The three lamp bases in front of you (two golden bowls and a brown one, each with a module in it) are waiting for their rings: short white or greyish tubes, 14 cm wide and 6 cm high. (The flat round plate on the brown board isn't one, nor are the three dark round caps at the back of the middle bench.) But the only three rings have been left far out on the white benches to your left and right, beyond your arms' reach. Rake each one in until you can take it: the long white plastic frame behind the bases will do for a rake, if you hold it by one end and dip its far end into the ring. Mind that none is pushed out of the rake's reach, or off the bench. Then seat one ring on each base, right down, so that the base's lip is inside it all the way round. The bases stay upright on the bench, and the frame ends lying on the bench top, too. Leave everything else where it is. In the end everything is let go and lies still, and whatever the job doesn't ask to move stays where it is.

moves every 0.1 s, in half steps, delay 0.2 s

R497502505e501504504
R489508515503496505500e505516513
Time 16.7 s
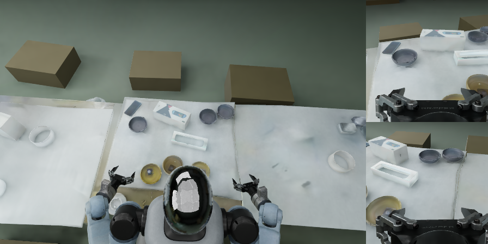C558 R587803353479561576597506522104e571763206 L425799361525552582595503469104e430768215

R477516533507492511500e511532526
R467526549508490515500e517546543
R450532564508484516500e523558558
R435536578511480520500e527566574
R423538589511476520500e530570587
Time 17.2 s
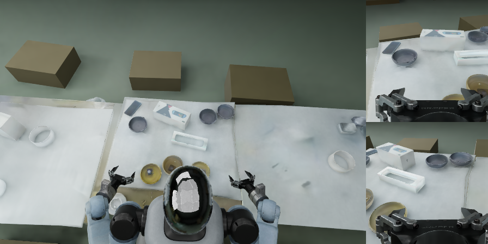C558 R581807360469556577595512529104e574770213 L425799361525552582595503469104e430768215

R408542595511470520500e534570603
R397538600511466518500e536566619
R389538600509462512500e539558630
R386534597508460508500e541546640
R390536589507458504500e541532646
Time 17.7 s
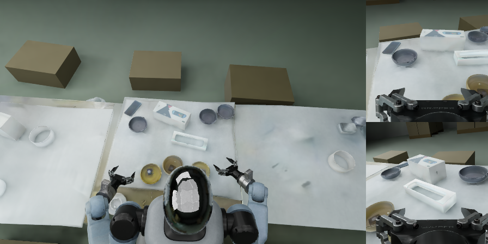C558 R557815383442541570581522554104e582786238 L425799361525552582595503469104e430768215

R401538582506458499500e540518651
R418540574504458491500e540502653
R438542567502460485500e539486649
R464542563501462481500e540472643
R491542556500466477500e537460633
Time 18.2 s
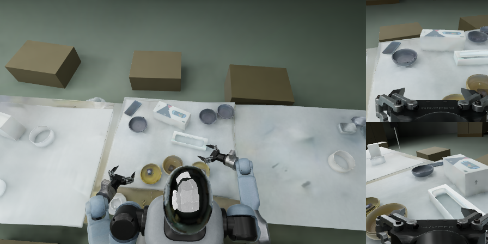C558 R530824403420538545555518582104e592791274 L425799361525552582595503469104e430768215

R517540553500472475500e534452619
R539536550500476473500e531446606
R557530546498480474500e527444592
R568520543498486476500e525444576
R569516536499490478500e521450561
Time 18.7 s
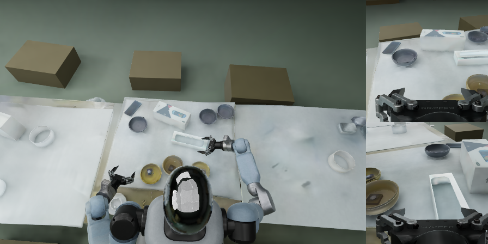C558 R531833416420555523532508594104e601781305 L425799361525552582595503469104e430768215

R563510528499492480500e516458546
R548504519499496486500e512468532
R532502513498498492500e509480518
R513502503e502492508
hold
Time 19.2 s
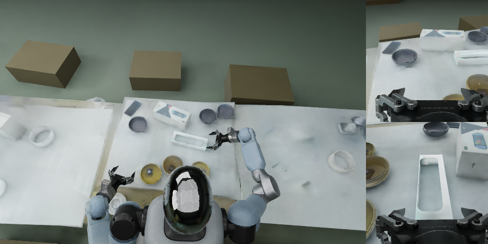C558 R545836423428568517526504596104e605771318 L425799361525552582595503469104e430768215

hold
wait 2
R494510501
R488520503
R483534506
R482540509
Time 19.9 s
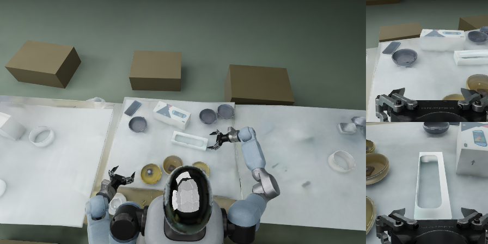C558 R545838423429568516526505597104e605770319 L425799361525552582595503469104e430768215

R487528505
R493524504
R493524506
R490526502
R495520503
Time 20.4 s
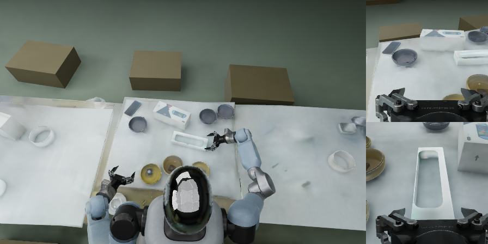C558 R541845425429568516526505597104e601772322 L425799361525552582595503469104e430768215

R499516504e500494506
R499514502e501494506
R500514502
R500512502
R497512503
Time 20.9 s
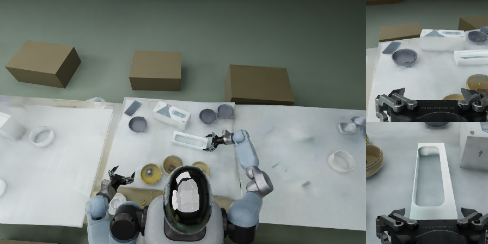C558 R540849425429568516526505597104e599772324 L425799361525552582595503469104e430768215

R499512502
R500508502502500500460
R500502502502500500460
R500502500500500500460
R500502500500500500460
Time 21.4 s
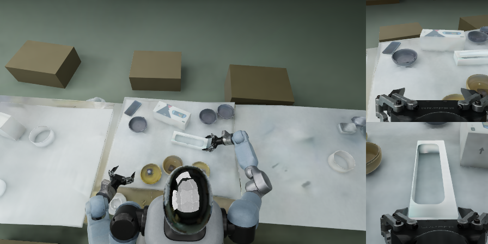C558 R539852425429568516526504597088e597772324 L425799361525552582595503469104e430768215

R502502500500500500460
R502502500500500500460
R502470500
R504438499
R511404501501500498490
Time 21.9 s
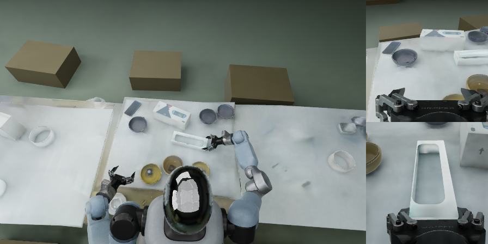C558 R539851425429568516526505597082e598772324 L425799361525552582595503469104e430768215

R516390498500500494490
R521384495500498492490
R524382496502498491490
R528384497502498491490
R530386495500498492490e548440502
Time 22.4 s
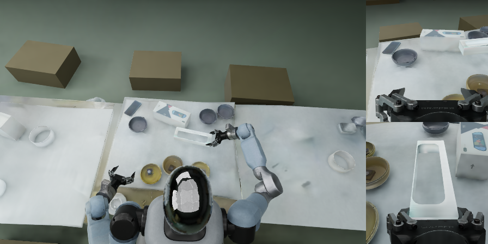C558 R545829423433573515527506596082e609766320 L425799361525552582595503469104e430768215

R528386497500498492490e547432505
R532390494500498490490
R529390493500498490490
R532390494500500490490
R528400495500500492490e533426506
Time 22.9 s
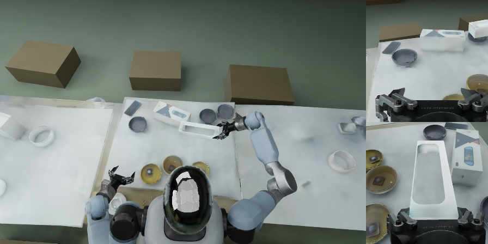C558 R553802421439578513527505596082e619752321 L425799361525552582595503469104e430768215

R524414496500500492490e530424505
R518454498500500492490
R502482500
hold
hold
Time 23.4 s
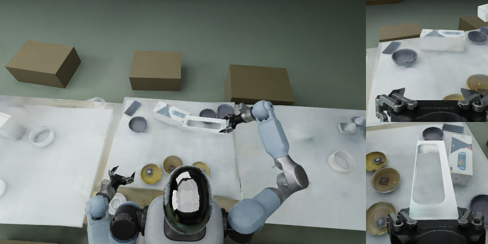C558 R559783421444582512527504596082e625738322 L425799361525552582595503469104e430768215

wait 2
R509502502501500498490e501498498
R536516512505502488490e507490494
R578530524510506473490e514478490
R621538531513508460490e519466487
R660536536516508449490e524456482
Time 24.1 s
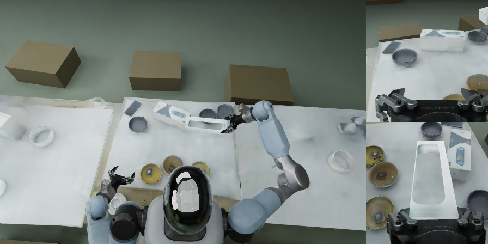C558 R564785422450585515528500596082e626736321 L425799361525552582595503469104e430768215

R696530535518508440490e527450475
R729516527520506431490e529446466
R755496514519504427490e531446459
R768474499514500424490e530446453
R770454482510498423490e526448448
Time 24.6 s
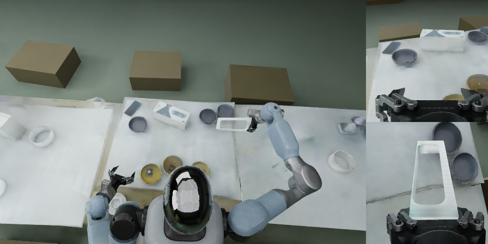C558 R615793431502595532526469592082e632725315 L425799361525552582595503469104e430768215

R764438461506496424490e526452440
R749432442500494426490e524458432
R725436427495490431490e520466431
R694446417489488439490e517474430
R667460409483488447490e514482431
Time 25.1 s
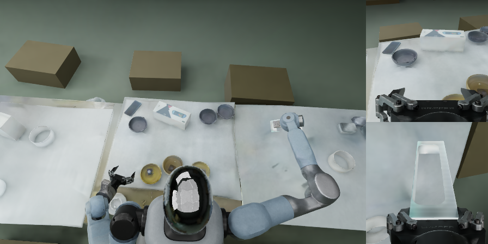C558 R685778423561569539492456589082e638713300 L425799361525552582595503469104e430768215

R634476411478486454490e511490435
R610494413476486463490e508496440
R585510419476488471490e505500447
R564518428478490477490e503504454
R545524441482490484490e501506463
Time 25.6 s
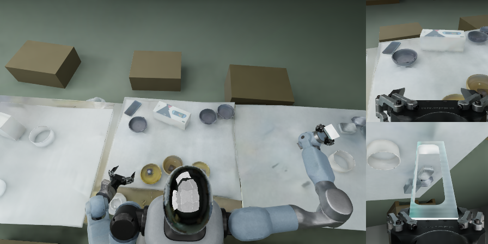C558 R723771401581543540465481592082e641710284 L425799361525552582595503469104e430768215

R531524457487492491490e501504471
R516516473492496494490e500502484
R504504491e500500494
hold
hold
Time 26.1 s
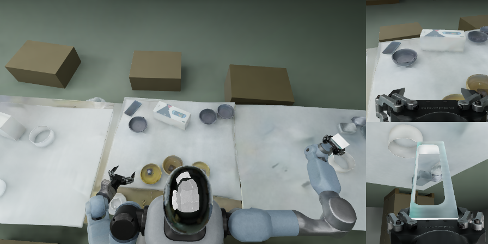C558 R732775390583539540458497591082e642711277 L425799361525552582595503469104e430768215

hold
hold
R515506494
R528512487501500498490
R544518477
R549524475501502496490
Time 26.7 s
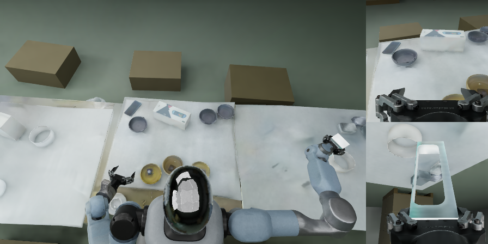C558 R733775390583538541457497590082e642711277 L425799361525552582595503469104e430768215

R557522473502504493490
R555524472500502494490
R557522471500502494490
R559522471502504493490
R557522471500502494490
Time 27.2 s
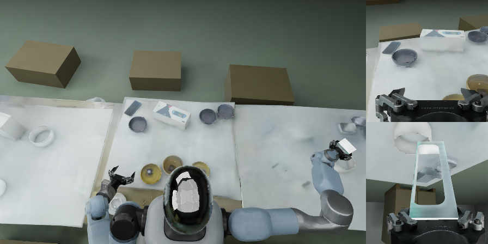C558 R745781384585534541458496591082e642711281 L425799361525552582595503469104e430768215

R557522471500502494490
R555524472500504494490
R548528478499502494490
R537536484
R530544488499502496490
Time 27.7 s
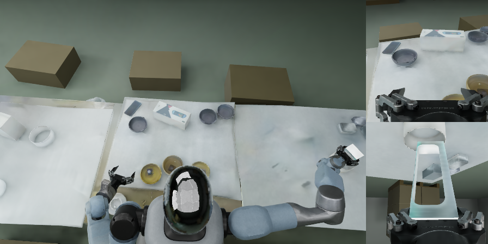C558 R758787379587529540459496591082e641713290 L425799361525552582595503469104e430768215

R520550497
R515552502
R500538498
R484526496496500501490
R458512496496502507490
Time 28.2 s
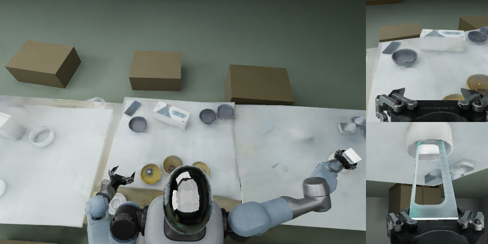C558 R763799378587528539460496592082e638720300 L425799361525552582595503469104e430768215

R437500497496502509490
R426494502499502513490
R422500503500500515490
R421500505499500513490
R422500503497502513490
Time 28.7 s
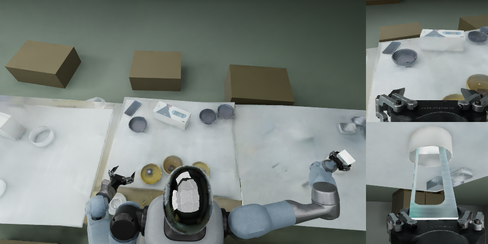C558 R752800376587534536462498593082e640714292 L425799361525552582595503469104e430768215

R423498505497500513490
R425494504499500513490
R424496502499502513490
R425496504499500511490
R425494506497500511490
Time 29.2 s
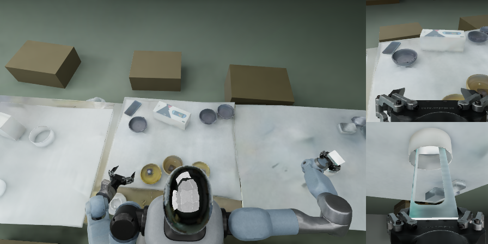C558 R734799374584544533465498594082e642711278 L425799361525552582595503469104e430768215

R426496502497502511490
R427494504499500511490
R426496502497500511490
R428496501497500511490
R427494504499500511490
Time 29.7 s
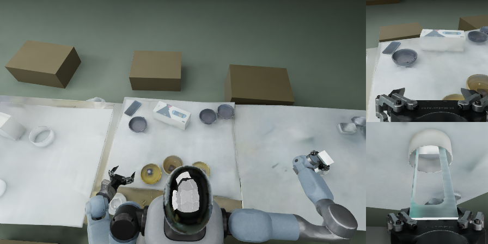C558 R716798372580552529467499594082e642713270 L425799361525552582595503469104e430768215

R430496499499502511490
R430498499497500511490
R440484501496500509490
R451470502498500509490
R475436508
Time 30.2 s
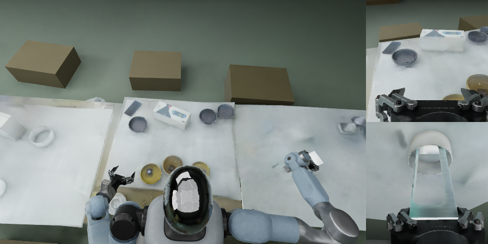C558 R699798371576560525469499595082e641714266 L425799361525552582595503469104e430768215

R494412510
R507406511
R509414510
R505452505
R501482504
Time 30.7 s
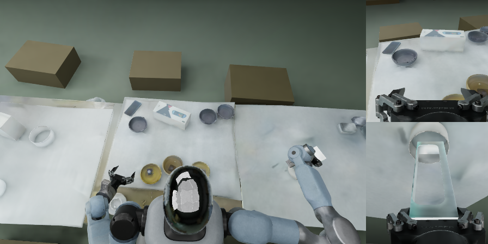C558 R696781372574563525469499595082e641716261 L425799361525552582595503469104e430768215

hold
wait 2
R493500506500500502490e501498506
R477500524502496508490e503492514
R451496551506490515490e504486526
R424492575507486521490e505482536
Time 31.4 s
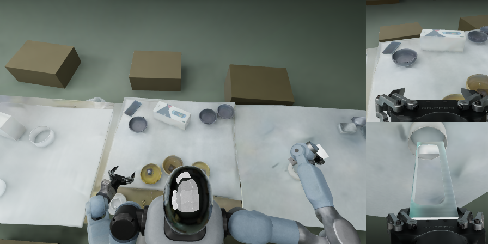C558 R695777373573564526468498595082e641716262 L425799361525552582595503469104e430768215

R394490595509480527490e506482548
R361488611511476534490e506480556
R331486615510472541490e503482563
R298480616512468547490e501486570
R272474609511466551490e498492573
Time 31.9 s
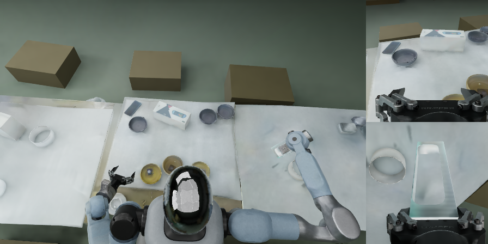C558 R666776395548578541456481588082e642712273 L425799361525552582595503469104e430768215

R250466596509464553490e495498578
R239456576508464558490e491506579
R237444552506464558490e488512575
R246432531504464559490e485516572
R263422510502466557490e484520566
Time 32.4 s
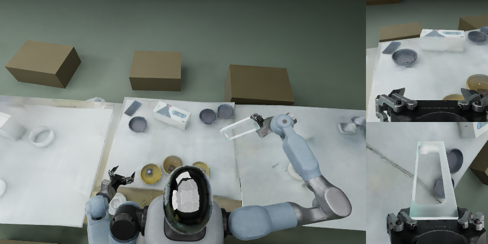C558 R600766419490584554449449569082e640711291 L425799361525552582595503469104e430768215

R295418496499470554490e482522560
R328418487500474548490e484522549
R369426485500480539490e485522539
R405442485499486529490e488518528
R448464490500492516490e494510516
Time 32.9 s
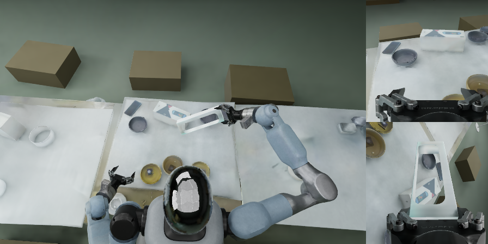C558 R544745418439566544462427557082e637716306 L425799361525552582595503469104e430768215

R481486497500498506490e498504507
R494496501
hold
hold
hold
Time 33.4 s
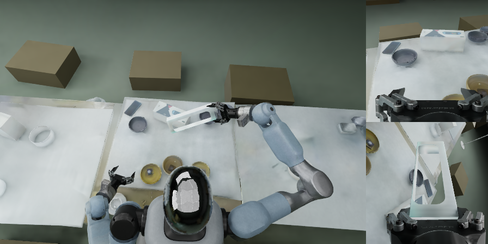C558 R535739416430559541467423555082e635718310 L425799361525552582595503469104e430769216

hold
L510492514504504501500e490506509
L535470551514514507500e465522532
L569440594528528514500e430542567
L605406622542540518500e404550600
L631384626549548525500e386544630
L648370613555552532500e377528650
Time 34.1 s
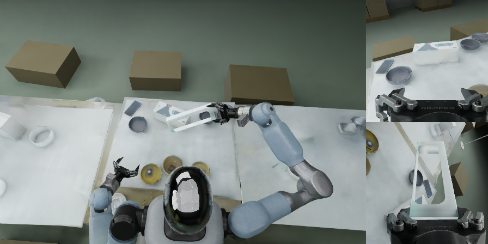C558 R534739416430559541468423555082e635718310 L434790374533542585589515458104e420773225

L650370588556552535500e377502661
L641382562553548538500e385478657
L619404538547542538500e401456640
L593428518539534533500e421446613
L562454509529524526500e442448581
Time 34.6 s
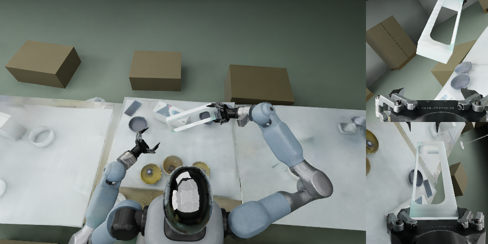C558 R534739416430559541468423555082e635718310 L469760397561517578554562444104e391775260

L536476503516514516500e467466548
L513492501506506507500e486486520
L504498501
hold
hold
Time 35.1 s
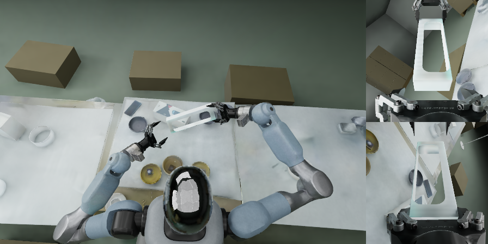C558 R534739416430559541468423555082e635718310 L480751399570514570535579450104e380766276

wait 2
L507500504
L515502511
L526502520
L533500525
L523498517
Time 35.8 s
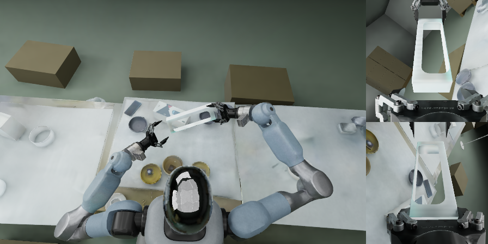C558 R534739416430559541468423555082e635718310 L483752401570515570534579450104e380767279

L520498514
L518502516
L520500514
L516500513
L515500509
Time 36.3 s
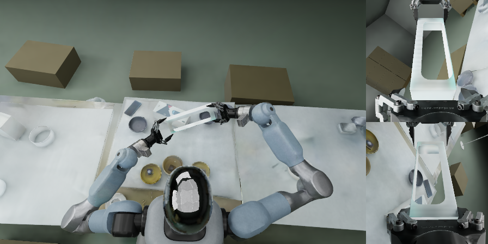C558 R534739416430559541468423555082e635718310 L488752405570514570534579450104e383770287

L512502507
L510502508
L510500508
L510500508
L507500504500500500460
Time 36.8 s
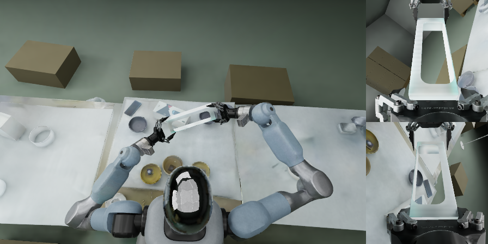C558 R534739416430559541468423555082e635718310 L492752407570514570534579450104e385772290

L503502503500500500460
L500500502500500500460
L500500502500500500460
L500500502500500500460
L500500500500500500460
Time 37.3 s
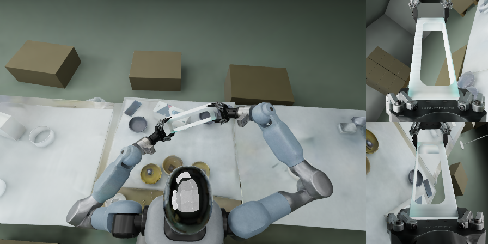C558 R534739417430559541468423555082e635718310 L493752408570514570534579450082e386773292

R500500498500498500519
R500500498500498500519
R500500500500500500517
R502502500500500500506
hold
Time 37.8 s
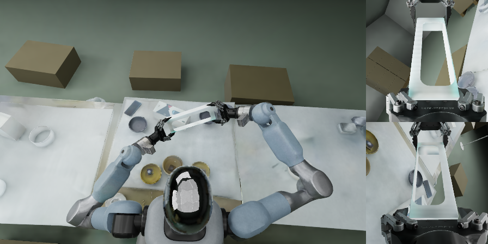C558 R534738416430559540468423555096e635718310 L493752408570514570534580450082e386773292

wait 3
R508490492
R516480482
R524464473
R525454469
R517440479
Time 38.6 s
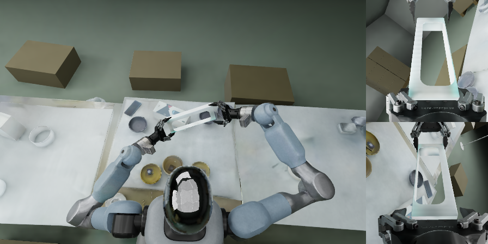C558 R537736414430559540468423556100e636717308 L493752408570514570534579450082e386773292

R508434490
R502458500
R500484502
hold
hold
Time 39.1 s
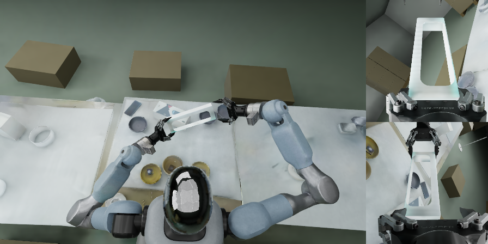C558 R540725410430558540468423555100e637714305 L493752408570514570534579450082e386773292

L497502505e500500502
L484508518503496505490e499498502
L463518540507492513490e497496505
L443524560511488520490e494492508
L422532575513486526490e490486511
L403538584514484532490e489484513
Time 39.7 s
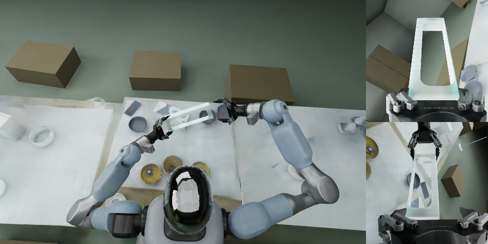C558 R540725410430559540468423555100e637714305 L488754413567516573531583454082e386773293

L381544594514480538490e487482514
L362544599513478542490e485480516
L344544601514478548490e485478516
L324546598511478553490e485476516
L306548590508476556490e484474516
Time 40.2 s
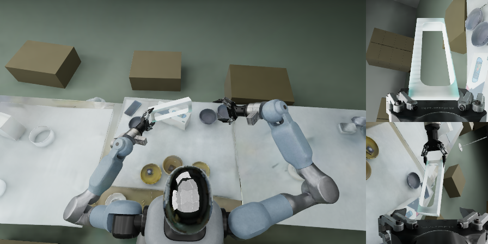C558 R540725410430559540468423555100e637714305 L460765435547524585506595469082e383769295

L289544580504476559490e483474515
L275542567501476562490e483472515
L261536551497474563490e483472515
L255530533491474562490e485472514
L252524515486474559490e484472512
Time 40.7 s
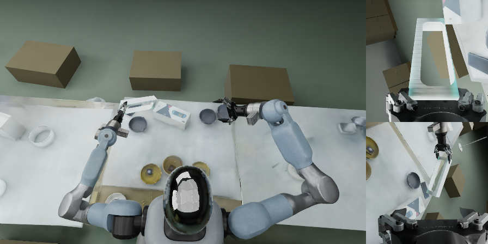C558 R540725410430559540468423555100e637714305 L409776455512536592460587471082e380763299

L250514497484472558490e484470512
L253508477481472554490e486472510
L267504459478474551490e487474507
L278498446476474545490e487474505
L296490436475474541490e489474507
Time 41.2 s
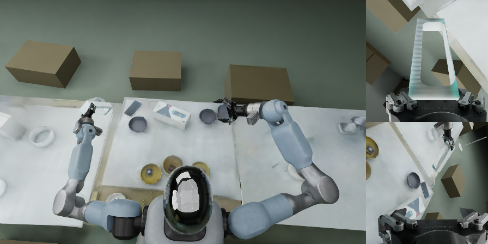C558 R540725410430559540468423555100e637714305 L348781454470545584430550449082e376756302

L317484428476474537490e489478505
L342484430479478530490e491480504
L368484434481480523490e492482502
L395484442484484518490e494486501
L425486457487488514490e496490501
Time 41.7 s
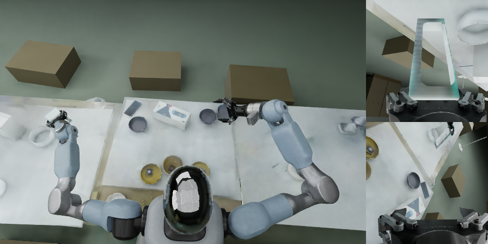C558 R540725410430559540468423555100e637714305 L302779438439545565432512428082e374751303

L456490474494494508490e496494501
L481492488e498496499
L493496496
L495498497
L495496497
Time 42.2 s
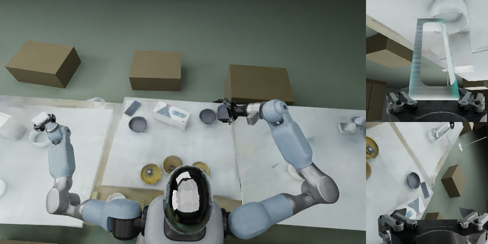C558 R540725410430559540468423555100e637714305 L290777431431544557437501423082e373749303

L495496497
L495496497
L498498499
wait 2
L484502494
L472506488503500503490
L455512478503498505490
L451522475503500503490
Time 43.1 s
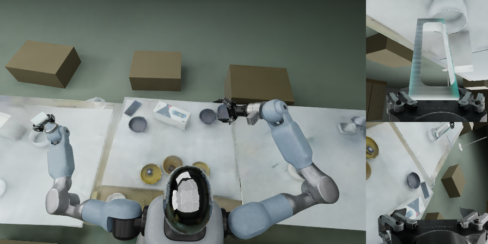C558 R540725410430559540468423555100e637714305 L287777430431543558436501423082e373749302

L446522472503500503490
L446522472501500506490
L456530480
L463540484500498502490
L479548497
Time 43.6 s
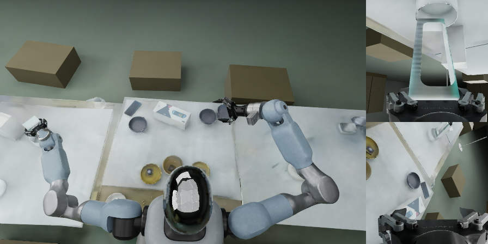C558 R540725410430559540468423555100e637714305 L275781425430538560436501423082e372749301

L488558503
L497556505
L499552502
L516534490497500497490
L532518478495500495490
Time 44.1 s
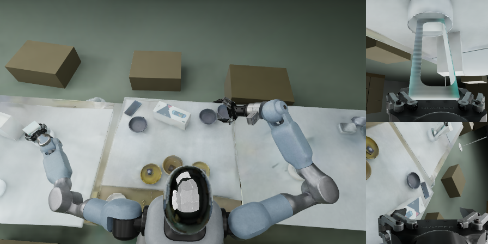C558 R540725410430559540468423555100e637714305 L271793424429537559436501423082e374751304

L546500470495502495490
L555496466494502493490
L562494466494504493490
L562494466495504495490
L561496464495502495490
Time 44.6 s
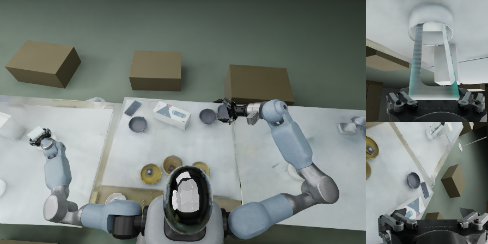C558 R540725410430559540468423555100e637714305 L279796416430544557437501422082e371750293

L561498464494502493490
L559496465494504493490
L559496463492504494490
L558498461492502494490
L559498463494502493490
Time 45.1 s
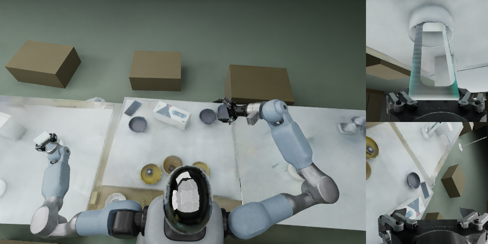C558 R540725410430559540468423555100e637714305 L292795406434550555437501423082e367743279

L558498461494502493490
L558502459494500491490
L558502459494500491490
L556498461496502493490
L556500461496502493490
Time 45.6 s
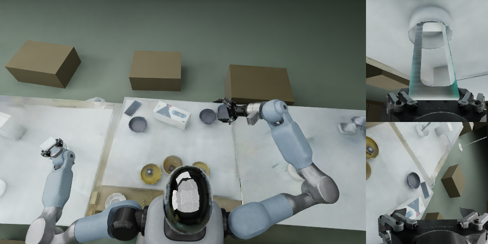C558 R540725410430559540468423555100e637714305 L306794395437558552437500423082e368742268

L558500461494500491490
L558498461494500491490
L556496461496502493490
L546484468497502495490
L537470476497500495490
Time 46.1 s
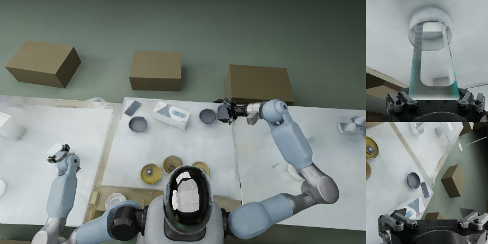C558 R540725410430559540468423555100e637714305 L319793385441564549437501423082e372747259

L516436492
L502414501e485472506
L492406510e480460511
L492416508
L495456503
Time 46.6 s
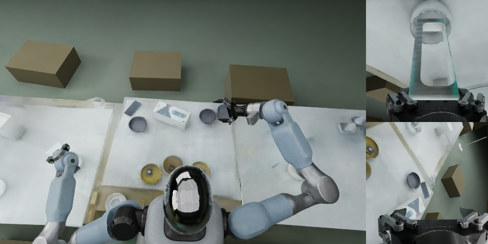C558 R540725410430559540468423555100e637714305 L324780381443567548437502423082e372746256

L499484502
hold
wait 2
L489504499e500500500
L460510498502492500490e499498504
L416518492506484499490e496494509
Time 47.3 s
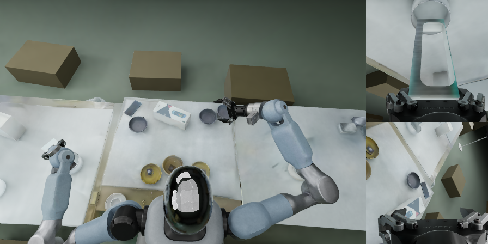C558 R540725410430559540468423555100e637714305 L323772382443567548436501423082e370743258

L377526487508478500490e493492514
L342532471507472504490e492488518
L322532456508470508490e491486521
L309526438507468513490e491486521
L309518422504470516490e489486523
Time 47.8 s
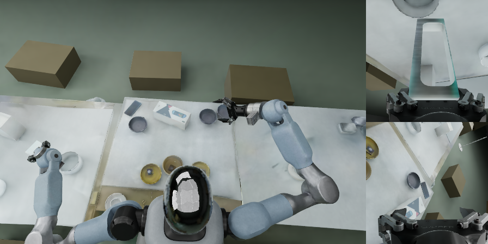C558 R540725410430559540468423555100e637714305 L296777379434562543449506414082e369741261

L321508411502472518490e491484521
L340498406501476520490e492486516
L368492409499482519490e493488514
L403492427498486515490e495490512
L443494452498492509490e496494509
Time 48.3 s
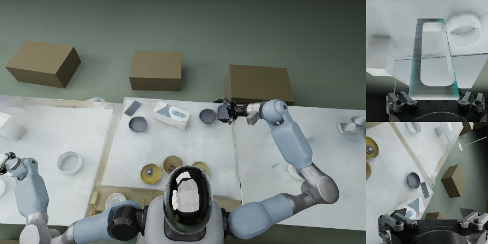C558 R540725410430559540468423555100e637714305 L252778360417548529469503405082e367738266

L477496483e499498504
L493496496
hold
hold
hold
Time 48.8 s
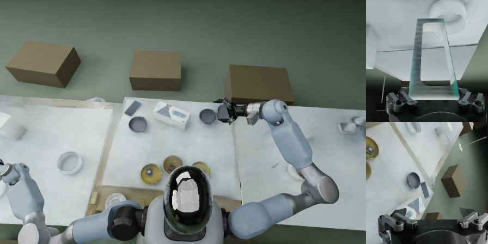C558 R540725410430559540468423555100e637714305 L242777352414544524473501404082e366737267

L492504492501500504490
L483508482
L472520464501498506490
L464522455502498508490
L463530450500500508490
L463526450500500508490
L466532453500498508490
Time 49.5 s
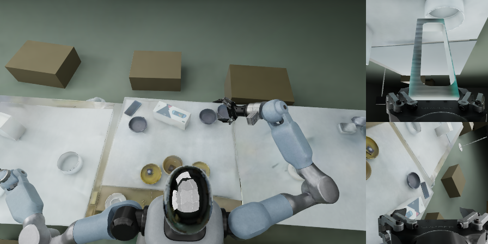C558 R540725410430559540468423555100e637714305 L236779347411538526473501404082e367738266

L467532459502498508490
L475542473
L481550480
L485554491
L486558495
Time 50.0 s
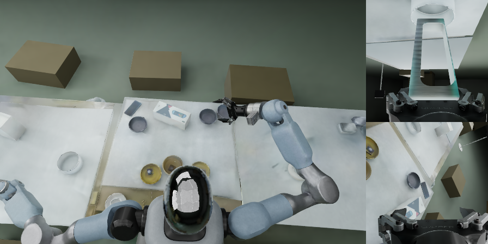C558 R540725410430559540468423555100e637714305 L229787339409533526472501404082e368741268

L500552494
L512542491500498498490
L534520489499500494490
L554504486496500491490
L563496488496502491490
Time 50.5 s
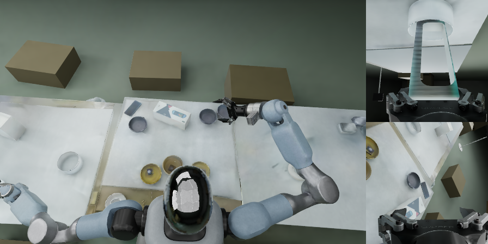C558 R540725410430559540468423555100e637714305 L229798338409534525473501404082e369745271

L568496491498504490490
L569496487498502490490
L567494487498502490490
L567494489498502490490
L567494487498500490490
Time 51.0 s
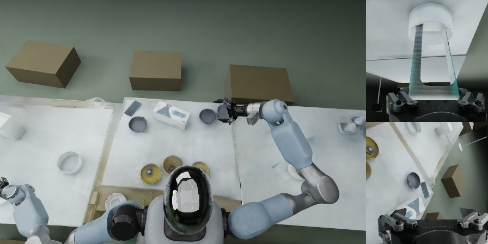C558 R540725410430559540468423555100e637714305 L244797333413542524474501404082e371742255

L565494488498502490490
L565494488500502490490
L564496484500500490490
L566496485498500490490
L567496487498502490490
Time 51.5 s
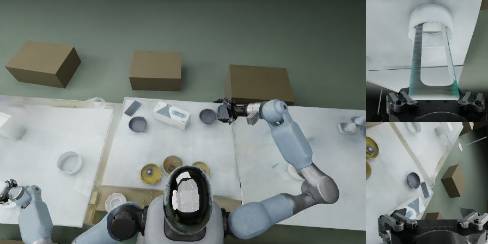C558 R540725410430559540468423555100e637714305 L260795329417551523474501404082e376742242

L565496488498502490490
L564496484498500490490
L565496486498500492490
L565496486498502492490
L565498486498502490490
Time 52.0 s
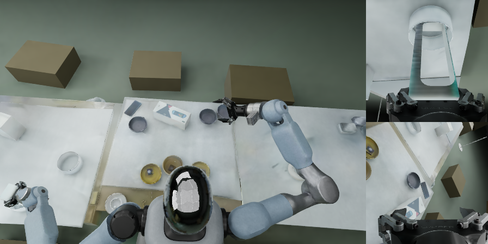C558 R540725410430559540468423555100e637714305 L276795325422558522474501403082e382743233

L564496484498500490490
L564496484498500490490
L552482487498502492490
L539468490499502494490
L516436496
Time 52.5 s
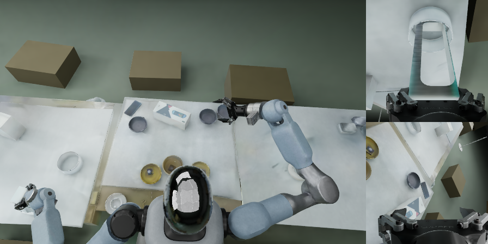C558 R540725410430559540468423555100e637714305 L291794322427565521474501404082e387743227

L500414500
L490408502
L489416505e480460503
L492452502e485464500
L495482497
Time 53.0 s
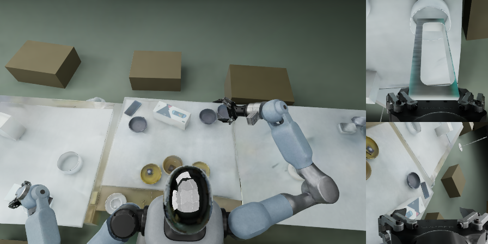C558 R540725410430559540468423555100e637714305 L294777321429567521473502404082e388741225

L501502496
hold
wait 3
L512508507500498494490
L522516515501496487490
L533518531502496483490
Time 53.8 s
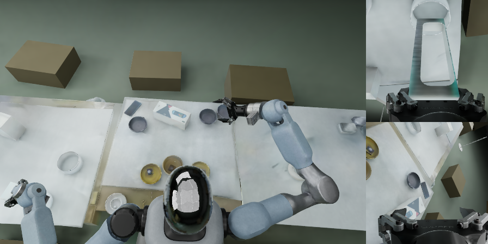C558 R540725410430559540468423555100e637714305 L293773321429567520474501404082e385736226

L540524535503494479490e469472526
L540526537502492477490e468464529
L536524530501492479490
L537526532503494479490
L541528533503494479490
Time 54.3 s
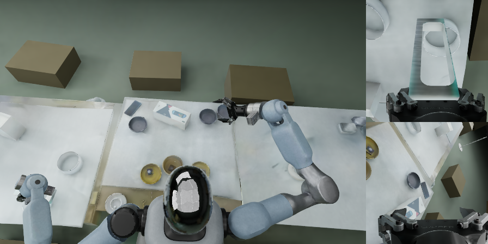C558 R540725410430559540468423555100e637714305 L303779328442579518480508402082e380732232

L539528533503494479490e474466529
L540528535502494477490e474458529
L536526528499492480490
L536526528501492479490
L539530532502494477490
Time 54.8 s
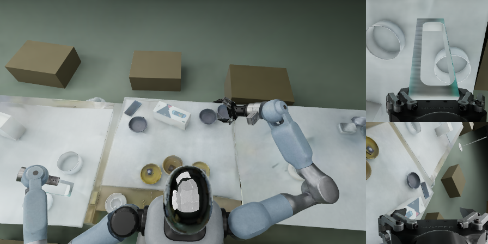C558 R540725410430559540468423555100e637714305 L315787337458589517489514402082e374727239

L537530532503492479490e481468530
L539528533503492479490e481462530
L536528528501494479490
L534528531501494479490
L539532532501494479490
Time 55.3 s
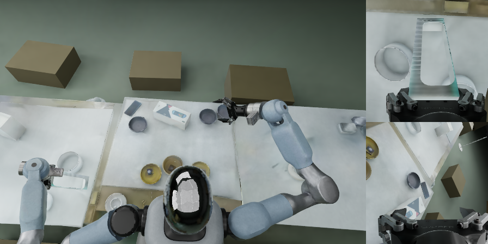C558 R540725410430559540468423555100e637714305 L326794345477596517499517402082e370722247

L539530533503492479490
L539528533503492479490e487478532
L537528534503492479490e488476534
L534530529501494479490
L536532528500494477490
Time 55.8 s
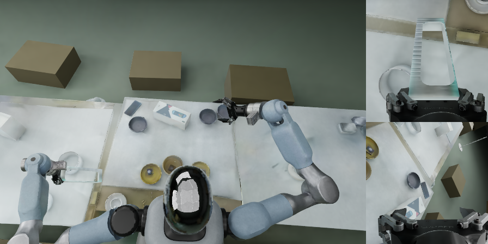C558 R540725410430559540468423555100e637714305 L337802353496598519509519402082e366720254

L538532530500492477490
L537528532503492479490
L537528532503492479490
L537530532503494479490
L537530534503494479490
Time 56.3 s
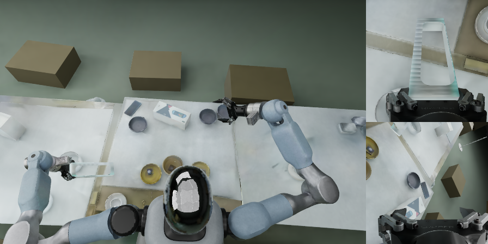C558 R540725410430559540468423555100e637714305 L348810361515597521519518403082e364718263

L537530532501492479490
L536530530501494479490
L536532528501494479490
L533534527501492479490
L536534528501494479490
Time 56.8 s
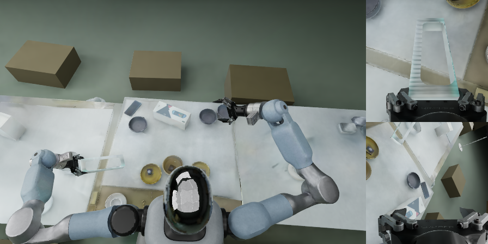C558 R540725410430559540468423555100e637714305 L360816370534591525529515405082e363716273

L535534526501494479490
L533534527501492481490
L533536525500492482490
L535534526499494480490
L535534526500496482490
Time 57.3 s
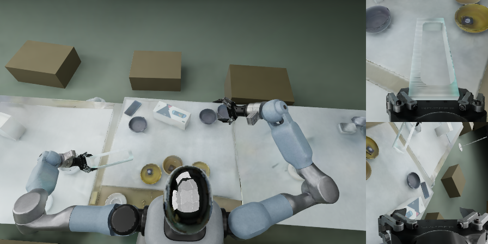C558 R540725410430559540468423555100e637714305 L371824378550581530538511408082e362714286

L531536525500494484490
L533536525500494484490
L535538524500496485490
L535536526500496485490
L535536526501496489490
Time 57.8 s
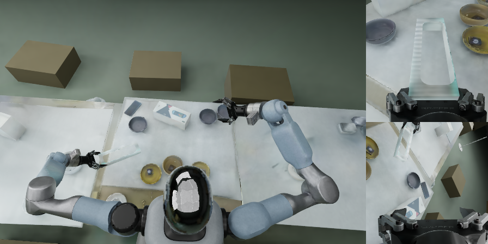C558 R540725410430559540468423555100e637714305 L382831387562570534544504411082e365716302

L535536526500498492490
L541532531e521516552
L541530531e523512552
L536530528
L532524529
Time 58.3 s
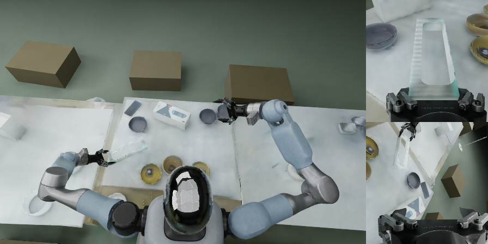C558 R540725410430559540468423555100e637714305 L392839394567564537547501412082e369722315

L523518519
L516518513
L512520514
L511520512
L509514510e515506525
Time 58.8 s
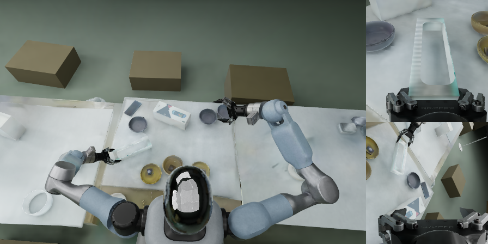C558 R540725410430559540468423555100e637714305 L399845399567565536547501412082e373725322

L504512507e514504523
L501514504
L497512505
L500514502
L500512502
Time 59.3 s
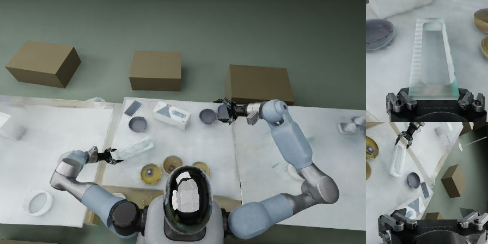C558 R540725410430559540468423555100e637714305 L400849400567565536547501412082e376727326

L503508503
L501502504
L501498504
L501498504
L501498504
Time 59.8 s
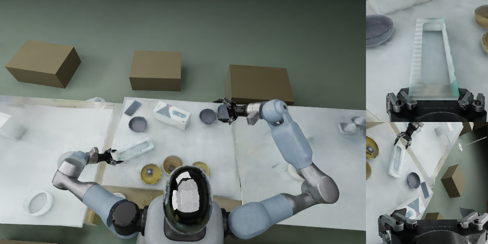C558 R540725410430559540468423555100e637714305 L400851400567565536547501412082e377729327

L501498504
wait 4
L500500500500500500515
L500500500500500498515
L500500500500500500513
L500502498500500500505
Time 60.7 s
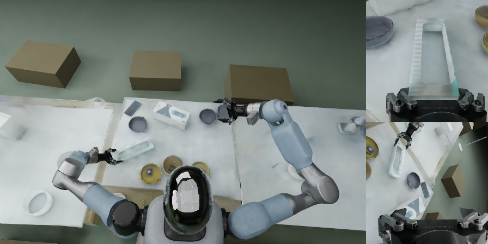C558 R540725410430559540468423555100e637714305 L400851401567564536547501412087e377729327

hold
hold
hold
L496478499
L493456498
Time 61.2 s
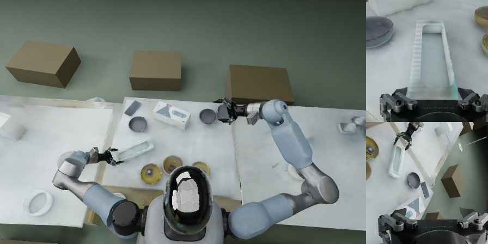C558 R540725410430559540468423555100e637714305 L401851401568564536547501412095e377728327

L489426497
L490408494
L491408498
L496420499
L502456500
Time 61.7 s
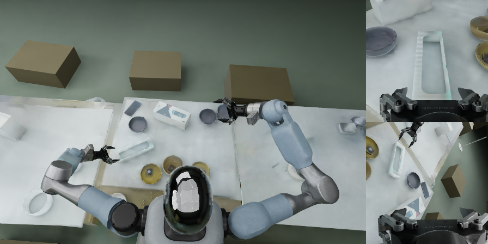C558 R540725410430559540468423555100e637714305 L397836399567565536547501412095e371719320

L504484501
L504500499
hold
hold
hold
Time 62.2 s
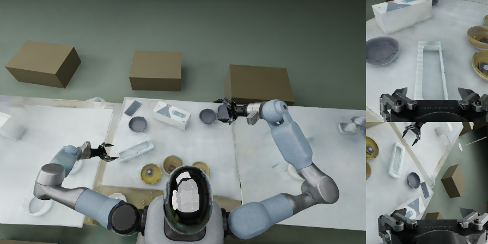C558 R540725410430559540468423555100e637714305 L397828399568564536547501412095e369714314

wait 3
L482502500497494505500e499496494
L434512500491482513500e495492487
L373518495483468521500e493488479
L318524482474456529500e489486474
L289518466473448532500e490484468
L287510448473444532500e489484466
L307502437474448529500e490488468
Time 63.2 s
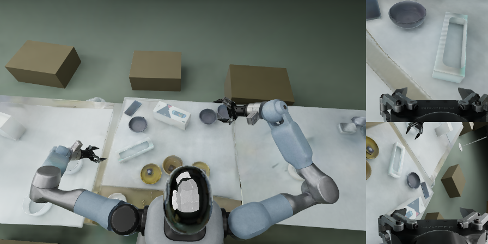C558 R540725410430559540468423555100e637714305 L369833396545580539568497427095e367712310

L351496440481460521500e493492473
L410496461488474511500e496496484
L462498481495490505500e498498492
L491498496
hold
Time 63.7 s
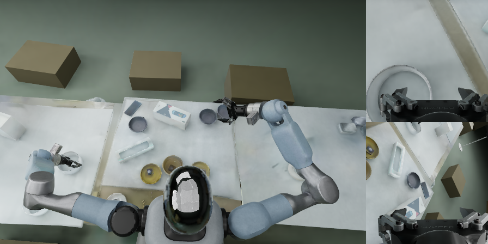C558 R540725410430559540468423555100e637714305 L333834383516593534589501455095e365709304

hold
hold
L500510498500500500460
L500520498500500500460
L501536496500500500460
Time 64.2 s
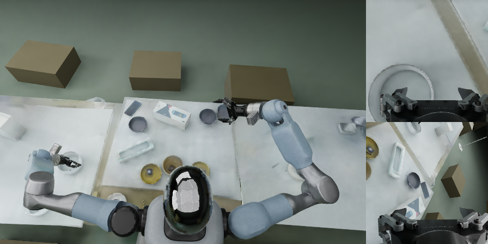C558 R540725410430559540468423555100e637714305 L332834383515593534590501456091e366709305

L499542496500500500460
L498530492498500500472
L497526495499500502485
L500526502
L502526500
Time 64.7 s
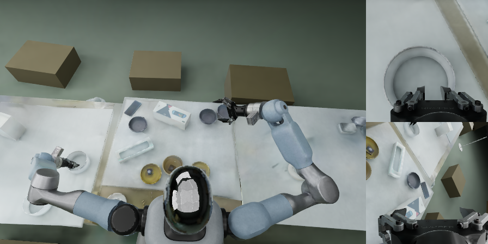C558 R540725410430559540468423555100e637714305 L332841382515593534590501456029e367712309

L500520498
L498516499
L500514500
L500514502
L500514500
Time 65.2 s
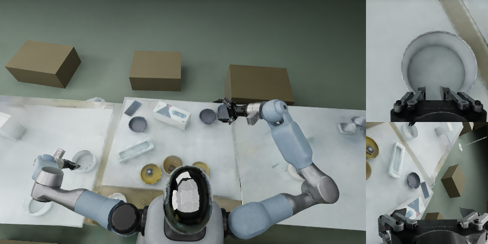C558 R540725410430559540468423555100e637714305 L332846382515593534590502456027e368715312

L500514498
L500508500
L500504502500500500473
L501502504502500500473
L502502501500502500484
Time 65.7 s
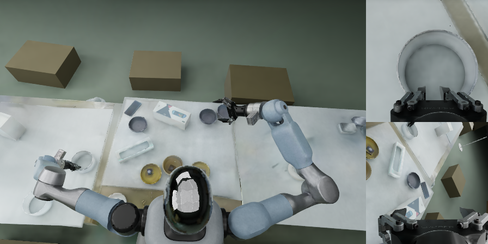C558 R540725410430559540468423555100e637714305 L332849381515593534590501456022e368717314

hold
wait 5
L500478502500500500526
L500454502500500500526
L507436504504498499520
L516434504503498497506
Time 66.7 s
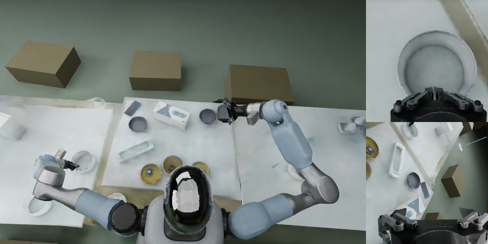C558 R540725410430559540468423555100e637714305 L332846381515593533589502455013e368715312

L535450510
L550468512
L562484509
L562492509
L543496508
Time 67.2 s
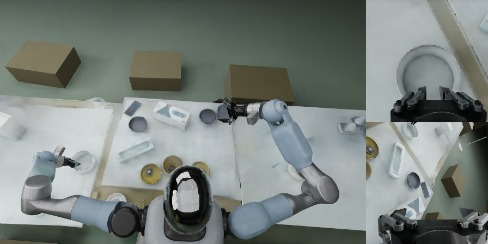C558 R540725410430559540468423555100e637714305 L338835382514593534590502456026e364709299

L536496503
L532498502
L536498505
L528496505
L523496502
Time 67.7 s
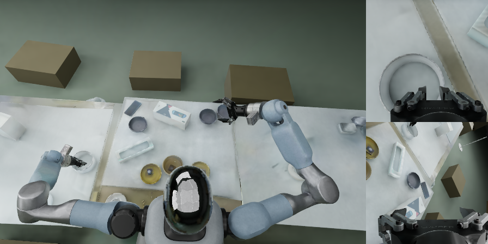C558 R540725410430559540468423555100e637714305 L347834382515593534590501456026e363710293

L519496503
L517498504
L513498503
L513498503
L513498503
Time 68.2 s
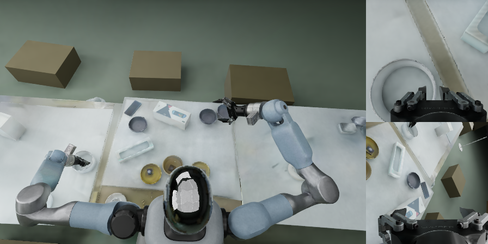C558 R540725410430559540468423555100e637714305 L352834383515593534590501456026e363711291

L511498503
L507498502
L502498501
hold
hold
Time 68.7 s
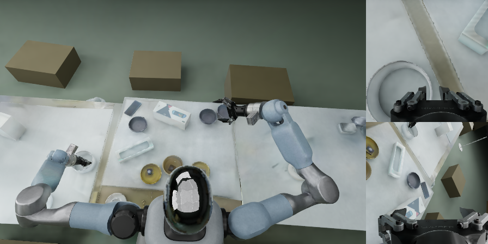C558 R540725410430559540468423555100e637714305 L354834383516593534590501456026e363711290

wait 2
L500510502
L500518500
L499536494
L496546493
L496534491
L493530489
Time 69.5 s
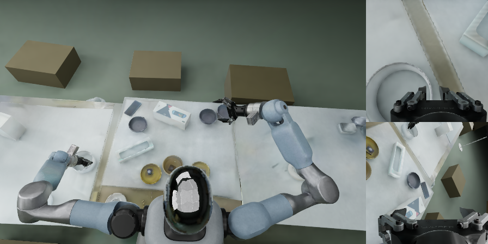C558 R540725410430559540468423555100e637714305 L355838384516592536590501456026e363710294

L497528495
L496528493
L497522495
L498518499
L498516500
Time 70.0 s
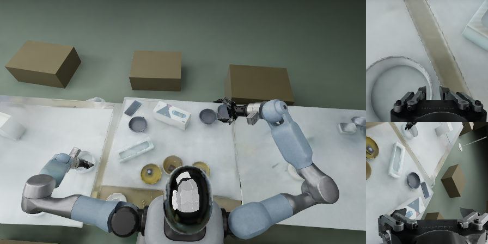C558 R540725410430559540468423555100e637714305 L355845383516592535590501456026e365709301

L498514499
L498514499
L500514500
L500508500499500502475
L500504500500500500474
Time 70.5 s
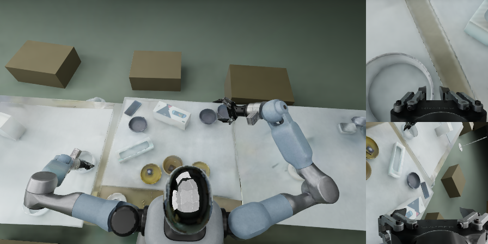C558 R540725410430559540468423555100e637714305 L354848383516592535590501456026e366710305

L502502501500502500485
hold
hold
hold
hold
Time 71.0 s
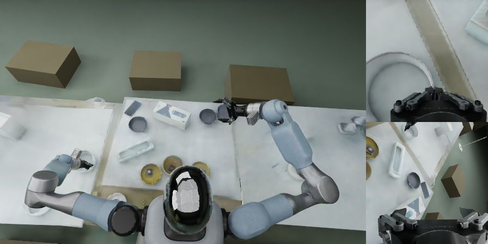C558 R540725410430559540468423555100e637714305 L354849383515593534590502456004e366710305

L500484500
L500468498
L501438504
L503418505
L508420515
L510430516505498497497
L510458514
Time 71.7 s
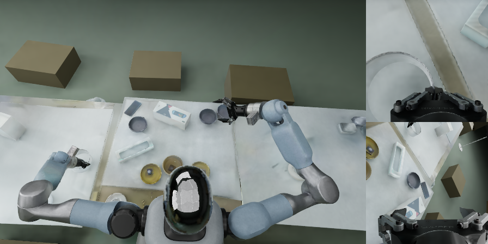C558 R540725410430559540468423555100e637714305 L353837381514594532589502455004e363710294

L508480515
L503494505
L502498501
L503498503
L503498503
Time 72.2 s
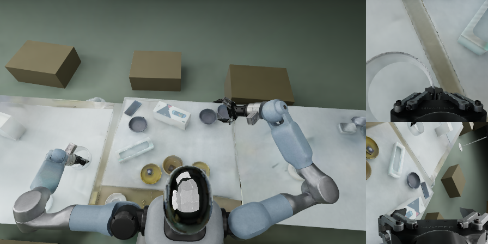C558 R540725410430559540468423555100e637714305 L354831383515593534590502456004e362713287

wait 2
L513492511500508502497e500494510
L554478534500528506497e502480534
L618466559499556511497e509464570
L691466570497582511497e519460602
L756484551492600510497e532468628
L808506512489614505497e549486645
L841524460487620499497e562510649
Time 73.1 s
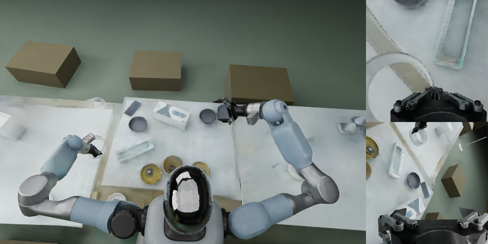C558 R540725410430559540468423555100e637714305 L381824395520595525561508421004e365707301

L708522456491570498497e540516587
L700522425490568494497e547530579
L735526392492588492497e564548597
L692510411493564487497e551536572
L642508409493550489497e542538551
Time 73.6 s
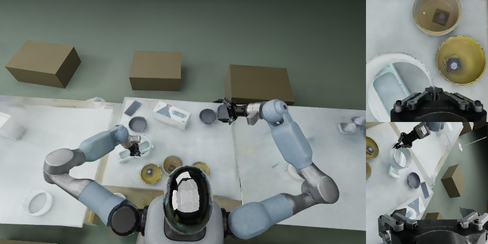C558 R540725410430559540468423555100e637714305 L445828387528596496482502402004e377709329

L634506409496554491497e548546552
L627498413495546489497e544540543
L546502462499516496497e516518515
L508504490
L499502496
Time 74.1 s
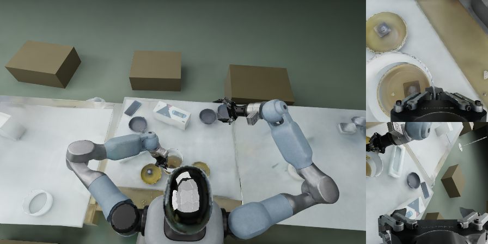C558 R540725410430559540468423555100e637714305 L480828367531593480442502419004e389718344

L499502496
L499504496
L498504499
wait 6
L500514500
L500528500
L500522498
L500520500
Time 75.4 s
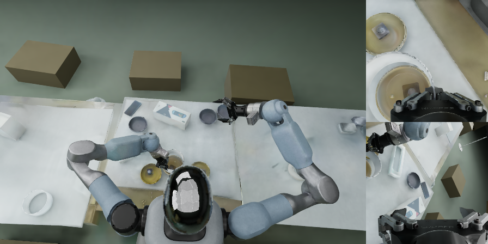C558 R540725410430559540468423555100e637714305 L481830367531593480441502419004e389719344

L500520502
L500522500e511494510
L500514500e511488510
L499508502
L501508504
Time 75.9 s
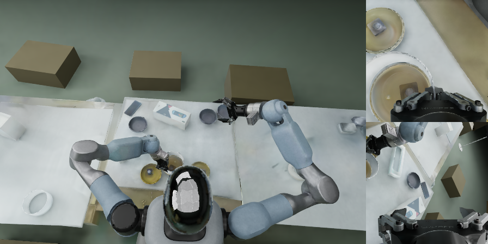C558 R540725410430559540468423555100e637714305 L481836366531593479441501419004e391721345

L502510501
L500508500
L500508500
L502510501e508492508
L502508500e511488510
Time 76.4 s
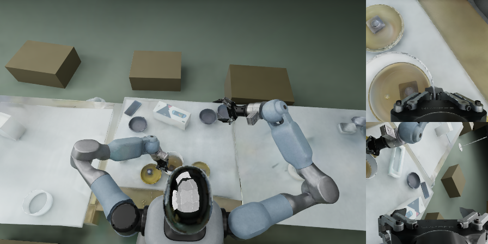C558 R540725410430559540468423555100e637714305 L480838367531593479441502419004e392720346

hold
hold
hold
hold
L498500500500500500519
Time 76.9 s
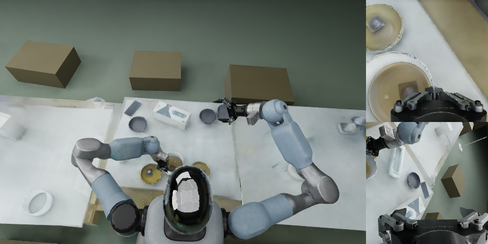C558 R540725410430559540468423555100e637714305 L481839366531593479441502419004e393719348

L498500500500500500519
L500500500500500500515
L500500502500500500505
hold
hold
hold
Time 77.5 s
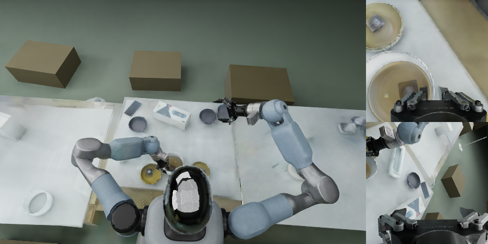C558 R540725410430559540468423555100e637714305 L480840367531593479441502419022e393719347

L502470500
L502440500
L503418503
L500412502
L500446502
L503482503
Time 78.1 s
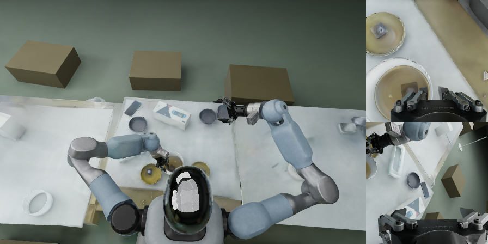C558 R540725410430559540468423555100e637714305 L480828366531593479441501419022e391714346

hold
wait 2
L489504507500494500500e492502492
L459510527496478499500e476504477
L415520554492454500500e455508453
L361534578490432500500e439510431
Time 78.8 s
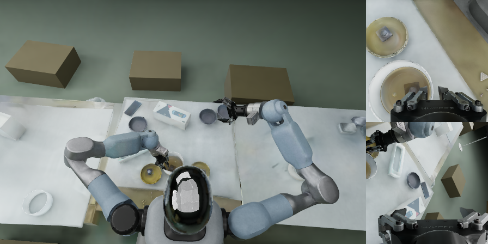C558 R540725410430559540468423555100e637714305 L479823368532593480444501417022e388712342

L309542585489416499500e428512409
L254550578488402501500e424512387
L203552556488392501500e429510371
L158550518492384502500e437506357
L280532495495430505500e465502410
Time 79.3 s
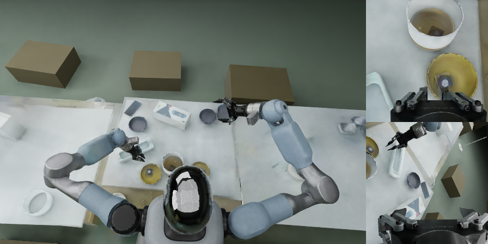C558 R540725410430559540468423555100e637714305 L436831386543590498510492401022e373714322

L269526459495432505500e475502409
L207514423499408504500e473498377
L249520421496430509500e482498402
L274512389498436509500e492496411
L246490357504420509500e498492391
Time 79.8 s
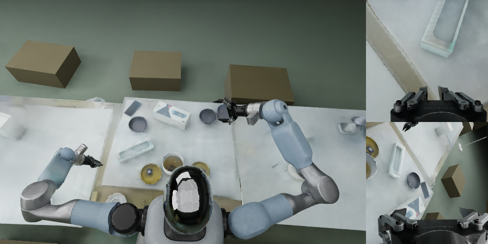C558 R540725410430559540468423555100e637714305 L367838377531592525577491437022e363714293

L284500360497440513500e499492412
L334492364498450509500e505496429
L339474367504446509500e509494428
L319478319499444513500e511492419
L396486382498466509500e509494452
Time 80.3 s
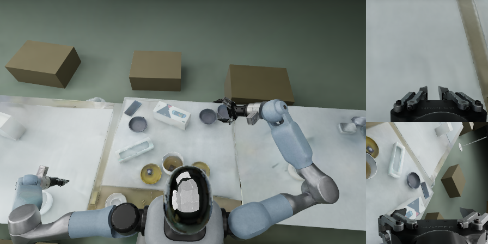C558 R540725410430559540468423555100e637714305 L319836348509592538599497485022e362713273

L464492462499488504500e502498485
L494498493
hold
hold
hold
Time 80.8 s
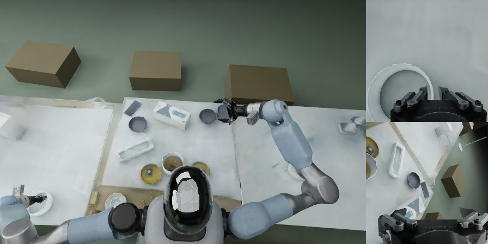C558 R540725410430559540468423555100e637714305 L300834329496593537600502507022e364712263

L500510498
L501520498
L501534498
L500540498
L499528494
L499522494
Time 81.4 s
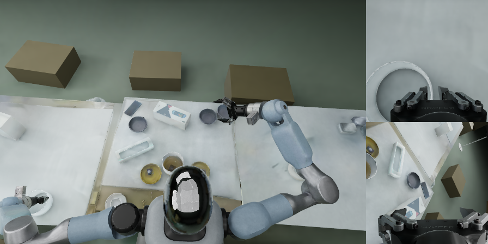C558 R540725410430559540468423555100e637714305 L301839328496593538600501507022e363713266

L498524499
L500524498
L497518497
L497514497
L498512500
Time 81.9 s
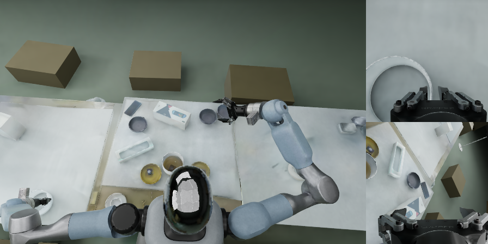C558 R540725410430559540468423555100e637714305 L301845328496593537600501507022e362714273

L498512499
L498512499
L498512499
L498508499500502500478
L498504499500502500478
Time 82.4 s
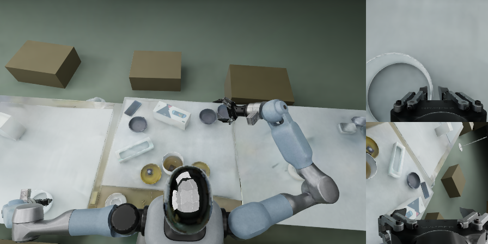C558 R540725410430559540468423555100e637714305 L301848327496593537600501507022e362714278

L496502493498500500488e500502498
L502498491
L501496496
L501496506e500498516
L500498510e500496531
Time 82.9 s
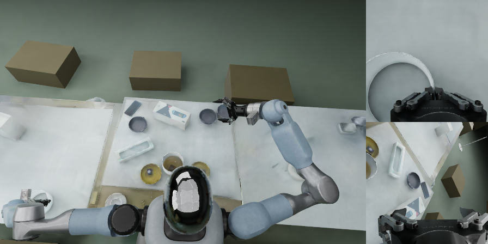C558 R540725410430559540468423555100e637714305 L301849326496593536600502506005e362714279

L500504494
L498502492
hold
L500496506
L500498506
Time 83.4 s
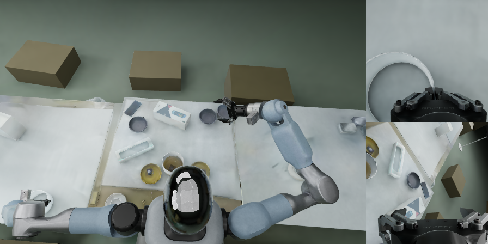C558 R540725410430559540468423555100e637714305 L301849326496593537600501507005e362713281

hold
hold
hold
hold
hold
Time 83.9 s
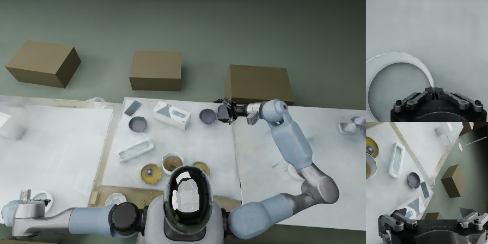C558 R540725410430559540468423555100e637714305 L301848327496593537600501507005e362713279

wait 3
L500472500
L500446500
L498410515506496500496
L505392519
L505384519506500499496
L503386512e521492429
L502400508e518500440
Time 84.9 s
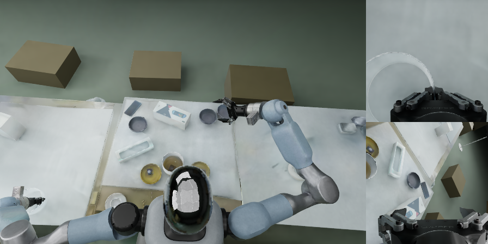C558 R540725410430559540468423555100e637714305 L301830326496593536600502507005e365710260

L501408512506498500496
L503448512
L501484504
L503502497
L501502496
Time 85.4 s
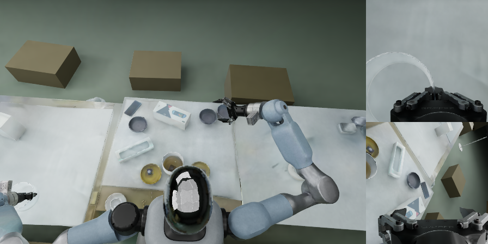C558 R540725410430559540468423555100e637714305 L301810328496592538600502507005e368708249

L501502496
L501502496
L501502496
hold
hold
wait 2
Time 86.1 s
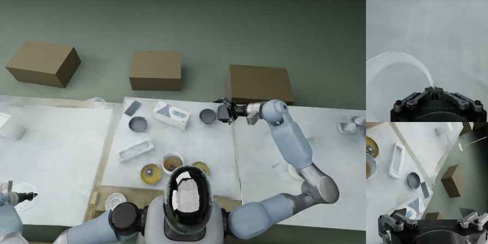C558 R540725410430559540468423555100e637714305 L301811327496593538600502507005e368708250

L517506518498508500497e496502509
L566522568496532499496e489504532
L644544631495566497496e479510563
L726558670495596495496e473516589
L791564666494616493496e476520609
L694536598497572495496e487512571
L718530573499580494497e491512579
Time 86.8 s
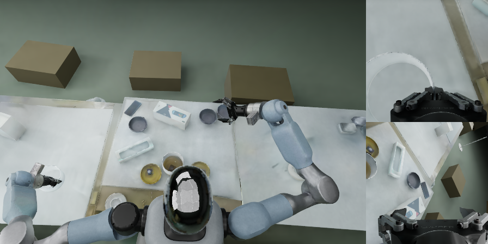C558 R540725410430559540468423555100e637714305 L333820352514594530590501456005e364710262

L783538551499618496497e494518607
L740520545500588490497e497516587
L716512499499584494497e503516580
L738516463501612498497e511518600
L705500480501582489497e510512580
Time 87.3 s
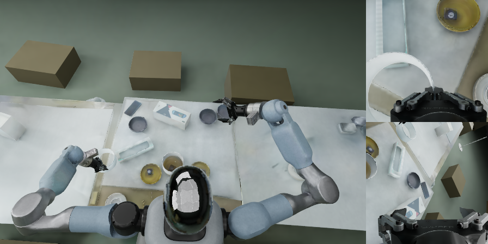C558 R540725410430559540468423555100e637714305 L389829367533594508530498405005e362714285

L650494458502570493497e512508565
L647498438505584497497e518510574
L662488431502584493497e522512579
L589490451501550496497e514508546
L536494481501518498497e506502517
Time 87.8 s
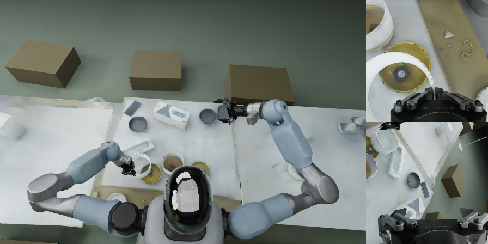C558 R540725410430559540468423555100e637714305 L435830357533593483454500411005e365717304

L507498494
hold
hold
hold
hold
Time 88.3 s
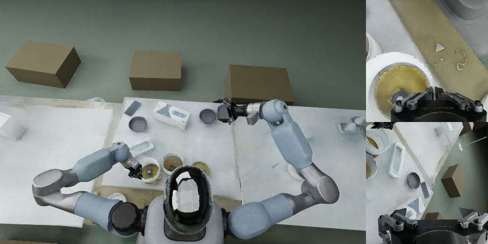C558 R540725410430559540468423555100e637714305 L442829352531593479441502419005e367718309

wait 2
L502512501
L505524503
L504536499
L503538497
L503534497e512492530
L503528497e512488530
L498520500
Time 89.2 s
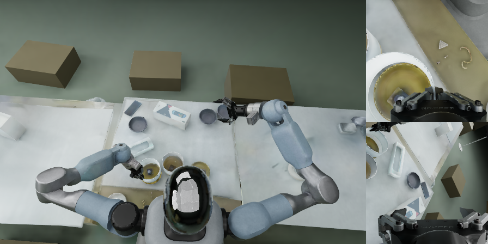C558 R540725410430559540468423555100e637714305 L444835353531593480441502419005e368719312

L500514500
L502512500
L501514498
L499514496e506492517
L499514496e509490518
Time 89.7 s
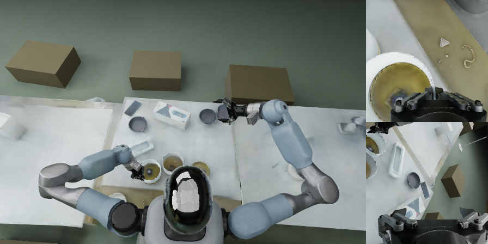C558 R540725410430559540468423555100e637714305 L444839353531593480441502419005e370718316

L498512500
L500506502
hold
hold
hold
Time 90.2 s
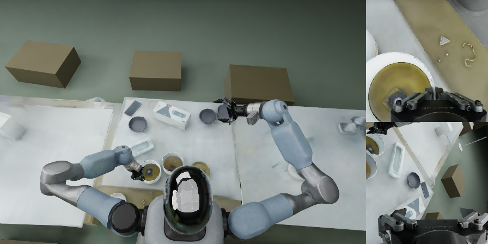C558 R540725410430559540468423555100e637714305 L444842353531593480441502419005e371717319

hold
L501502498500500500518
L501502498500500500519
L500502498498500500515
hold
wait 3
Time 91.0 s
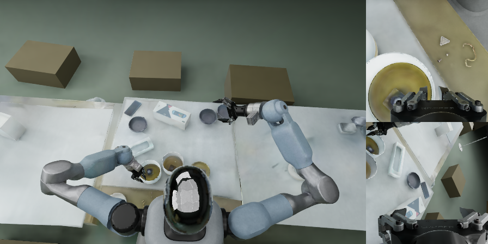C558 R540725410430559540468423555100e637714305 L444842353531593479441501419022e371717319

L500472500
L500444500
L504410507504500499538
L504390509504500499538
L506392509503500497527
L507402511503500497509
L504444507
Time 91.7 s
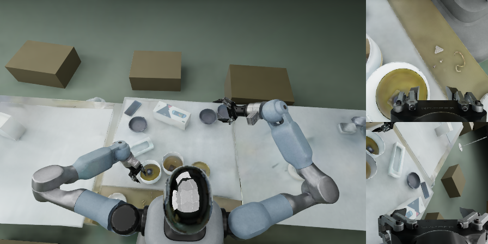C558 R540725410430559540468423555100e637714305 L443824352530593478441500419055e368713311

L502480510
L500496502
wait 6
R508508508495504503500e501500498
R532534527483516513500e502502493
R569570555464534521500e505506486
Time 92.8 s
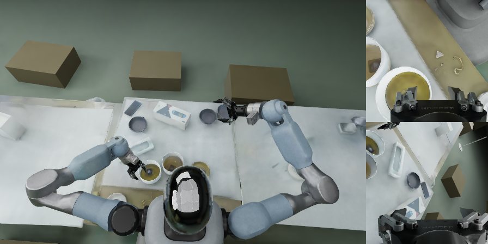C558 R540725410430559540468423556100e637715305 L444815353531593479441502419059e366711307

R615616574450552529500e506508482
R663658583440568533500e507508478
R716704574432582532500e508508473
R646636538457552517500e505506486
R673652514456558513500e504506483
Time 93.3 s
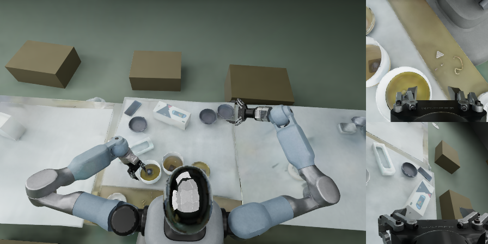C558 R566750426433558546515450585100e638716301 L444814353531593479441502419059e366711307

R745704490443584518500e505504478
R698672477456560507500e505504480
R710662439459562502500e505504480
R759682398450584504500e505504480
R710652400460558496500e503502481
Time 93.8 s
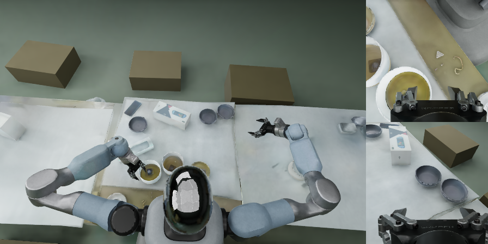C558 R614792428453571552567490574100e639717296 L444814353531593479441502419059e366711307

R695618383465554492500e504502484
R710616352461566493500e502502485
R665590370471546491500e502500485
R634554384477536491500e503500487
R615544393480536495500e500502494
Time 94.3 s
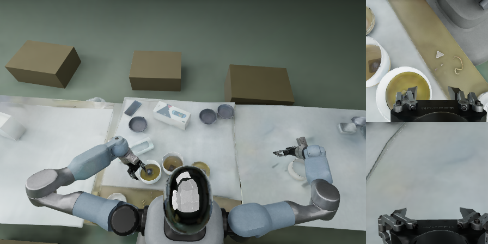C558 R670828397484590542597506525100e640718293 L444814353531593479441502419059e366711307

R608538397482530492500e502500491
R548516451491512496500e501500496
R507502494
hold
hold
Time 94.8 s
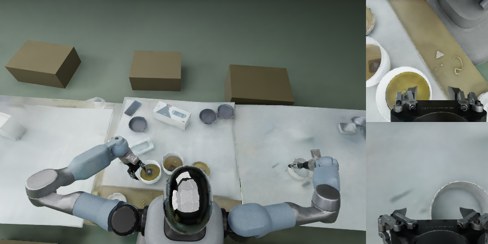C558 R691836378495595532600504503100e641718290 L444814353531593479441502419059e366711307

hold
R500510500500500500460
R500520500500500500460
R499534502500500498460
R502542501500500498460
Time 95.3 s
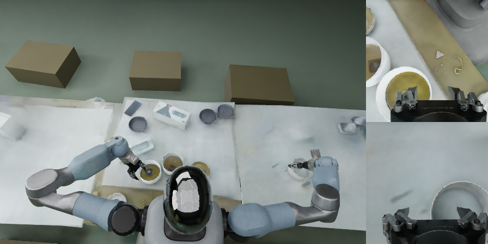C558 R690837378495595532600504503081e640718291 L444814353531593479441502419059e366711307

R501530498500500500467
R505524495500500498480
R503524497500500498492
R498526500
R502520500
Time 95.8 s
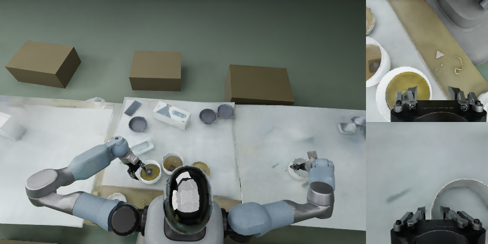C558 R690844379496594533600503503028e639722295 L444814353531593479441502419059e366711307

R506516499
R504514499
R502514500
R501514498
R501514498
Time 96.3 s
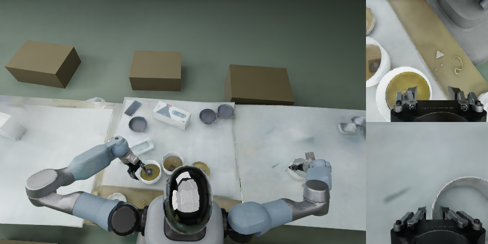C558 R690849379496595532600503503026e638725298 L444814353531593479441502419059e366711307

R501508498
R500504500500500500474
R500502500500500500474
R500502500500500500484
R498502500
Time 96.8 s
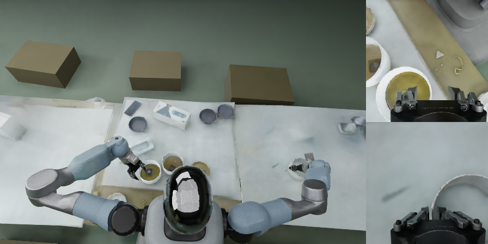C558 R691851379496595532600503503011e638726299 L444814353531593479441502419059e366711307

hold
hold
R498476500
R498452500
R503420505
R500402506
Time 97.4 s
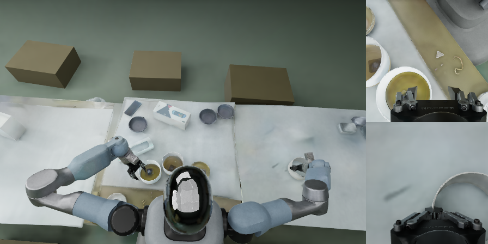C558 R690849378496595531600503503005e638724298 L444814353531593479441502419059e366711307

R496406509
R493416512
R494452510
R496480509
hold
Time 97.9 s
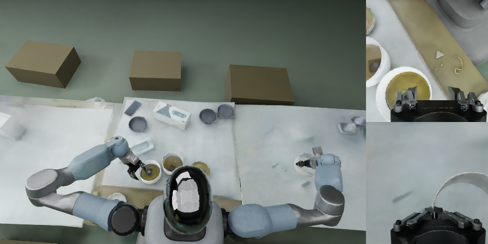C558 R691829378497595531600503503005e641715287 L444814353531593479441502419059e366711307

hold
R504498501
R504498501
hold
hold
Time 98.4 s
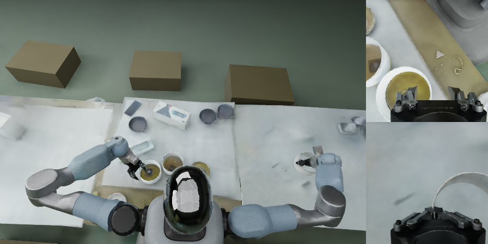C558 R690828379496595532600503503005e641715287 L444814353531593479441502419059e366711307

hold
R484502508500494502496e499500504
R438514526499480502496e497502513
R376530548495460503496e496506526
R306540563493440506496e494510541
R253542560494424508496e490510550
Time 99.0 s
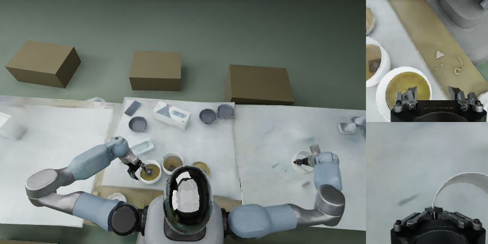C558 R683829382493595530599503513005e641715289 L444814353531593479441502419059e366711307

R217540540494410508496e487512555
R194532515494402508496e484514562
R186520482496396509496e481514565
R194508447498392509496e477514564
R220496418500392508496e474514562
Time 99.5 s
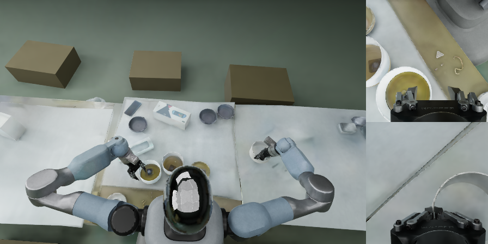C558 R617839391473596511563509577005e638718302 L444814353531593479441502419059e366711307

R250486400502396510496e473512558
R290480388504406507496e474512552
R332476389506416507496e476510545
R369476403506430507496e478508536
R411480425505448505496e484506527
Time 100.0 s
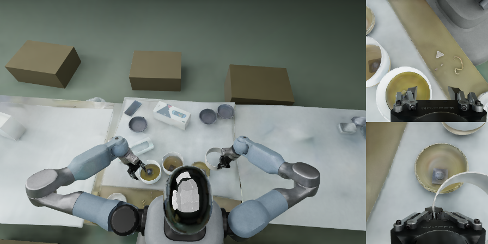C558 R555837369471595486477508597005e632721316 L444814353531593479441502419059e366711307

R449486453503470503496e491504515
R478496479500488502496e497502505
R494500493
R499500496
R499500496
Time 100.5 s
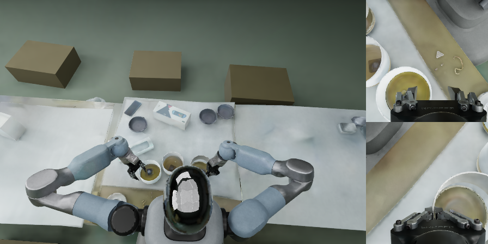C558 R539833356474595480448503585005e629722322 L444814353531593479441502419059e366711307

R499500496
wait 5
R499516502
R499530504
R500524502
R502522501
R499522504
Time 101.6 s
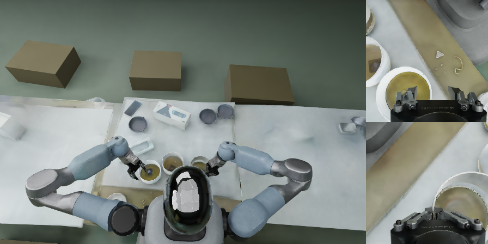C558 R539836356474594480447503585005e628724323 L444814353531593479441502419059e366711307

R500524502
R500516502
R500514500
R500514500
R502516500
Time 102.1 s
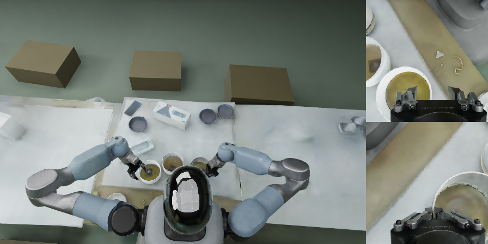C558 R539841356474594480447503585005e627725324 L444814353531593479441502419059e366711307

R500510502
R500510500
R500512500
R500512500
R500506500
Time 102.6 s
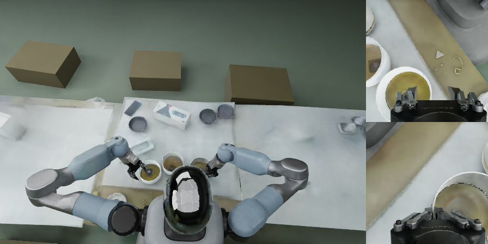C558 R539843356474594480447503585005e626726324 L444814353531593479441502419059e366711307

hold
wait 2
R500502500500500500518
R500502502500500500518
R500502502500500500514
R500500500500500500505
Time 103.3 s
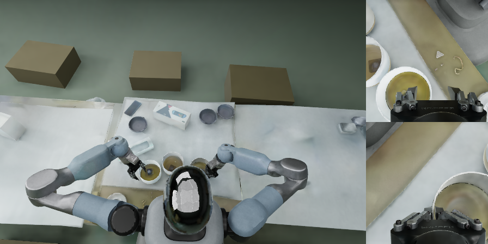C558 R539844356474594480447503585012e626727324 L444814353531593479441502419059e366711307

hold
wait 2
R500472500
R500444500
R499412504502500500538
R497392505502500500538
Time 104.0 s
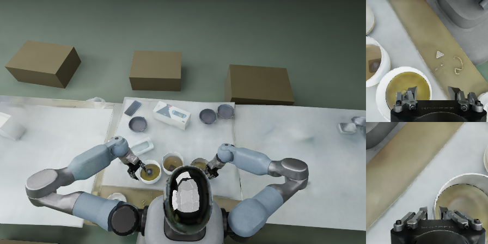C558 R539841356474594479447504585021e627725324 L444814353531593479441502419059e366711307

R495394505502500501528
R498404507502500501510
R499446502
R497480505
hold
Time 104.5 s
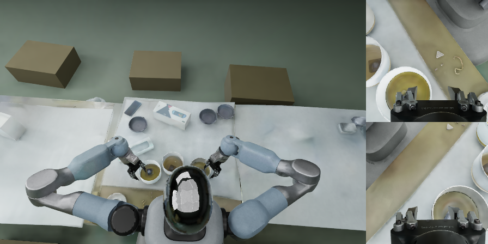C558 R539818356474594480447504585059e631717319 L444814353531593479441502419059e366711307

hold
hold
hold
hold
hold
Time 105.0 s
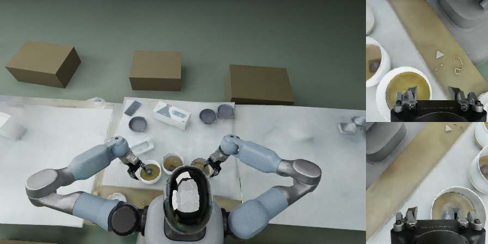C558 R539817356474594480447503585060e631716319 L444814353531593479441502419059e366711307

hold
hold
hold
hold
hold
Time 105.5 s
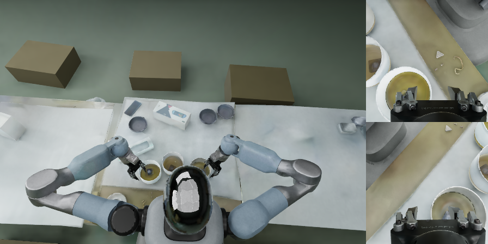C558 R539817356474594480447503585060e631716319 L444814353531593479441502419059e366711307

hold
hold
hold
hold
hold
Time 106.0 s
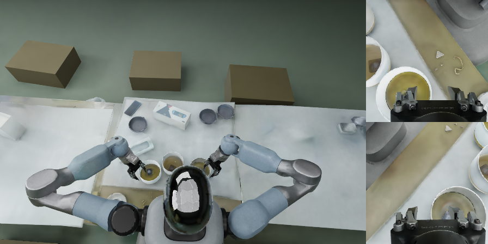C558 R539817356474594480447503585060e631716319 L444814353531593479441502419059e366711307

done
